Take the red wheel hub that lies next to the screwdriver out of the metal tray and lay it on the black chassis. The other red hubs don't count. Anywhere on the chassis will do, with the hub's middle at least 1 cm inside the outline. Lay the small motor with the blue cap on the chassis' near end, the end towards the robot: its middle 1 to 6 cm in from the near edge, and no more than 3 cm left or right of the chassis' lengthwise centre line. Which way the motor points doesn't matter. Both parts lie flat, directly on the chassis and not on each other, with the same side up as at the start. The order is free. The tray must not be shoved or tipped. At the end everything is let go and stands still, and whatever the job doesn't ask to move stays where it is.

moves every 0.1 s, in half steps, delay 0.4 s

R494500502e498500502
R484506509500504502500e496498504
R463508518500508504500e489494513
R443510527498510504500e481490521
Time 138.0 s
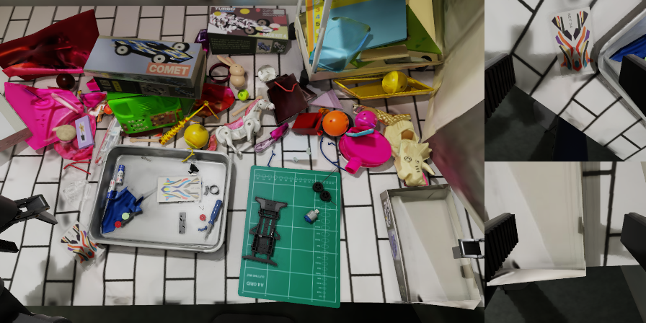C570 R605665259502600498600498493073e625631204 L390651269498600494576505564074e411628227

R424512532498512506500e473486527
R408512537498514508500e468482532
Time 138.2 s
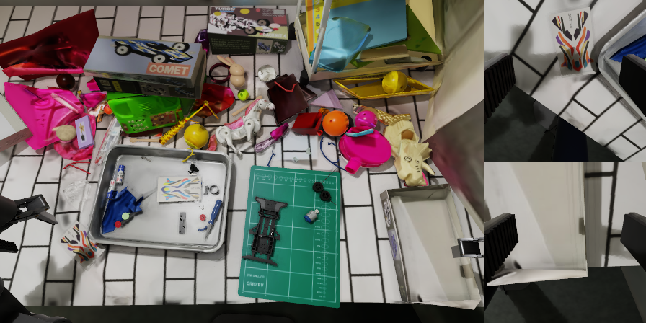C570 R604665260502600498600498492073e624631205 L390651269498600494576505564074e411628227

R398512537496518506500e464478536
R390512536496520504500e460472540
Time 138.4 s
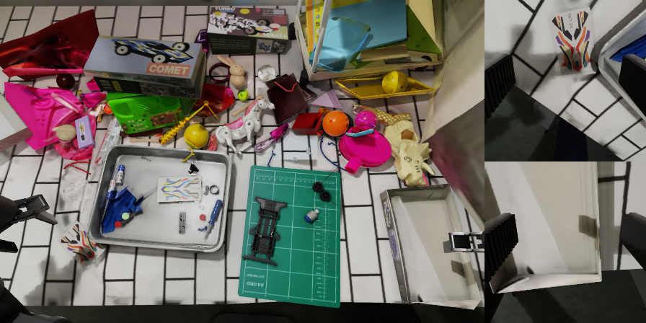C570 R598666263500600497599500488073e622630207 L390651269498600494576505564074e411628227

R384512532496522504500e458468540
R383512528496524502500e456464540
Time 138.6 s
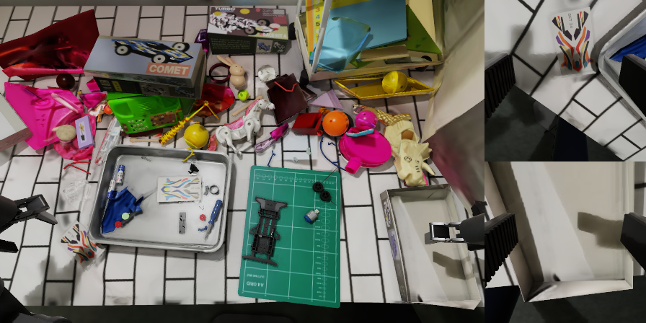C570 R588667267496600497598503482073e619628211 L390651269498600494576505564074e411628227

R387512524496526500500e456460540
R393512522498526498500e456456538
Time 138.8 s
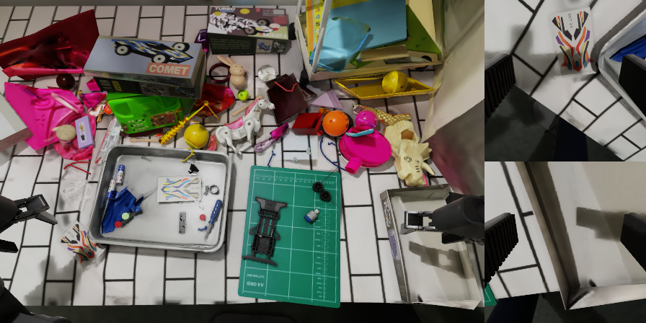C570 R576668271494600496596505473073e615625215 L390651269498600494576505564074e411628227

R405514519498528496500e456454536
R417514516498530494500e458454534
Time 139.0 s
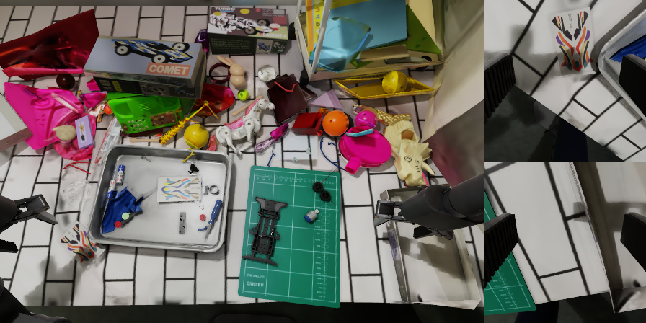C570 R564669275492600496593506464073e610622219 L390651269498600494576505564074e411628227

R431516516500528492500e460454530
R443514517501528490500e463456526
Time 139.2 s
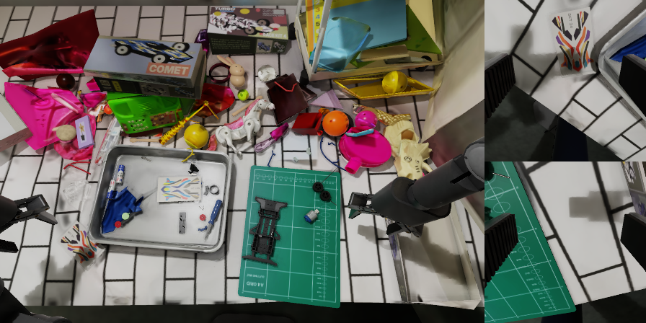C570 R552670277492600496589505454073e605617223 L390651269498600494576505564074e411628227

R457512516504528492500e469458522
R467512516504524492500e475464517
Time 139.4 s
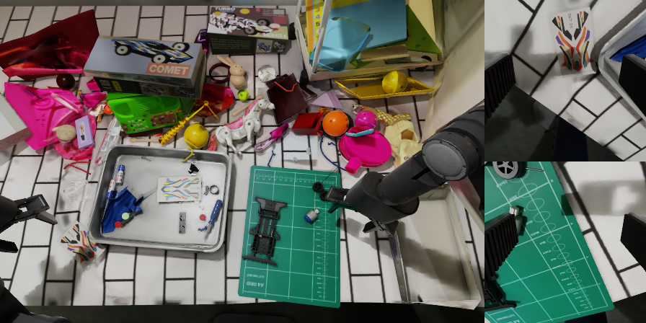C570 R543672279493600496583504444073e601613226 L390651269498600494576505564074e411628227

R481510515504520492500e479470513
R487506511504514496500e486480509
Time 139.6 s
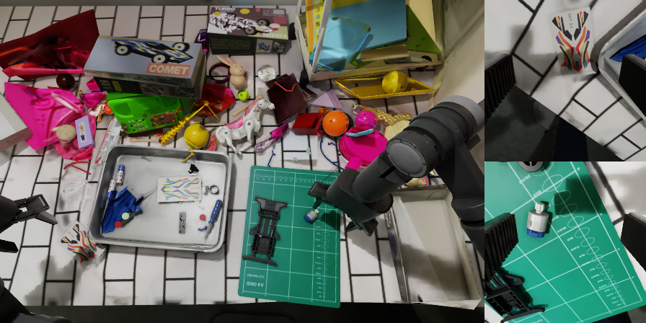C570 R536673281496600497576501435073e597608229 L390651269498600494576505564074e411628227

R496506506502508498500e496490504
R504506502e498496502
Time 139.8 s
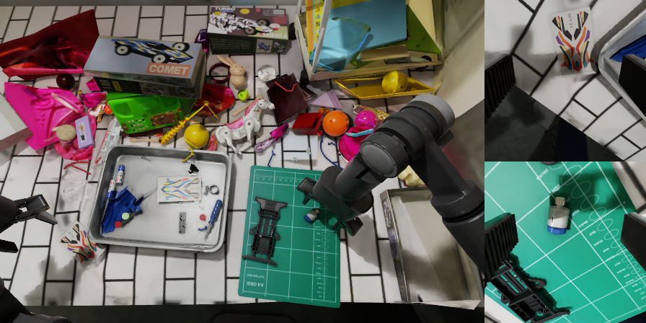C570 R532674283498600499569501428073e594604231 L390651269498600494576505564074e411628227

R506506500
R504506500
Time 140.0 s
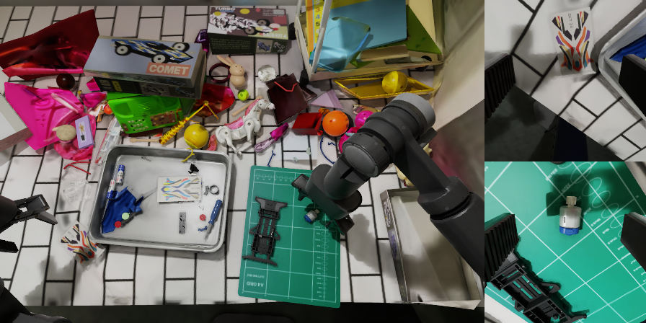C570 R530674284499600500566501425073e592602232 L390651269498600494576505564074e411628227

R504506500
R506506498
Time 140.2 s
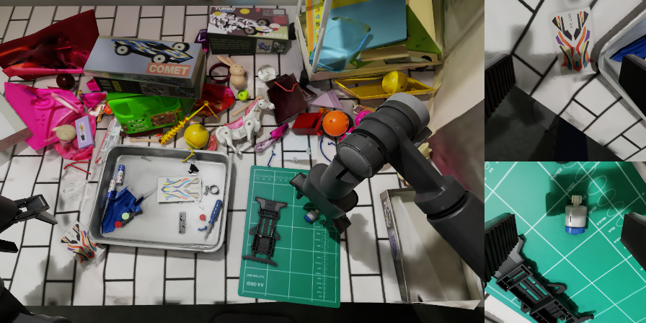C570 R530674284500600501565501424073e591601233 L390651269498600494576505564074e411628227

R504504498
R502502500
hold
R502510494500502500495
R501522488500504500495
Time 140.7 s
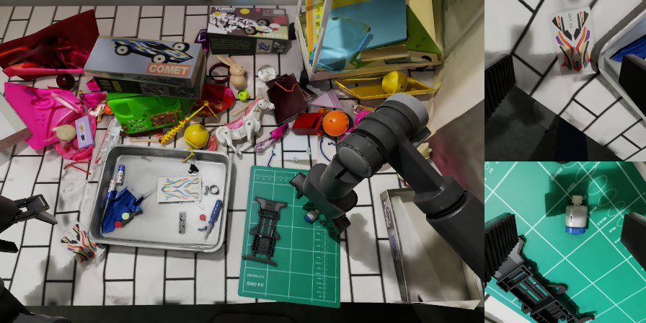C570 R530675284500600501565501424073e591601233 L390651269498600494576505564074e411628227

R501526486500504500495
R499526490500502500492
R500526496500500500492
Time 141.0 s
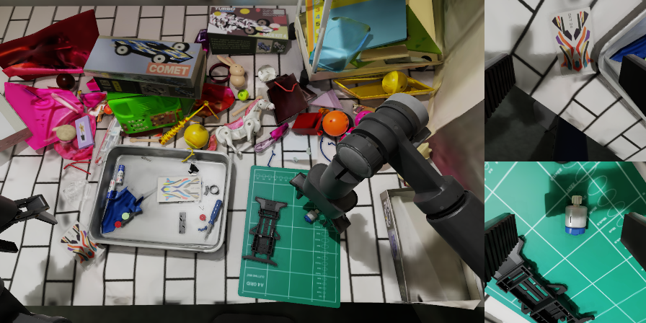C570 R530675284500600501564501423073e592602232 L390651269498600494576505564074e411628227

R502520500498500500492
R500514498498500500492
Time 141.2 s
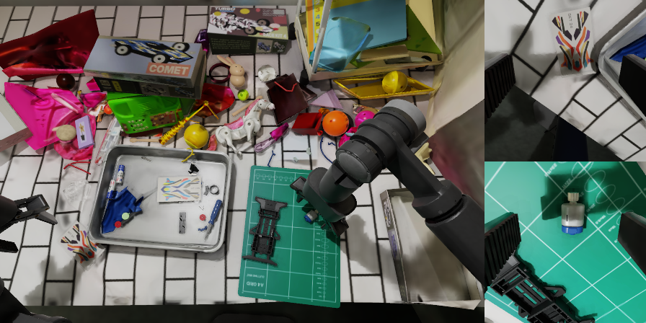C570 R530678282499600500563501422069e592603232 L390651269498600494576505564074e411628227

R500514500500500500492
R500508500500500500492
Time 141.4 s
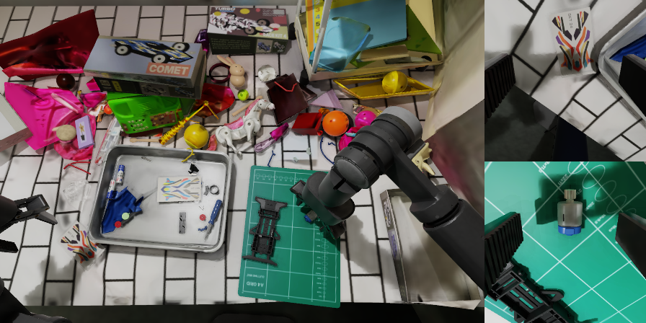C570 R529680282499600501563501422062e593605231 L390651269498600494576505564074e411628227

R500502498500500500492
R500500500500500500492
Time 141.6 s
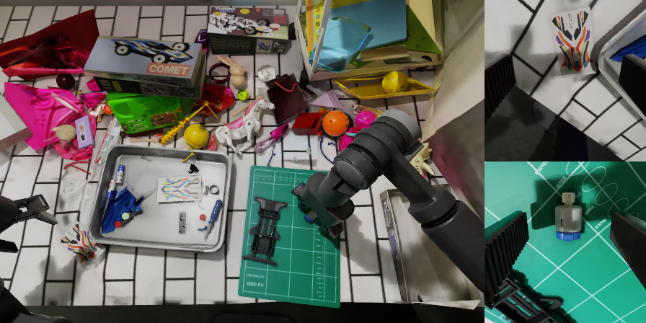C570 R530682282499600500562500422059e593605231 L390651269498600494576505564074e411628227

R500500500500500500492
R500500500500500500492
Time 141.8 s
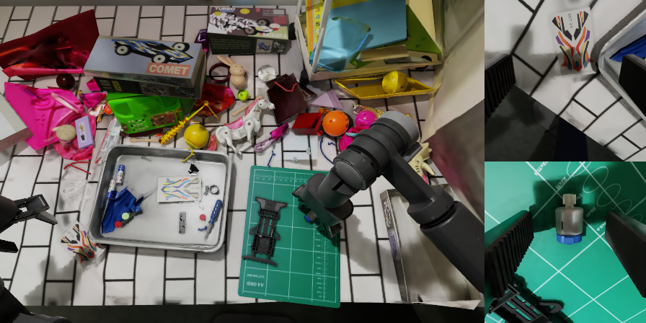C570 R530683282499600500562500422052e593606231 L390651269498600494576505564074e411628227

R500500500500500500492
R500500500500500500492
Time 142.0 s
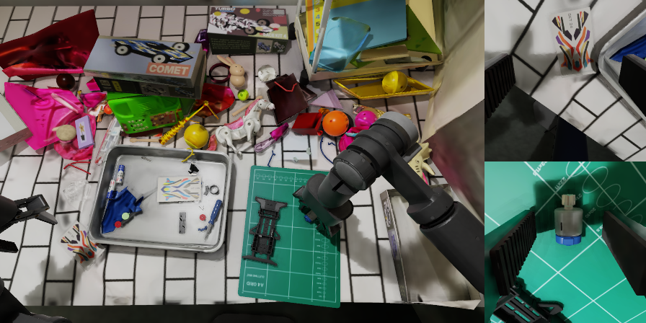C570 R530683282499600500562501422046e593606231 L390651269498600494576505564074e411628227

R500500500500500500492
R500500500500500500492
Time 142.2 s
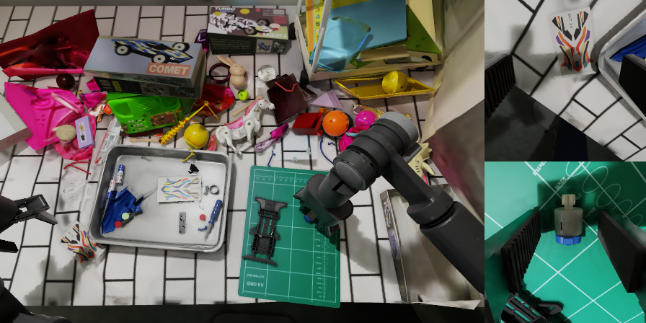C570 R530683282499600500562500422042e593606231 L390651269498600494576505564074e411628227

R500500500500500500492
R500500500500500500492
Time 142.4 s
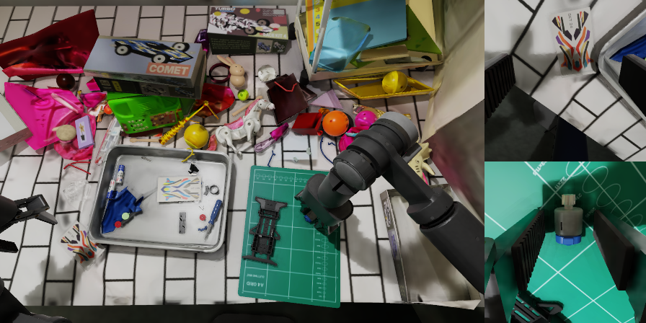C570 R530683282499600500562500422036e593606231 L390651269498600494576505564074e411628227

R500500500500500500492
R500500500500500500492
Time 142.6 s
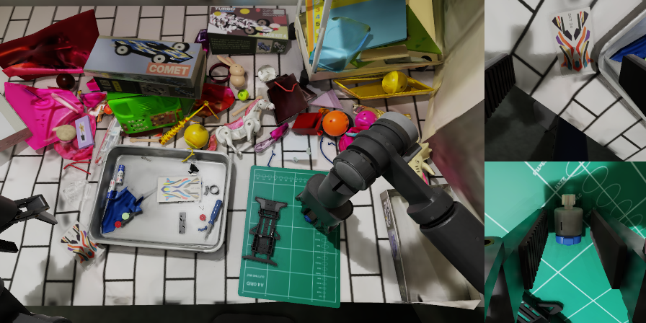C570 R530683282499600500562500422029e593606231 L390651269498600494576505564074e411628227

R500500500500500500492
R500500500500500500492
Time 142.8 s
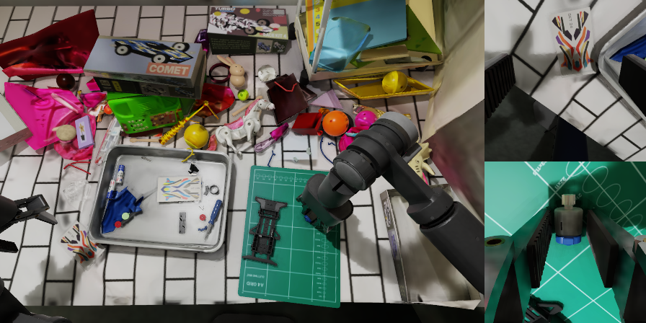C570 R530683282499600500562500422024e593606231 L390651269498600494576505564074e411628227

R500500500500500500495
R500500500500500500506
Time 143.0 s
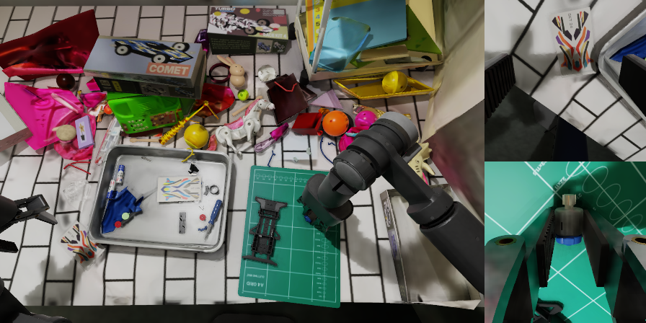C570 R530683282499600500562500422020e593606231 L390651269498600494576505564074e411628227

R500488500
R500476500
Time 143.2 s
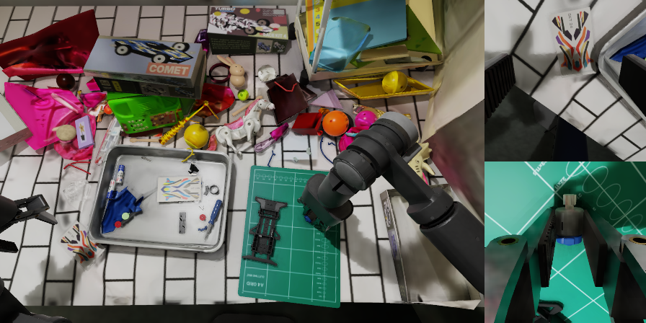C570 R530683282499600500562500422019e593606231 L390651269498600494576505564074e411628227

R500480502
R496478500
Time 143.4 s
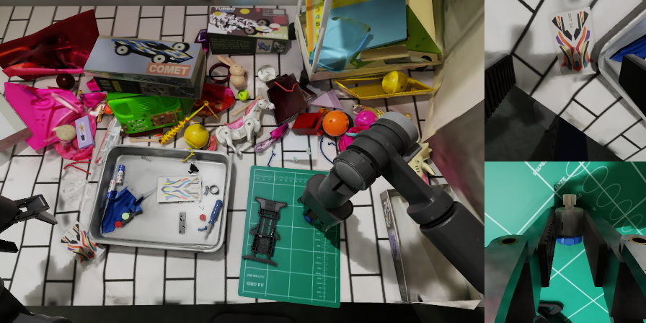C570 R530683282499600500562500422019e593606231 L390651269498600494576505564074e411628227

R494474498
R492472498
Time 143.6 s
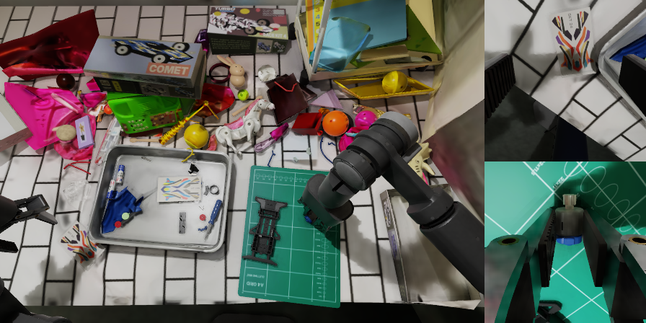C570 R530682282500600500563500422019e593605231 L390651269498600494576505564074e411628227

R494474498
R496484500
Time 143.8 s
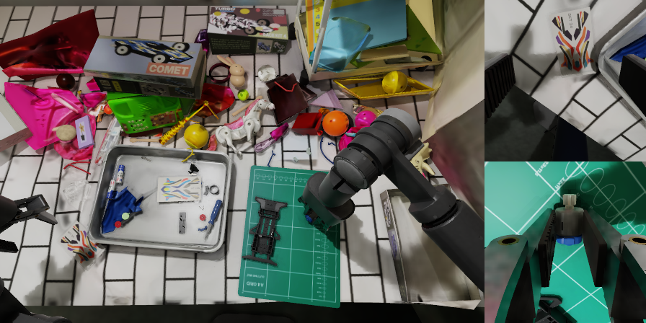C570 R530680282500600500562500422019e593604231 L390651269498600494576505564074e411628227

R498494500
hold
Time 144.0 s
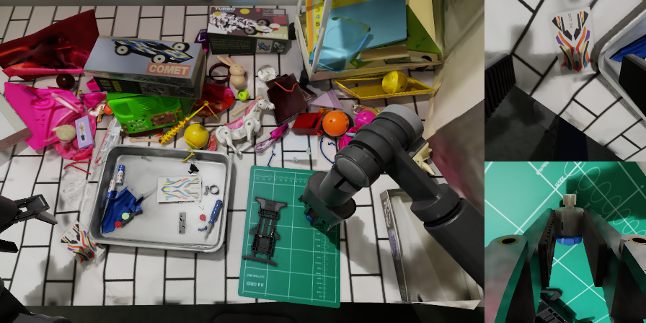C570 R530677281500600500562500422019e592603232 L390651269498600494576505564074e411628227

hold
hold
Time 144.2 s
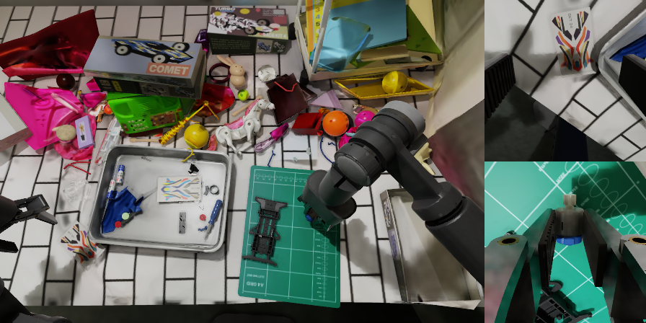C570 R529675281500600500562500422019e592602232 L390651269498600494576505564074e411628227

R465506484e474506499
R389516444e419516492
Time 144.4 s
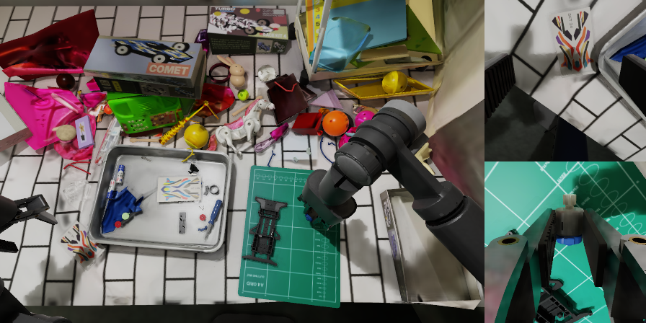C570 R529675281500600500562500422019e591602232 L390651269498600494576505564074e411628227

R333518407e379524482
R351510412e393518480
R425502454e445508489
R481502487
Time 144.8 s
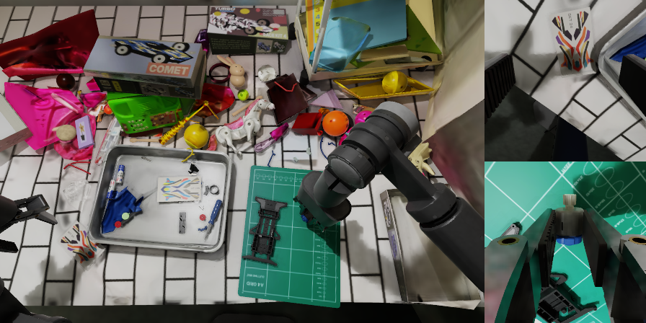C570 R520676278500600501561501421019e585604231 L390651269498600494576505564074e411628227

R500502498
hold
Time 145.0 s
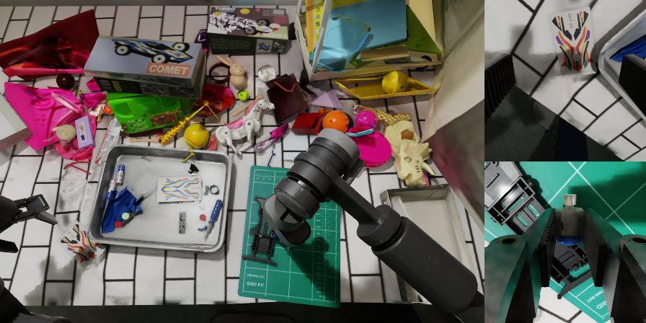C570 R503677267499600500562501422019e576605230 L390651269498600494576505564074e411628227

hold
hold
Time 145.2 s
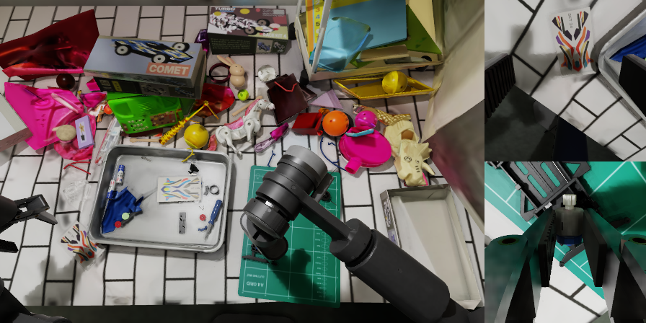C570 R501677266499600500563501422019e572606229 L390651269498600494576505564074e411628227

R502502502
R504506504
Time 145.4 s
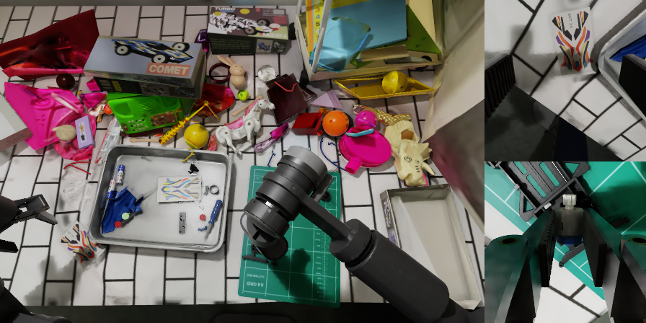C570 R501677266499600500563501422019e572606229 L390651269498600494576505564074e411628227

R502508502
R502508502
R502506500
R500504500
R500502500500500500514
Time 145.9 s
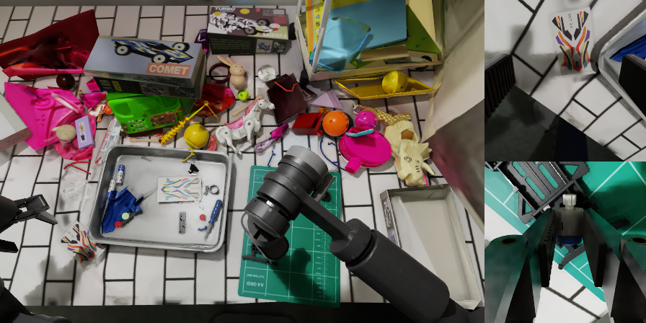C570 R502678266499600500562500422019e572606229 L390651269498600494576505564074e411628227

R500502500500500500514
R500500500500500500512
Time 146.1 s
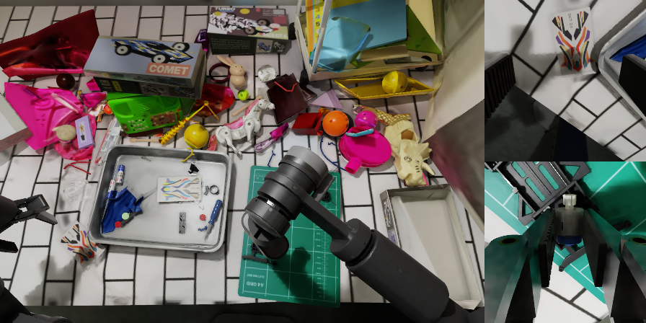C570 R502679266499600500562500422019e572606229 L390651269498600494576505564074e411628227

hold
hold
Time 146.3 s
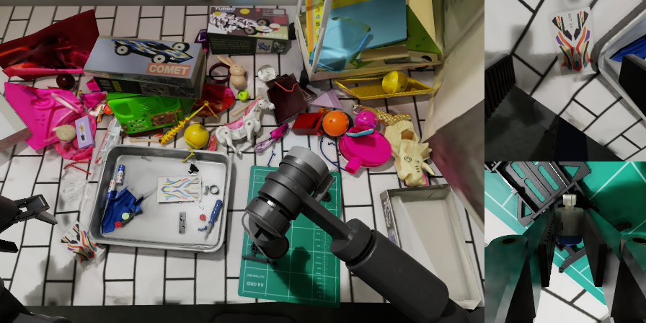C570 R502679266499600500562500422021e573607229 L390651269498600494576505564074e411628227

hold
hold
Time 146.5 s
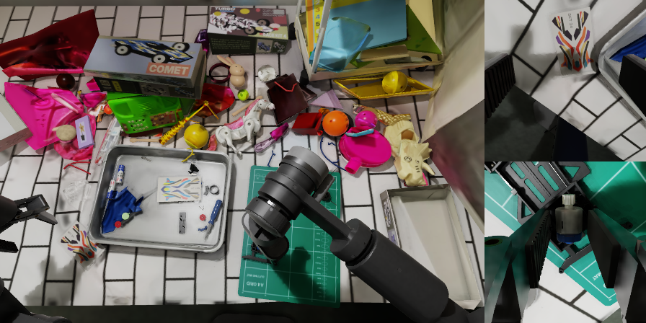C570 R502679266499600500562500422030e573607229 L390651269498600494576505564074e411628227

R500488500
R500476500
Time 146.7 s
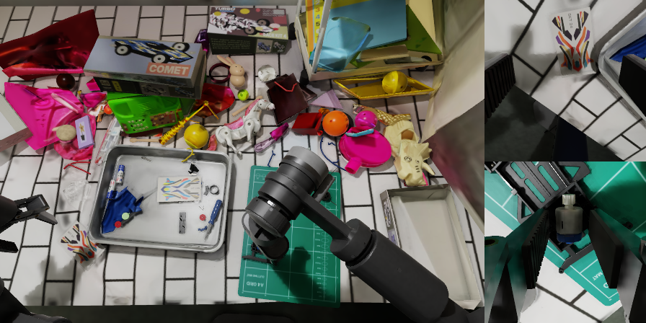C570 R502679266499600500562500422031e573607229 L390651269498600494576505564074e411628227

R500480502
R502478502
R504474500
R506472502
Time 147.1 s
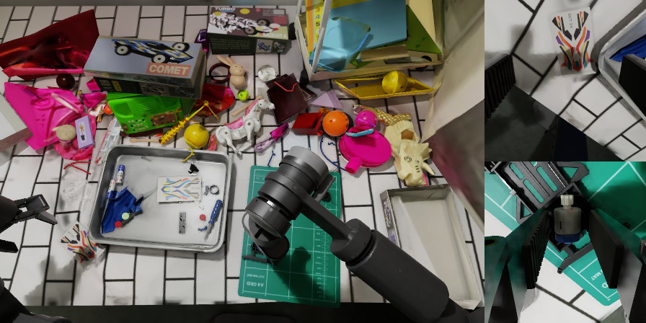C570 R502677266500600500563500422031e573606229 L390651269498600494576505564074e411628227

R504482502e507482510
R502492502e504486508
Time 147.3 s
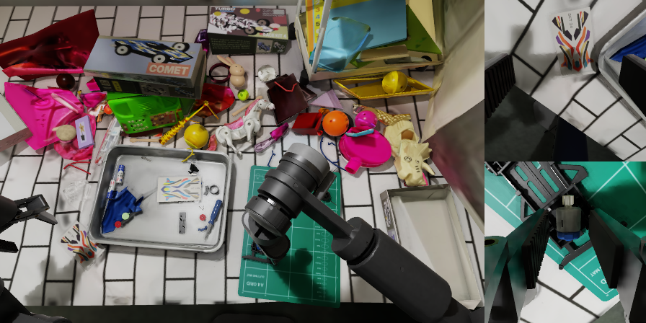C570 R502675266500600500563500422031e573605230 L390651269498600494576505564074e411628227

R502498502
hold
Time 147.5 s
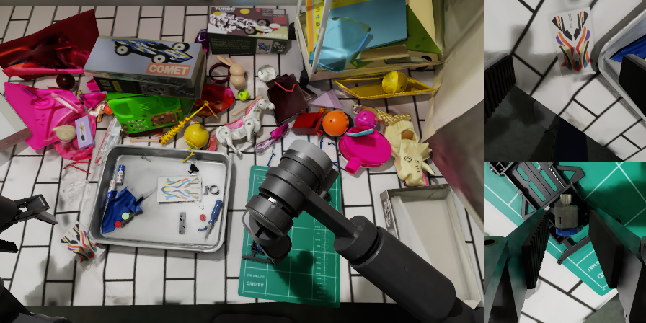C570 R503672266500600500563500422031e573604230 L390651269498600494576505564074e411628227

hold
R514496501e512504499
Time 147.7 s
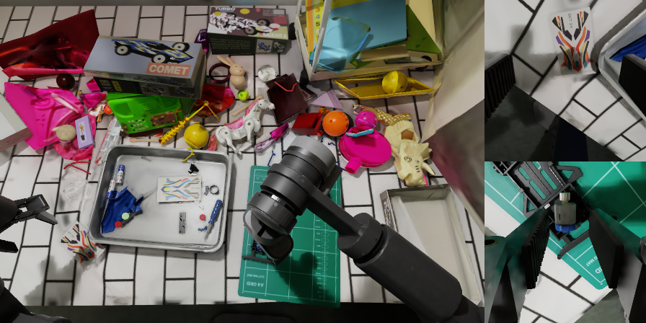C570 R503671266499600500563500422031e574603231 L390651269498600494576505564074e411628227

R552484499498498502500e544516500
R600470499e584528496
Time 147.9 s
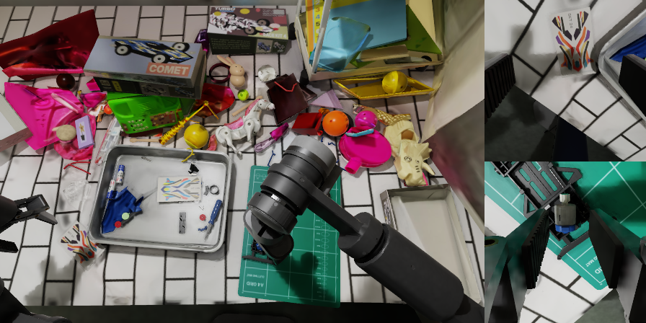C570 R503671266500600500563500422031e574602231 L390651269498600494576505564074e411628227

R640466499e610536488
R654464496e615536482
R642470494502504498500e603528479
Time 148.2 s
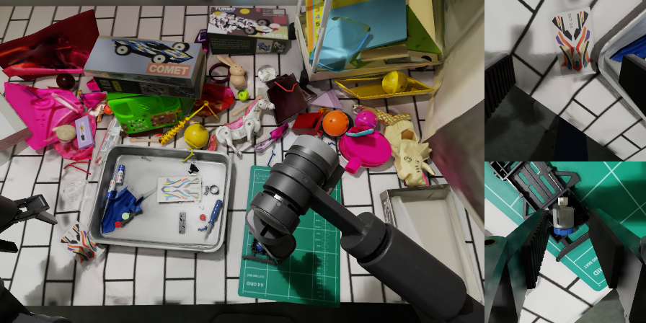C570 R507669266499600500563500423031e578604231 L390651269498600494576505564074e411628227

R598482497e569516482
R542494498e530508492
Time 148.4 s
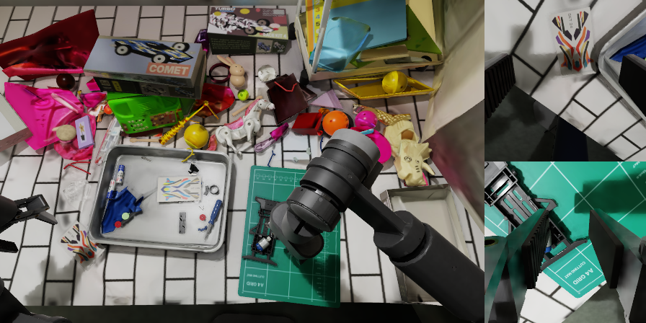C570 R521665266499600500564500423031e588607230 L390651269498600494576505564074e411628227

R510500499
hold
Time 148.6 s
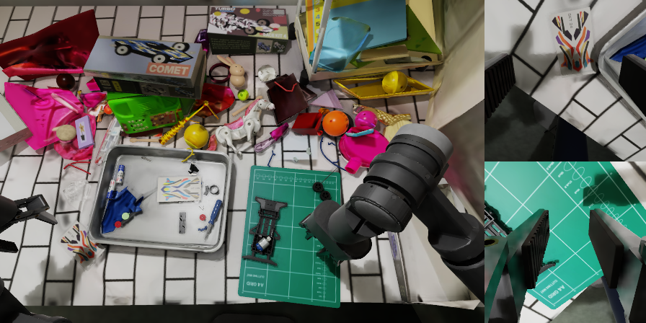C570 R536662265500600500563500422031e598610228 L390651269498600494576505564074e411628227

hold
hold
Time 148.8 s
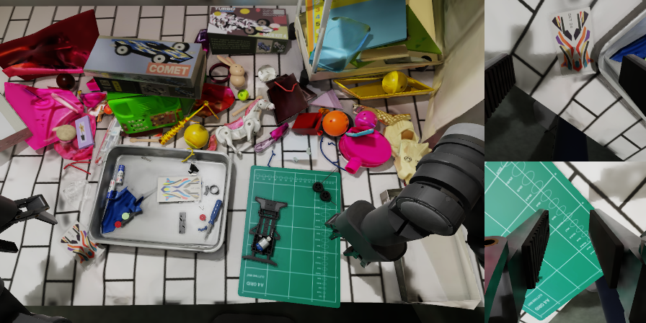C570 R541661265500600500562500422031e602611227 L390651269498600494576505564074e411628227

L502500504e500500500
L507498514502500502500e498498502
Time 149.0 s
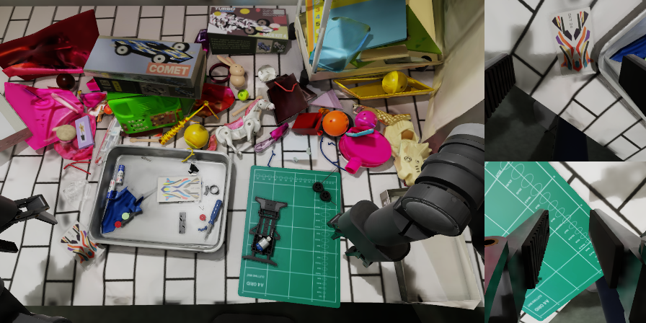C570 R541661265500600500562500422031e603611227 L390651269498600494576505564074e411628227

L511496527506500504500e496498504
L520496541508500504500e496496504
L531494552510500505500e494494508
L541492560512500505500e492494508
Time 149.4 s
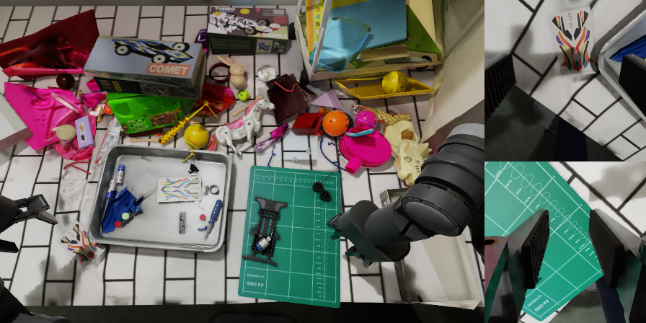C570 R541661265500600500562500422031e603611227 L391651270498600494576505565074e411627227

L551494563512500503500e491492511
L563496563512498503500e491490511
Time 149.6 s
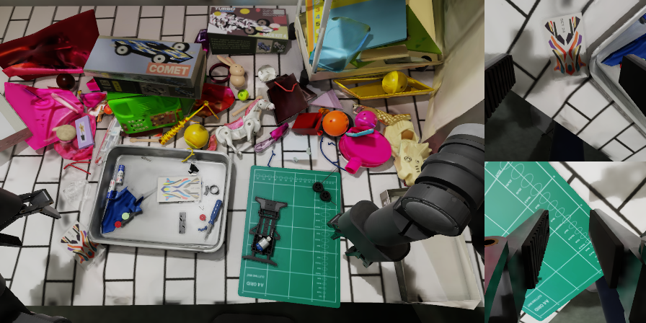C570 R541661265500600500562500422031e603611227 L393651274496600498576504565074e411627227

L573500560512498503500e491490511
L585504554512500501500e491490513
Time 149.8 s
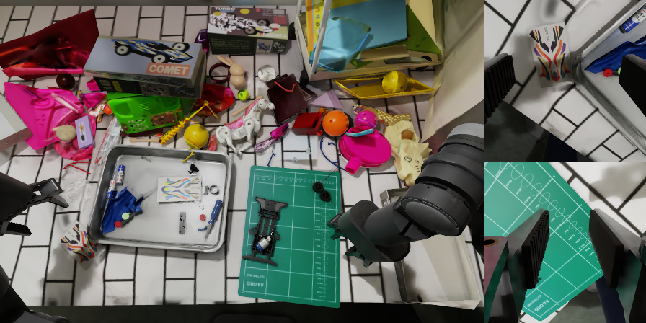C570 R541661265500600500562500422031e603611227 L397650281495600502575503566074e410626228

L595510545508498498500e491488513
L600518535506496498500e493488512
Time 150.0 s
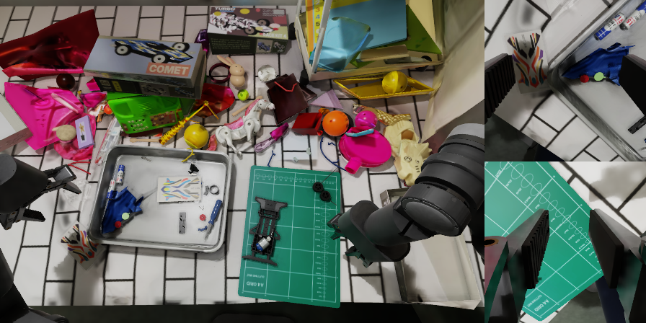C570 R541661265500600500562500422031e603611227 L404650288494600507574500567074e409626229

L601524523504494498500e493488512
L602532507502494496500e493490510
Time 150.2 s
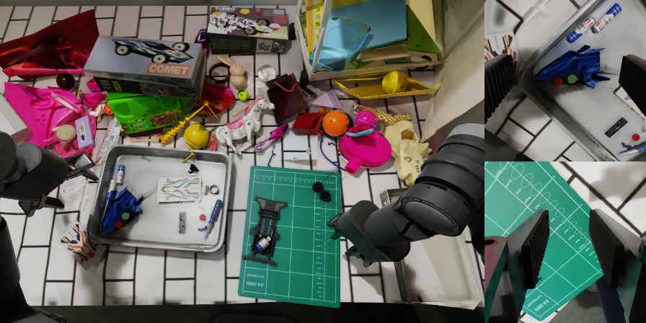C570 R541661265500600500562500422031e603611227 L413650294494599512573497568074e408624231

L598538495498492494500e493490510
L593546483496490494500e495490510
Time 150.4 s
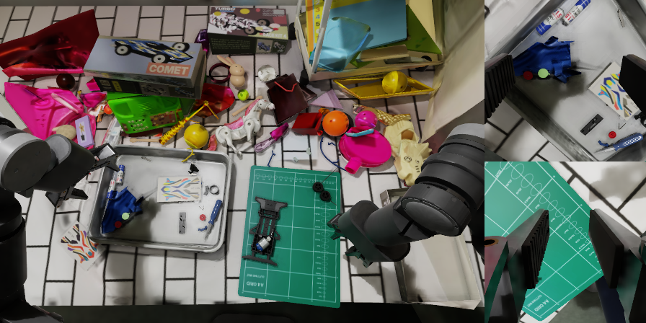C570 R541661265500600500562500422031e603611227 L424652298495599514572494569074e408623232

L583550474494488496500e495490510
L572552466492488498500e495488510
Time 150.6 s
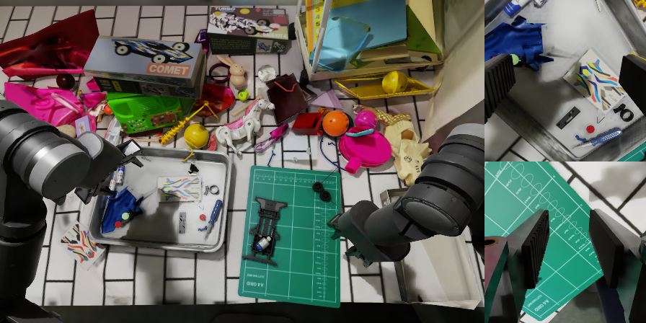C570 R541661265500600500562500422031e603611227 L436655299497599515569492572074e407622233

L562552463490486499500e497488510
L552550461490486501500e498490508
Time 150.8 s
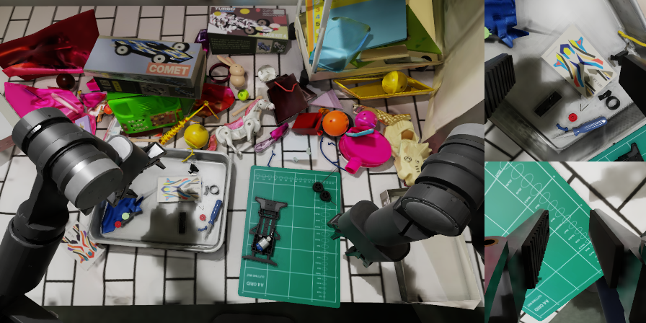C570 R541661265500600500562500422031e603611227 L446660297499599513566491575074e406621234

L542546462490488501500e500492506
L530542464490488501500e498494504
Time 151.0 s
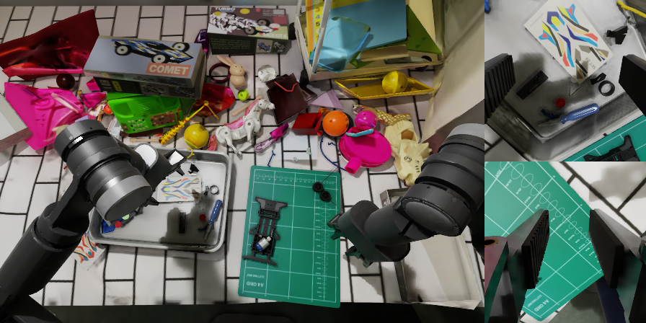C570 R541661265500600500562500422031e603611227 L454665294500600510562492578074e406620235

L522534471492490502500e498496504
L515524479496492502500e498496504
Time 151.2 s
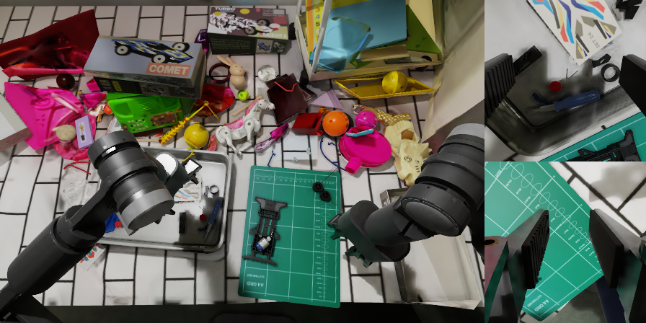C570 R541661265500600500562500422031e603611227 L461671289500600506557495582074e406619236

L507514488e496500502
L500506496e498500500
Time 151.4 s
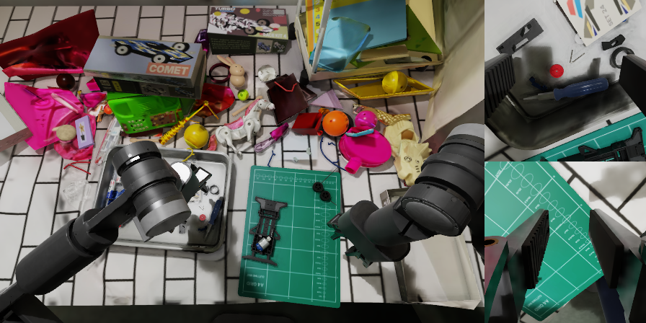C570 R541661265500600500562500422031e603611227 L464675285500600502553498585074e406619236

hold
hold
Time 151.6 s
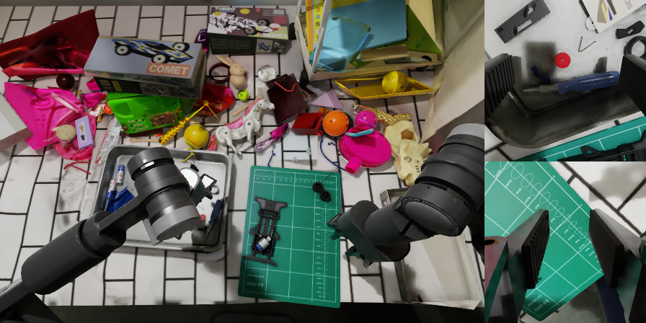C570 R541661265500600500562500422031e603611227 L466678283500600501550500587074e405618237

hold
hold
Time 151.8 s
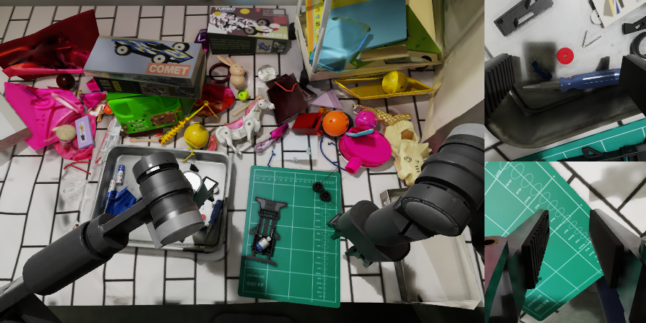C570 R541661265500600500562500422031e603611227 L466678283499600501550500587074e405618237

L500502498498500500460
L500506498498500500460
L500506500500500500460
L500504498500500500480
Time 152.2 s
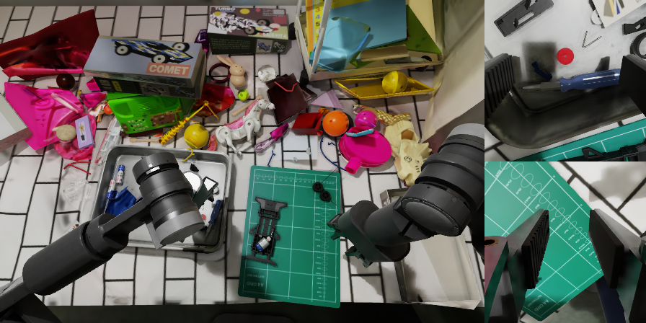C570 R541661265500600500562500422031e603611227 L466678283499600501550500587074e405618237

L500504498
L500506498
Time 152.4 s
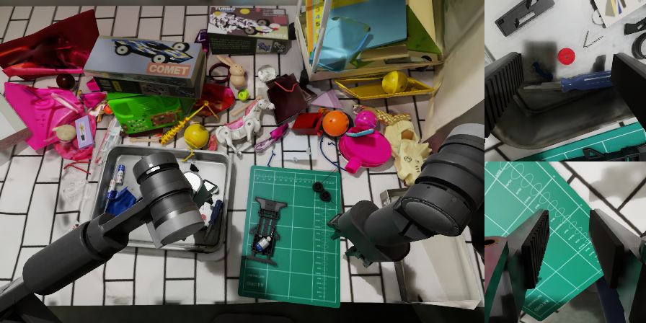C570 R541661265500600500562500422031e603611227 L466679283499600500550500587044e405618237

L500506500
L500506500
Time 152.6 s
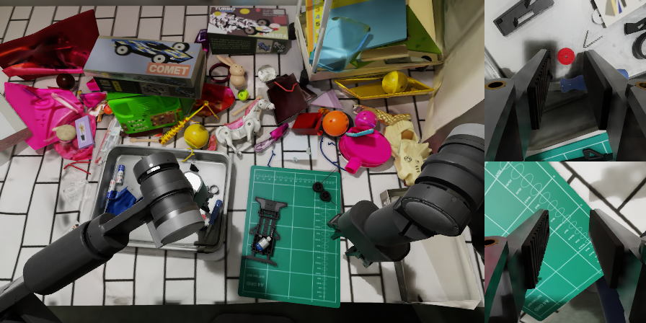C570 R541661265500600500562500422031e603611227 L466679282499600500550500587021e405618237

L500506500
L500506498
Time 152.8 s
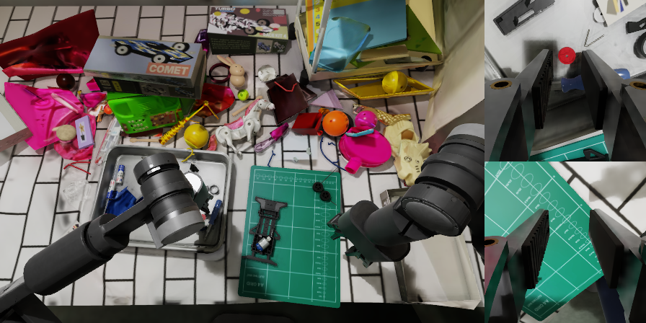C570 R541661265500600500562500422031e603611227 L466679282500600500550500587022e405618236

L500506498
L500506498
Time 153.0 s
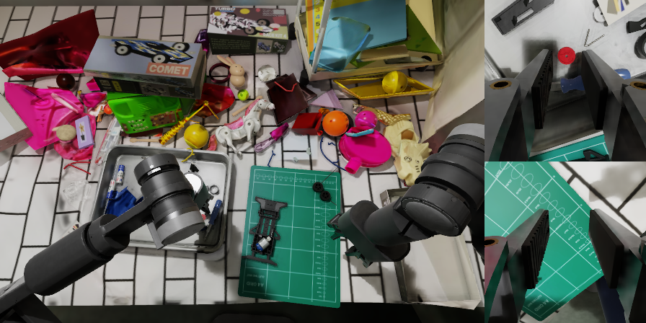C570 R541661265500600500562500422031e603611227 L466680282500600500550500587022e405619236

L500504500
L500504500
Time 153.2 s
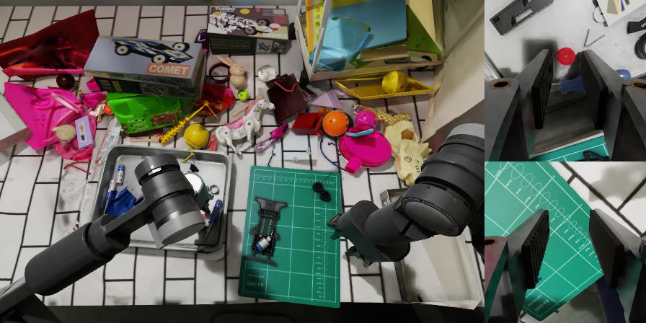C570 R541661265500600500562500422031e603611227 L466680282500600500550500587022e405619236

hold
hold
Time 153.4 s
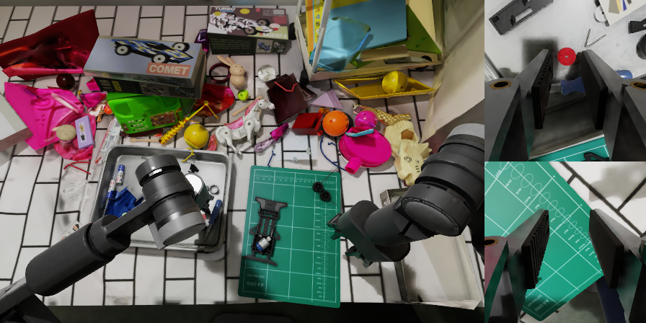C570 R541661265500600500562500422031e603611227 L467681282500600500550500587022e405619236

hold
hold
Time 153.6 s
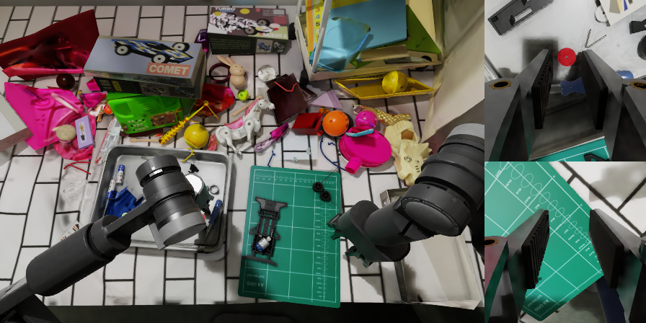C570 R541661265500600500562500422031e603611227 L467681282500600500550500587022e405619236

hold
L498506500
L498510502
L498510500
L498508500
L500506500500500500495
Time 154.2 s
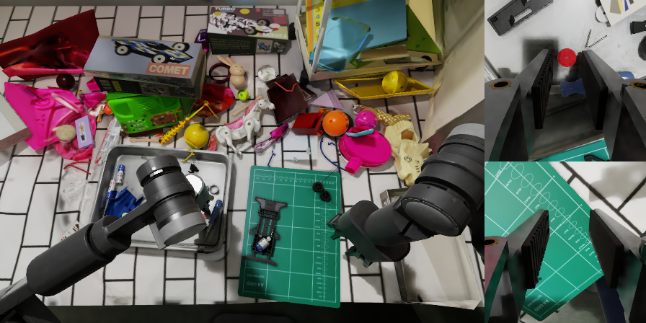C570 R541661265500600500562500422031e603611227 L466682282500600500550500587022e405619236

L500502500500500500495
L498500500500500500495
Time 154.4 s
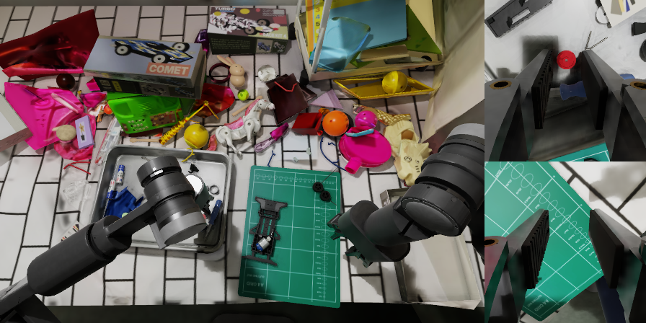C570 R541661265500600500562500422031e603611227 L466683282500600500550500587022e405620236

L500500500500500500495
L500502500500500500495
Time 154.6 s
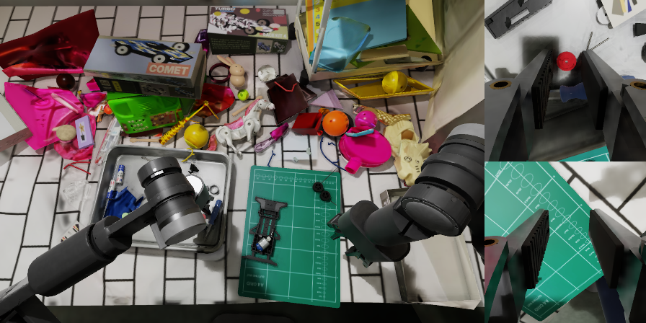C570 R541661265500600500562500422031e603611227 L466683283500600500550500587022e405620236

L500500498500500500495
L500500498500500500495
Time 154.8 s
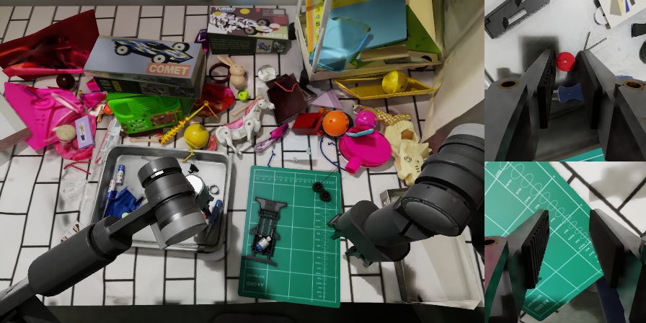C570 R541661265500600500562500422031e603611227 L466683283500600500550500587018e405620236

L500500500500500500495
L500500500500500500495
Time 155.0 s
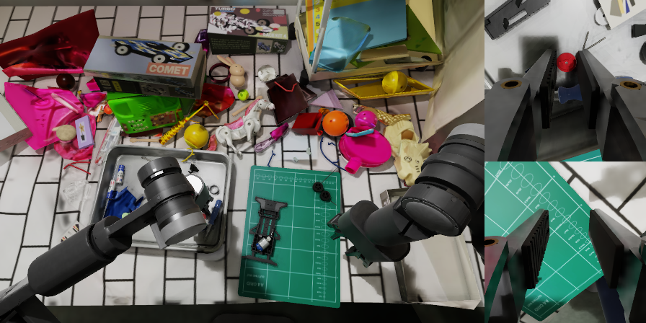C570 R541661265500600500562500422031e603611227 L466683283500600500550500587014e405620236

L500488500500500500508
L500476500
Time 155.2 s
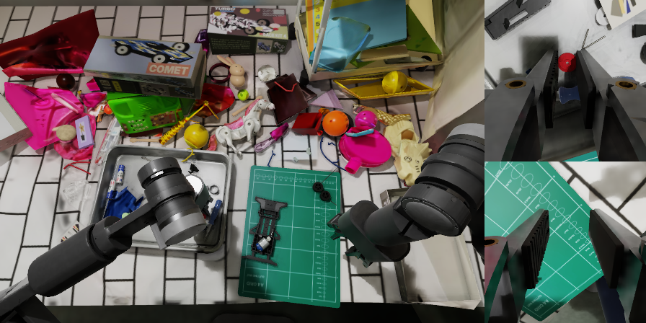C570 R541661265500600500562500422031e603611227 L466683283500600500550500587013e405620236

L500474502
L504474502
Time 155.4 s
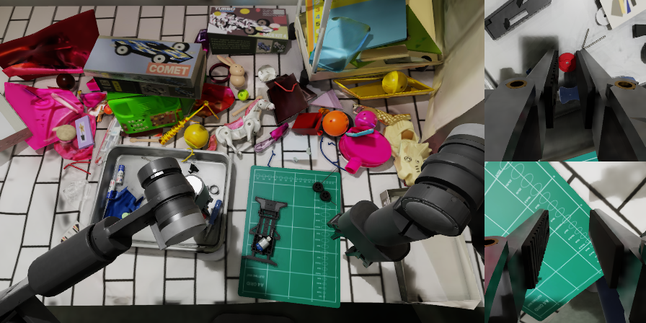C570 R541661265500600500562500422031e603611227 L466683283500600500550500587013e405620235

L508472502
L508470502
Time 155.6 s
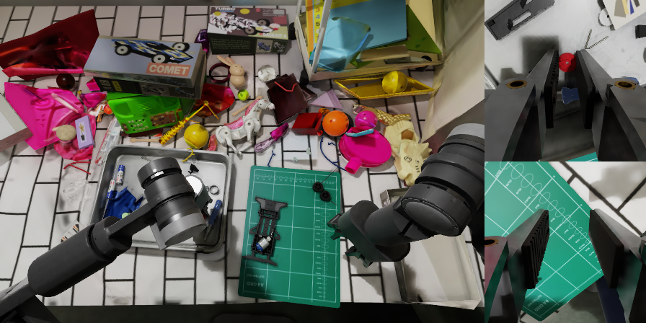C570 R541661265500600500562500422031e603611227 L466682282499600500550501587013e405620236

L508468502
L508468502
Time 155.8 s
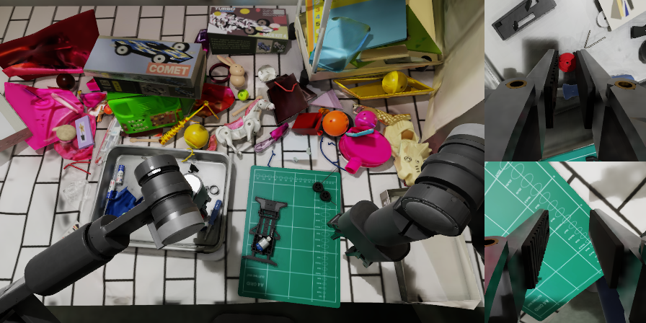C570 R541661265500600500562500422031e603611227 L466680282499600500550501587013e405618236

L510470501
L508480502
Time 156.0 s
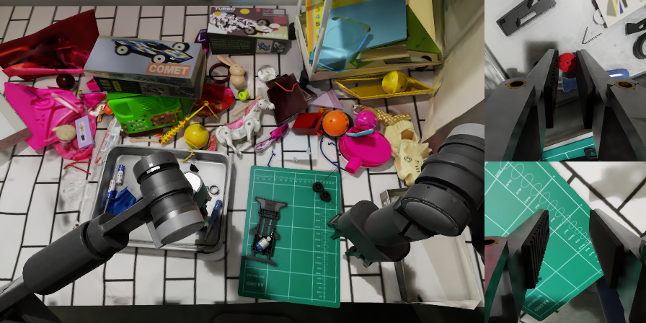C570 R541661265500600500562500422031e603611227 L466677282499600500550501587013e406617237

L510480501e501480510
L512476501e503476512
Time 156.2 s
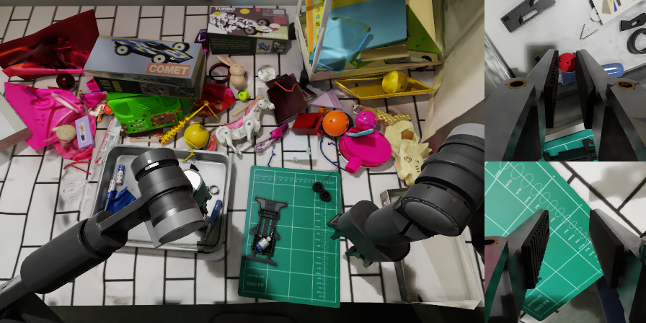C570 R541661265500600500562500422031e603611227 L467674282499600500550501587013e406616238

L512472505
L514472503
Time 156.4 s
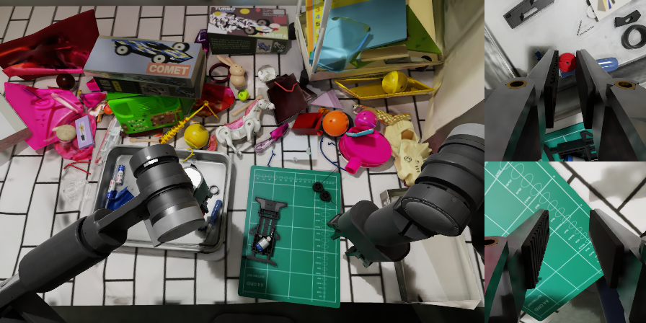C570 R541661265500600500562500422031e603611227 L468672282499600500550500587013e407614239

L516472501
L510484501
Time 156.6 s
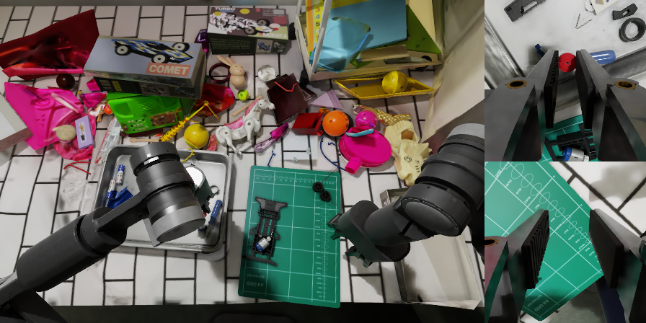C570 R541661265500600500562500422031e603611227 L469669282500600500550500587013e408613240

L504494502
hold
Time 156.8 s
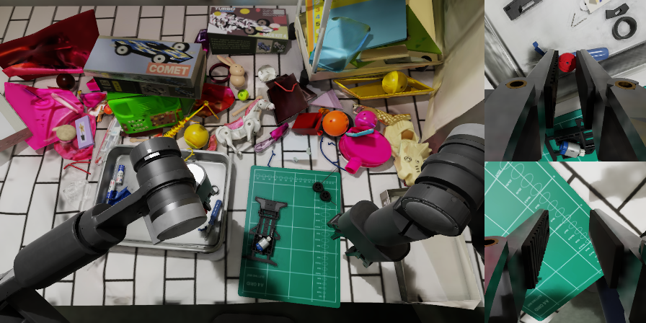C570 R541661265500600500562500422031e603611227 L470667283499600500550500587013e409611241

hold
L518504499e510496499
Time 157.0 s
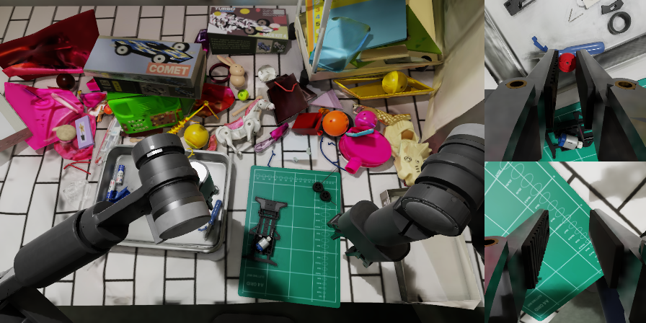C570 R541661265500600500562500422031e603611227 L471665283499600500550500587013e410610241

L562522499500500498500e536486500
L608542498502502496500e564476497
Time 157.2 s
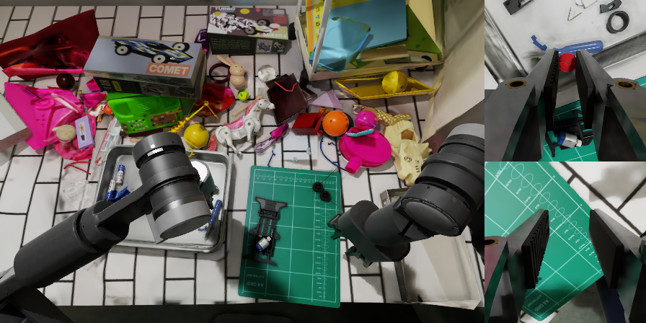C570 R541661265500600500562500422031e603611227 L471665283499600500550500587013e410609241

L630550497504502496500e584468494
L628548497506500496500e588464489
L604538500506500498500e575464488
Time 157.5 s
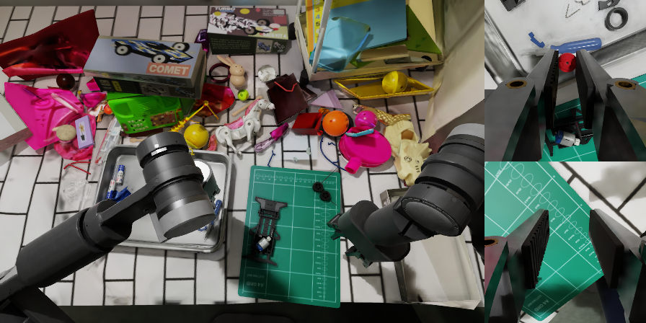C570 R541661265500600500562500422031e603611227 L476667283500600500549500587013e414608241

L564522501506500500500e550474491
L526506499e520490495
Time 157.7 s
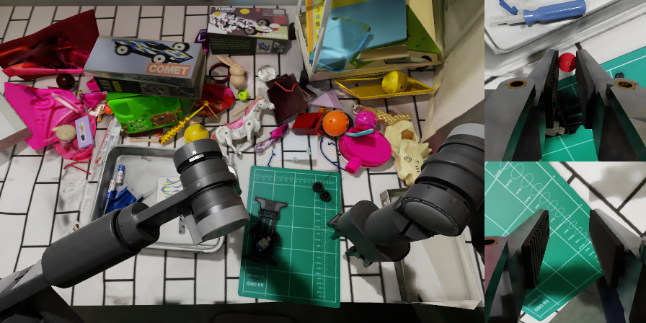C570 R541661265500600500562500422031e603611227 L490673283502600501550498587013e421605240

L506500500
hold
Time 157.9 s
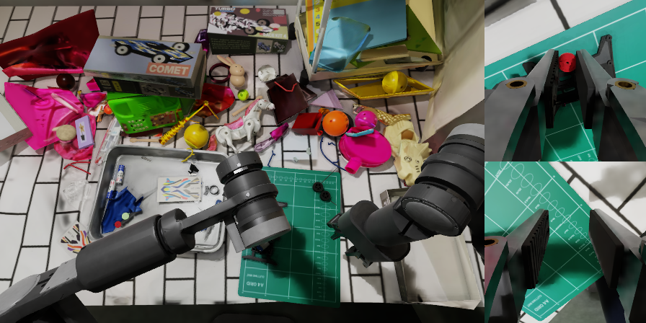C570 R541661265500600500562500422031e603611227 L501677284504600504549495587013e428602239

hold
hold
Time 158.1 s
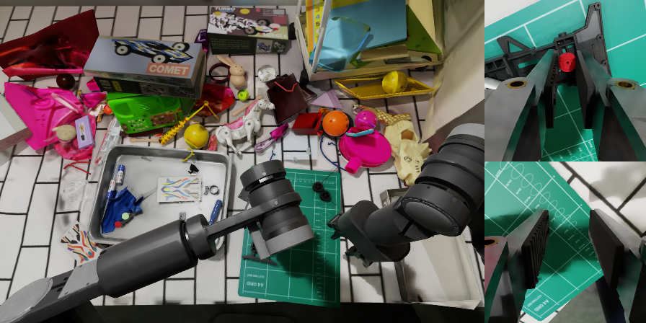C570 R541661265500600500562500422031e603611227 L505678283504600505549494587013e431600239

L502502500
L502506500
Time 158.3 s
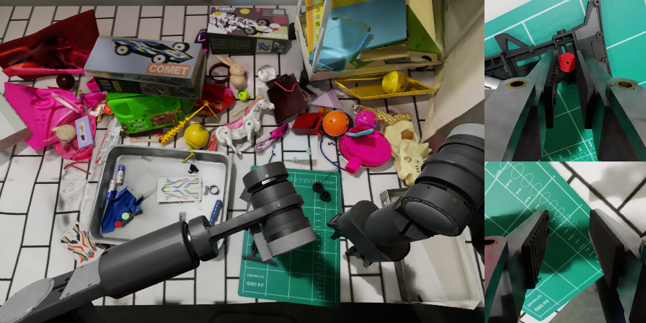C570 R541661265500600500562500422031e603611227 L505678283504600505549494587013e432600239

L502506502
L502506500
L500504500
L500504500
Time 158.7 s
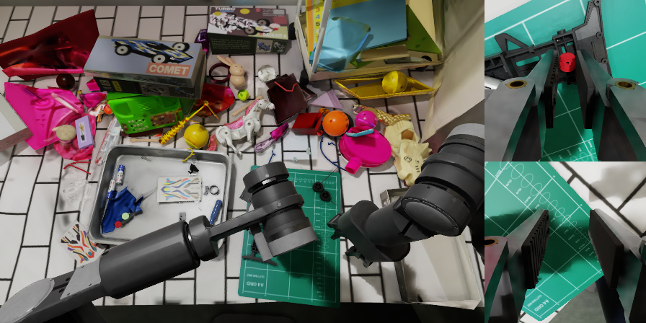C570 R541661265500600500562500422031e603611227 L505678283504600505549494587013e432600239

L500504500500500500514
L500502500500500500511
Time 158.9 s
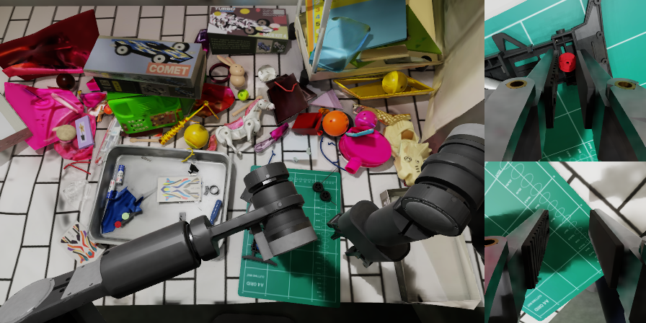C570 R541661265500600500562500422031e603611227 L505679284504600505549494587013e432600239

L500500500500500500508
hold
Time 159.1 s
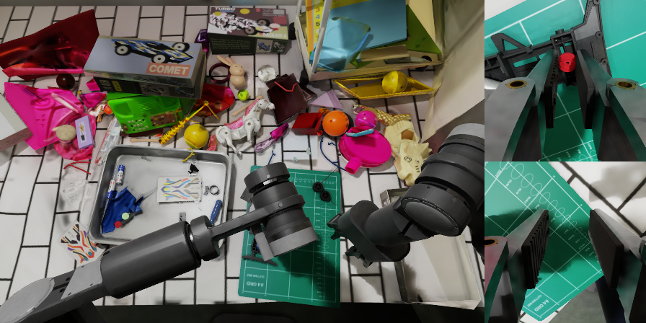C570 R541661265500600500562500422031e603611227 L505679284504600505549493587013e432599239

hold
hold
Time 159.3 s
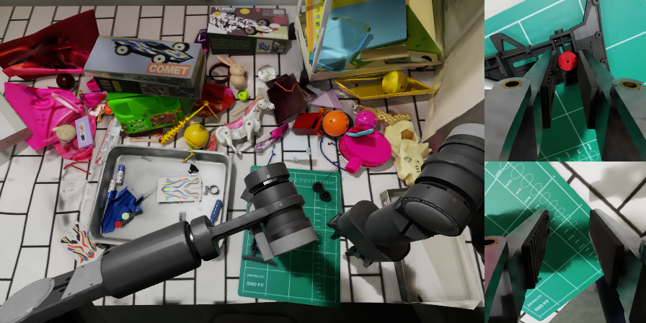C570 R541661265500600500562500422031e603611227 L505679284504600505549493587023e432599239

L500488500
L500476500
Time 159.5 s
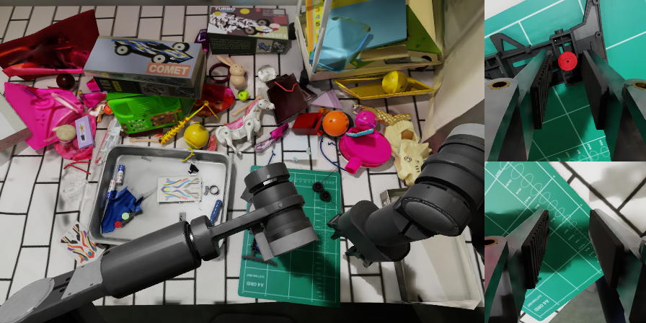C570 R541661265500600500562500422031e603611227 L505679284504600505549493587023e432599239

L500476502
L498474502
L496472500
L496470502
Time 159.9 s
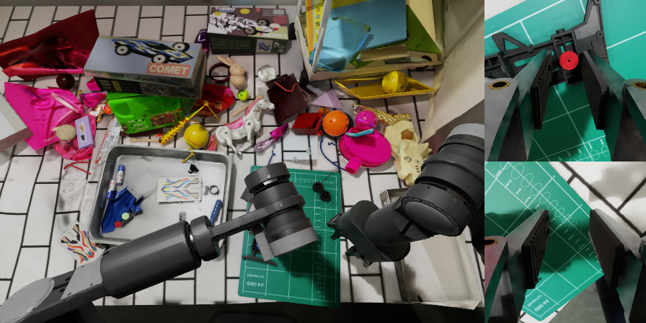C570 R541661265500600500562500422031e603611227 L505678283503600505549494587023e432599239

L494472502
L494470502e502504498
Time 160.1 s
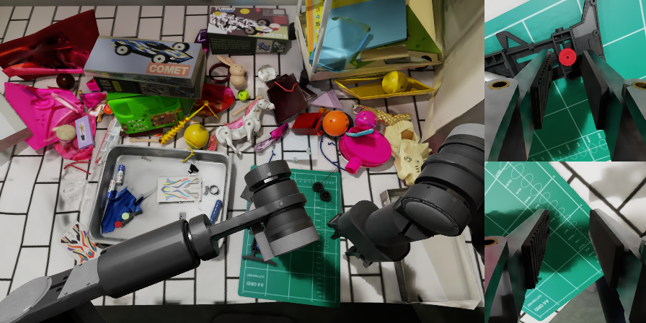C570 R541661265500600500562500422031e603611227 L505675283503600505550494587023e432598240

L496474502e504506496
L500476496
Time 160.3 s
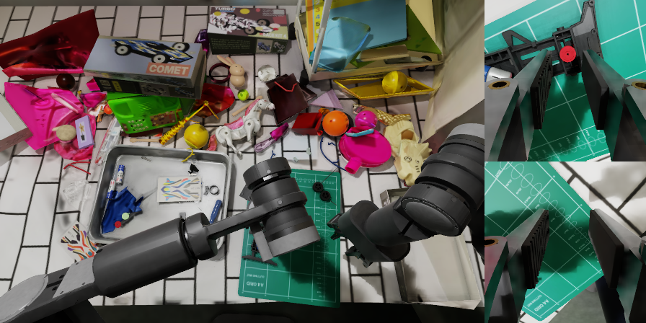C570 R541661265500600500562500422031e603611227 L505672283504600505550494587023e431597240

L494474498
L492470502
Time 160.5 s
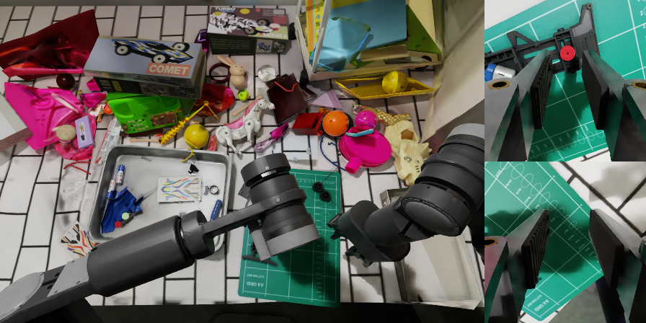C570 R541661265500600500562500422031e603611227 L503669284503600506549493587023e431596240

L494476502
L496488502
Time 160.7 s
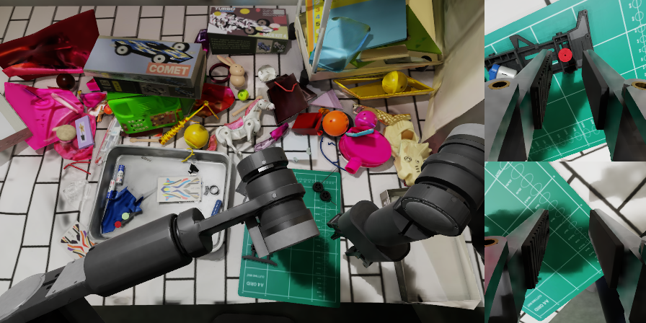C570 R541661265500600500562500422031e603611227 L504667283503600505549494587023e431596240

Le504508496
Le504508496
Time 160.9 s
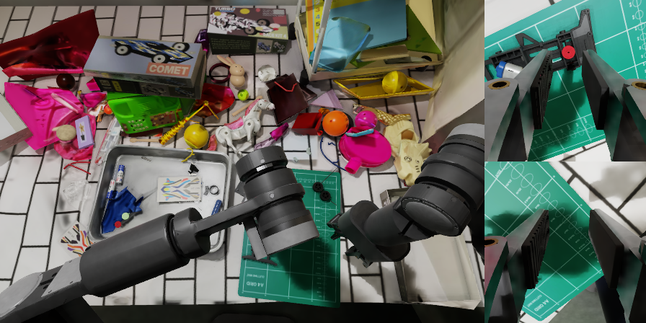C570 R541661265500600500562500422031e603611227 L503664283504600505550494587023e431596241

L504502498
hold
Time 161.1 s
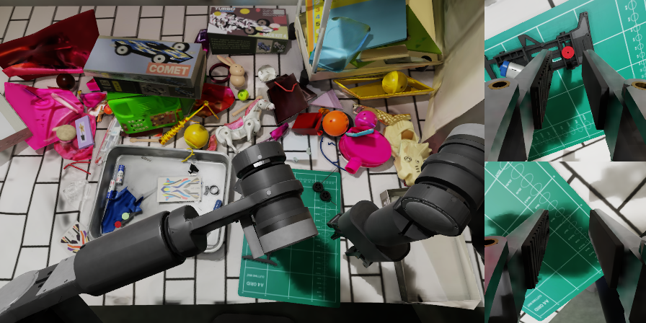C570 R541661265500600500562500422031e603611227 L502662284504600505550493587023e430595241

hold
hold
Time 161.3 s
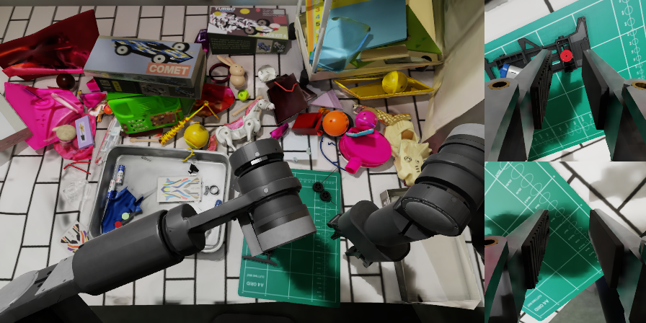C570 R541661265500600500562500422031e603611227 L502662284503600506549493587023e431596241

hold
hold
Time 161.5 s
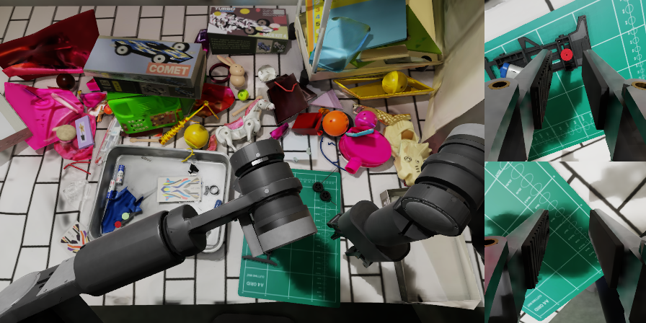C570 R541661265500600500562500422031e603611227 L502662284504600506549493587023e431596241

hold
hold
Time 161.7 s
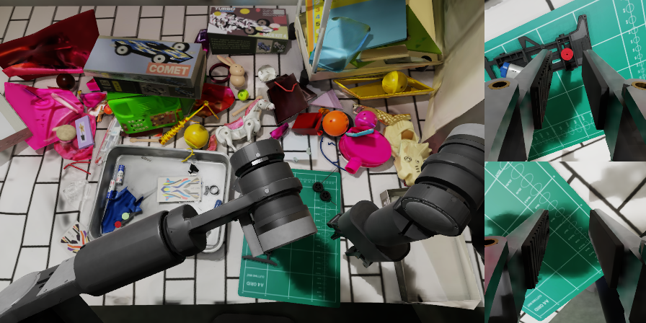C570 R541661265500600500562500422031e603611227 L502662284504600506549493587023e431596241

hold
hold
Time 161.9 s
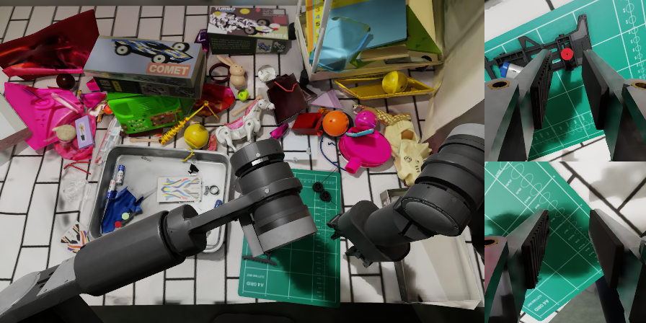C570 R541661265500600500562500422031e603611227 L502662284504600506549493587023e431596241

hold
hold
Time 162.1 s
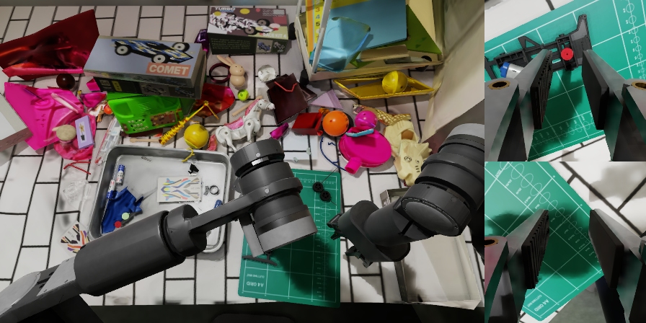C570 R541661265500600500562500422031e603611227 L502662284504600506549493587023e431596241

hold
hold
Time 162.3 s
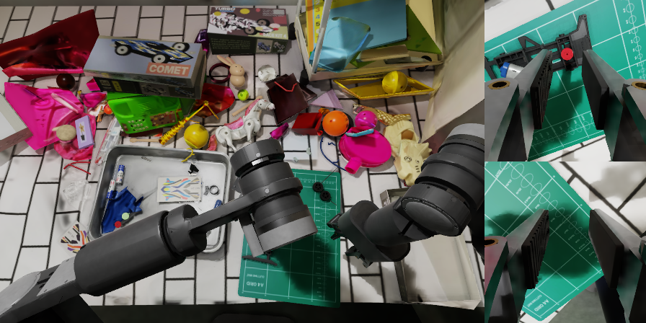C570 R541661265500600500562500422031e603611227 L502662284503600506549493587023e431596241

hold
hold
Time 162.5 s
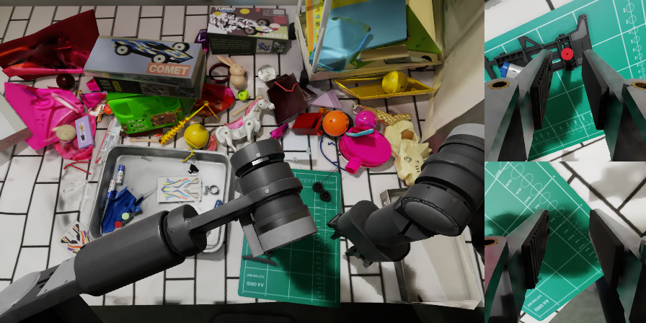C570 R541661265500600500562500422031e603611227 L502662284503600506549493587023e431596241

done
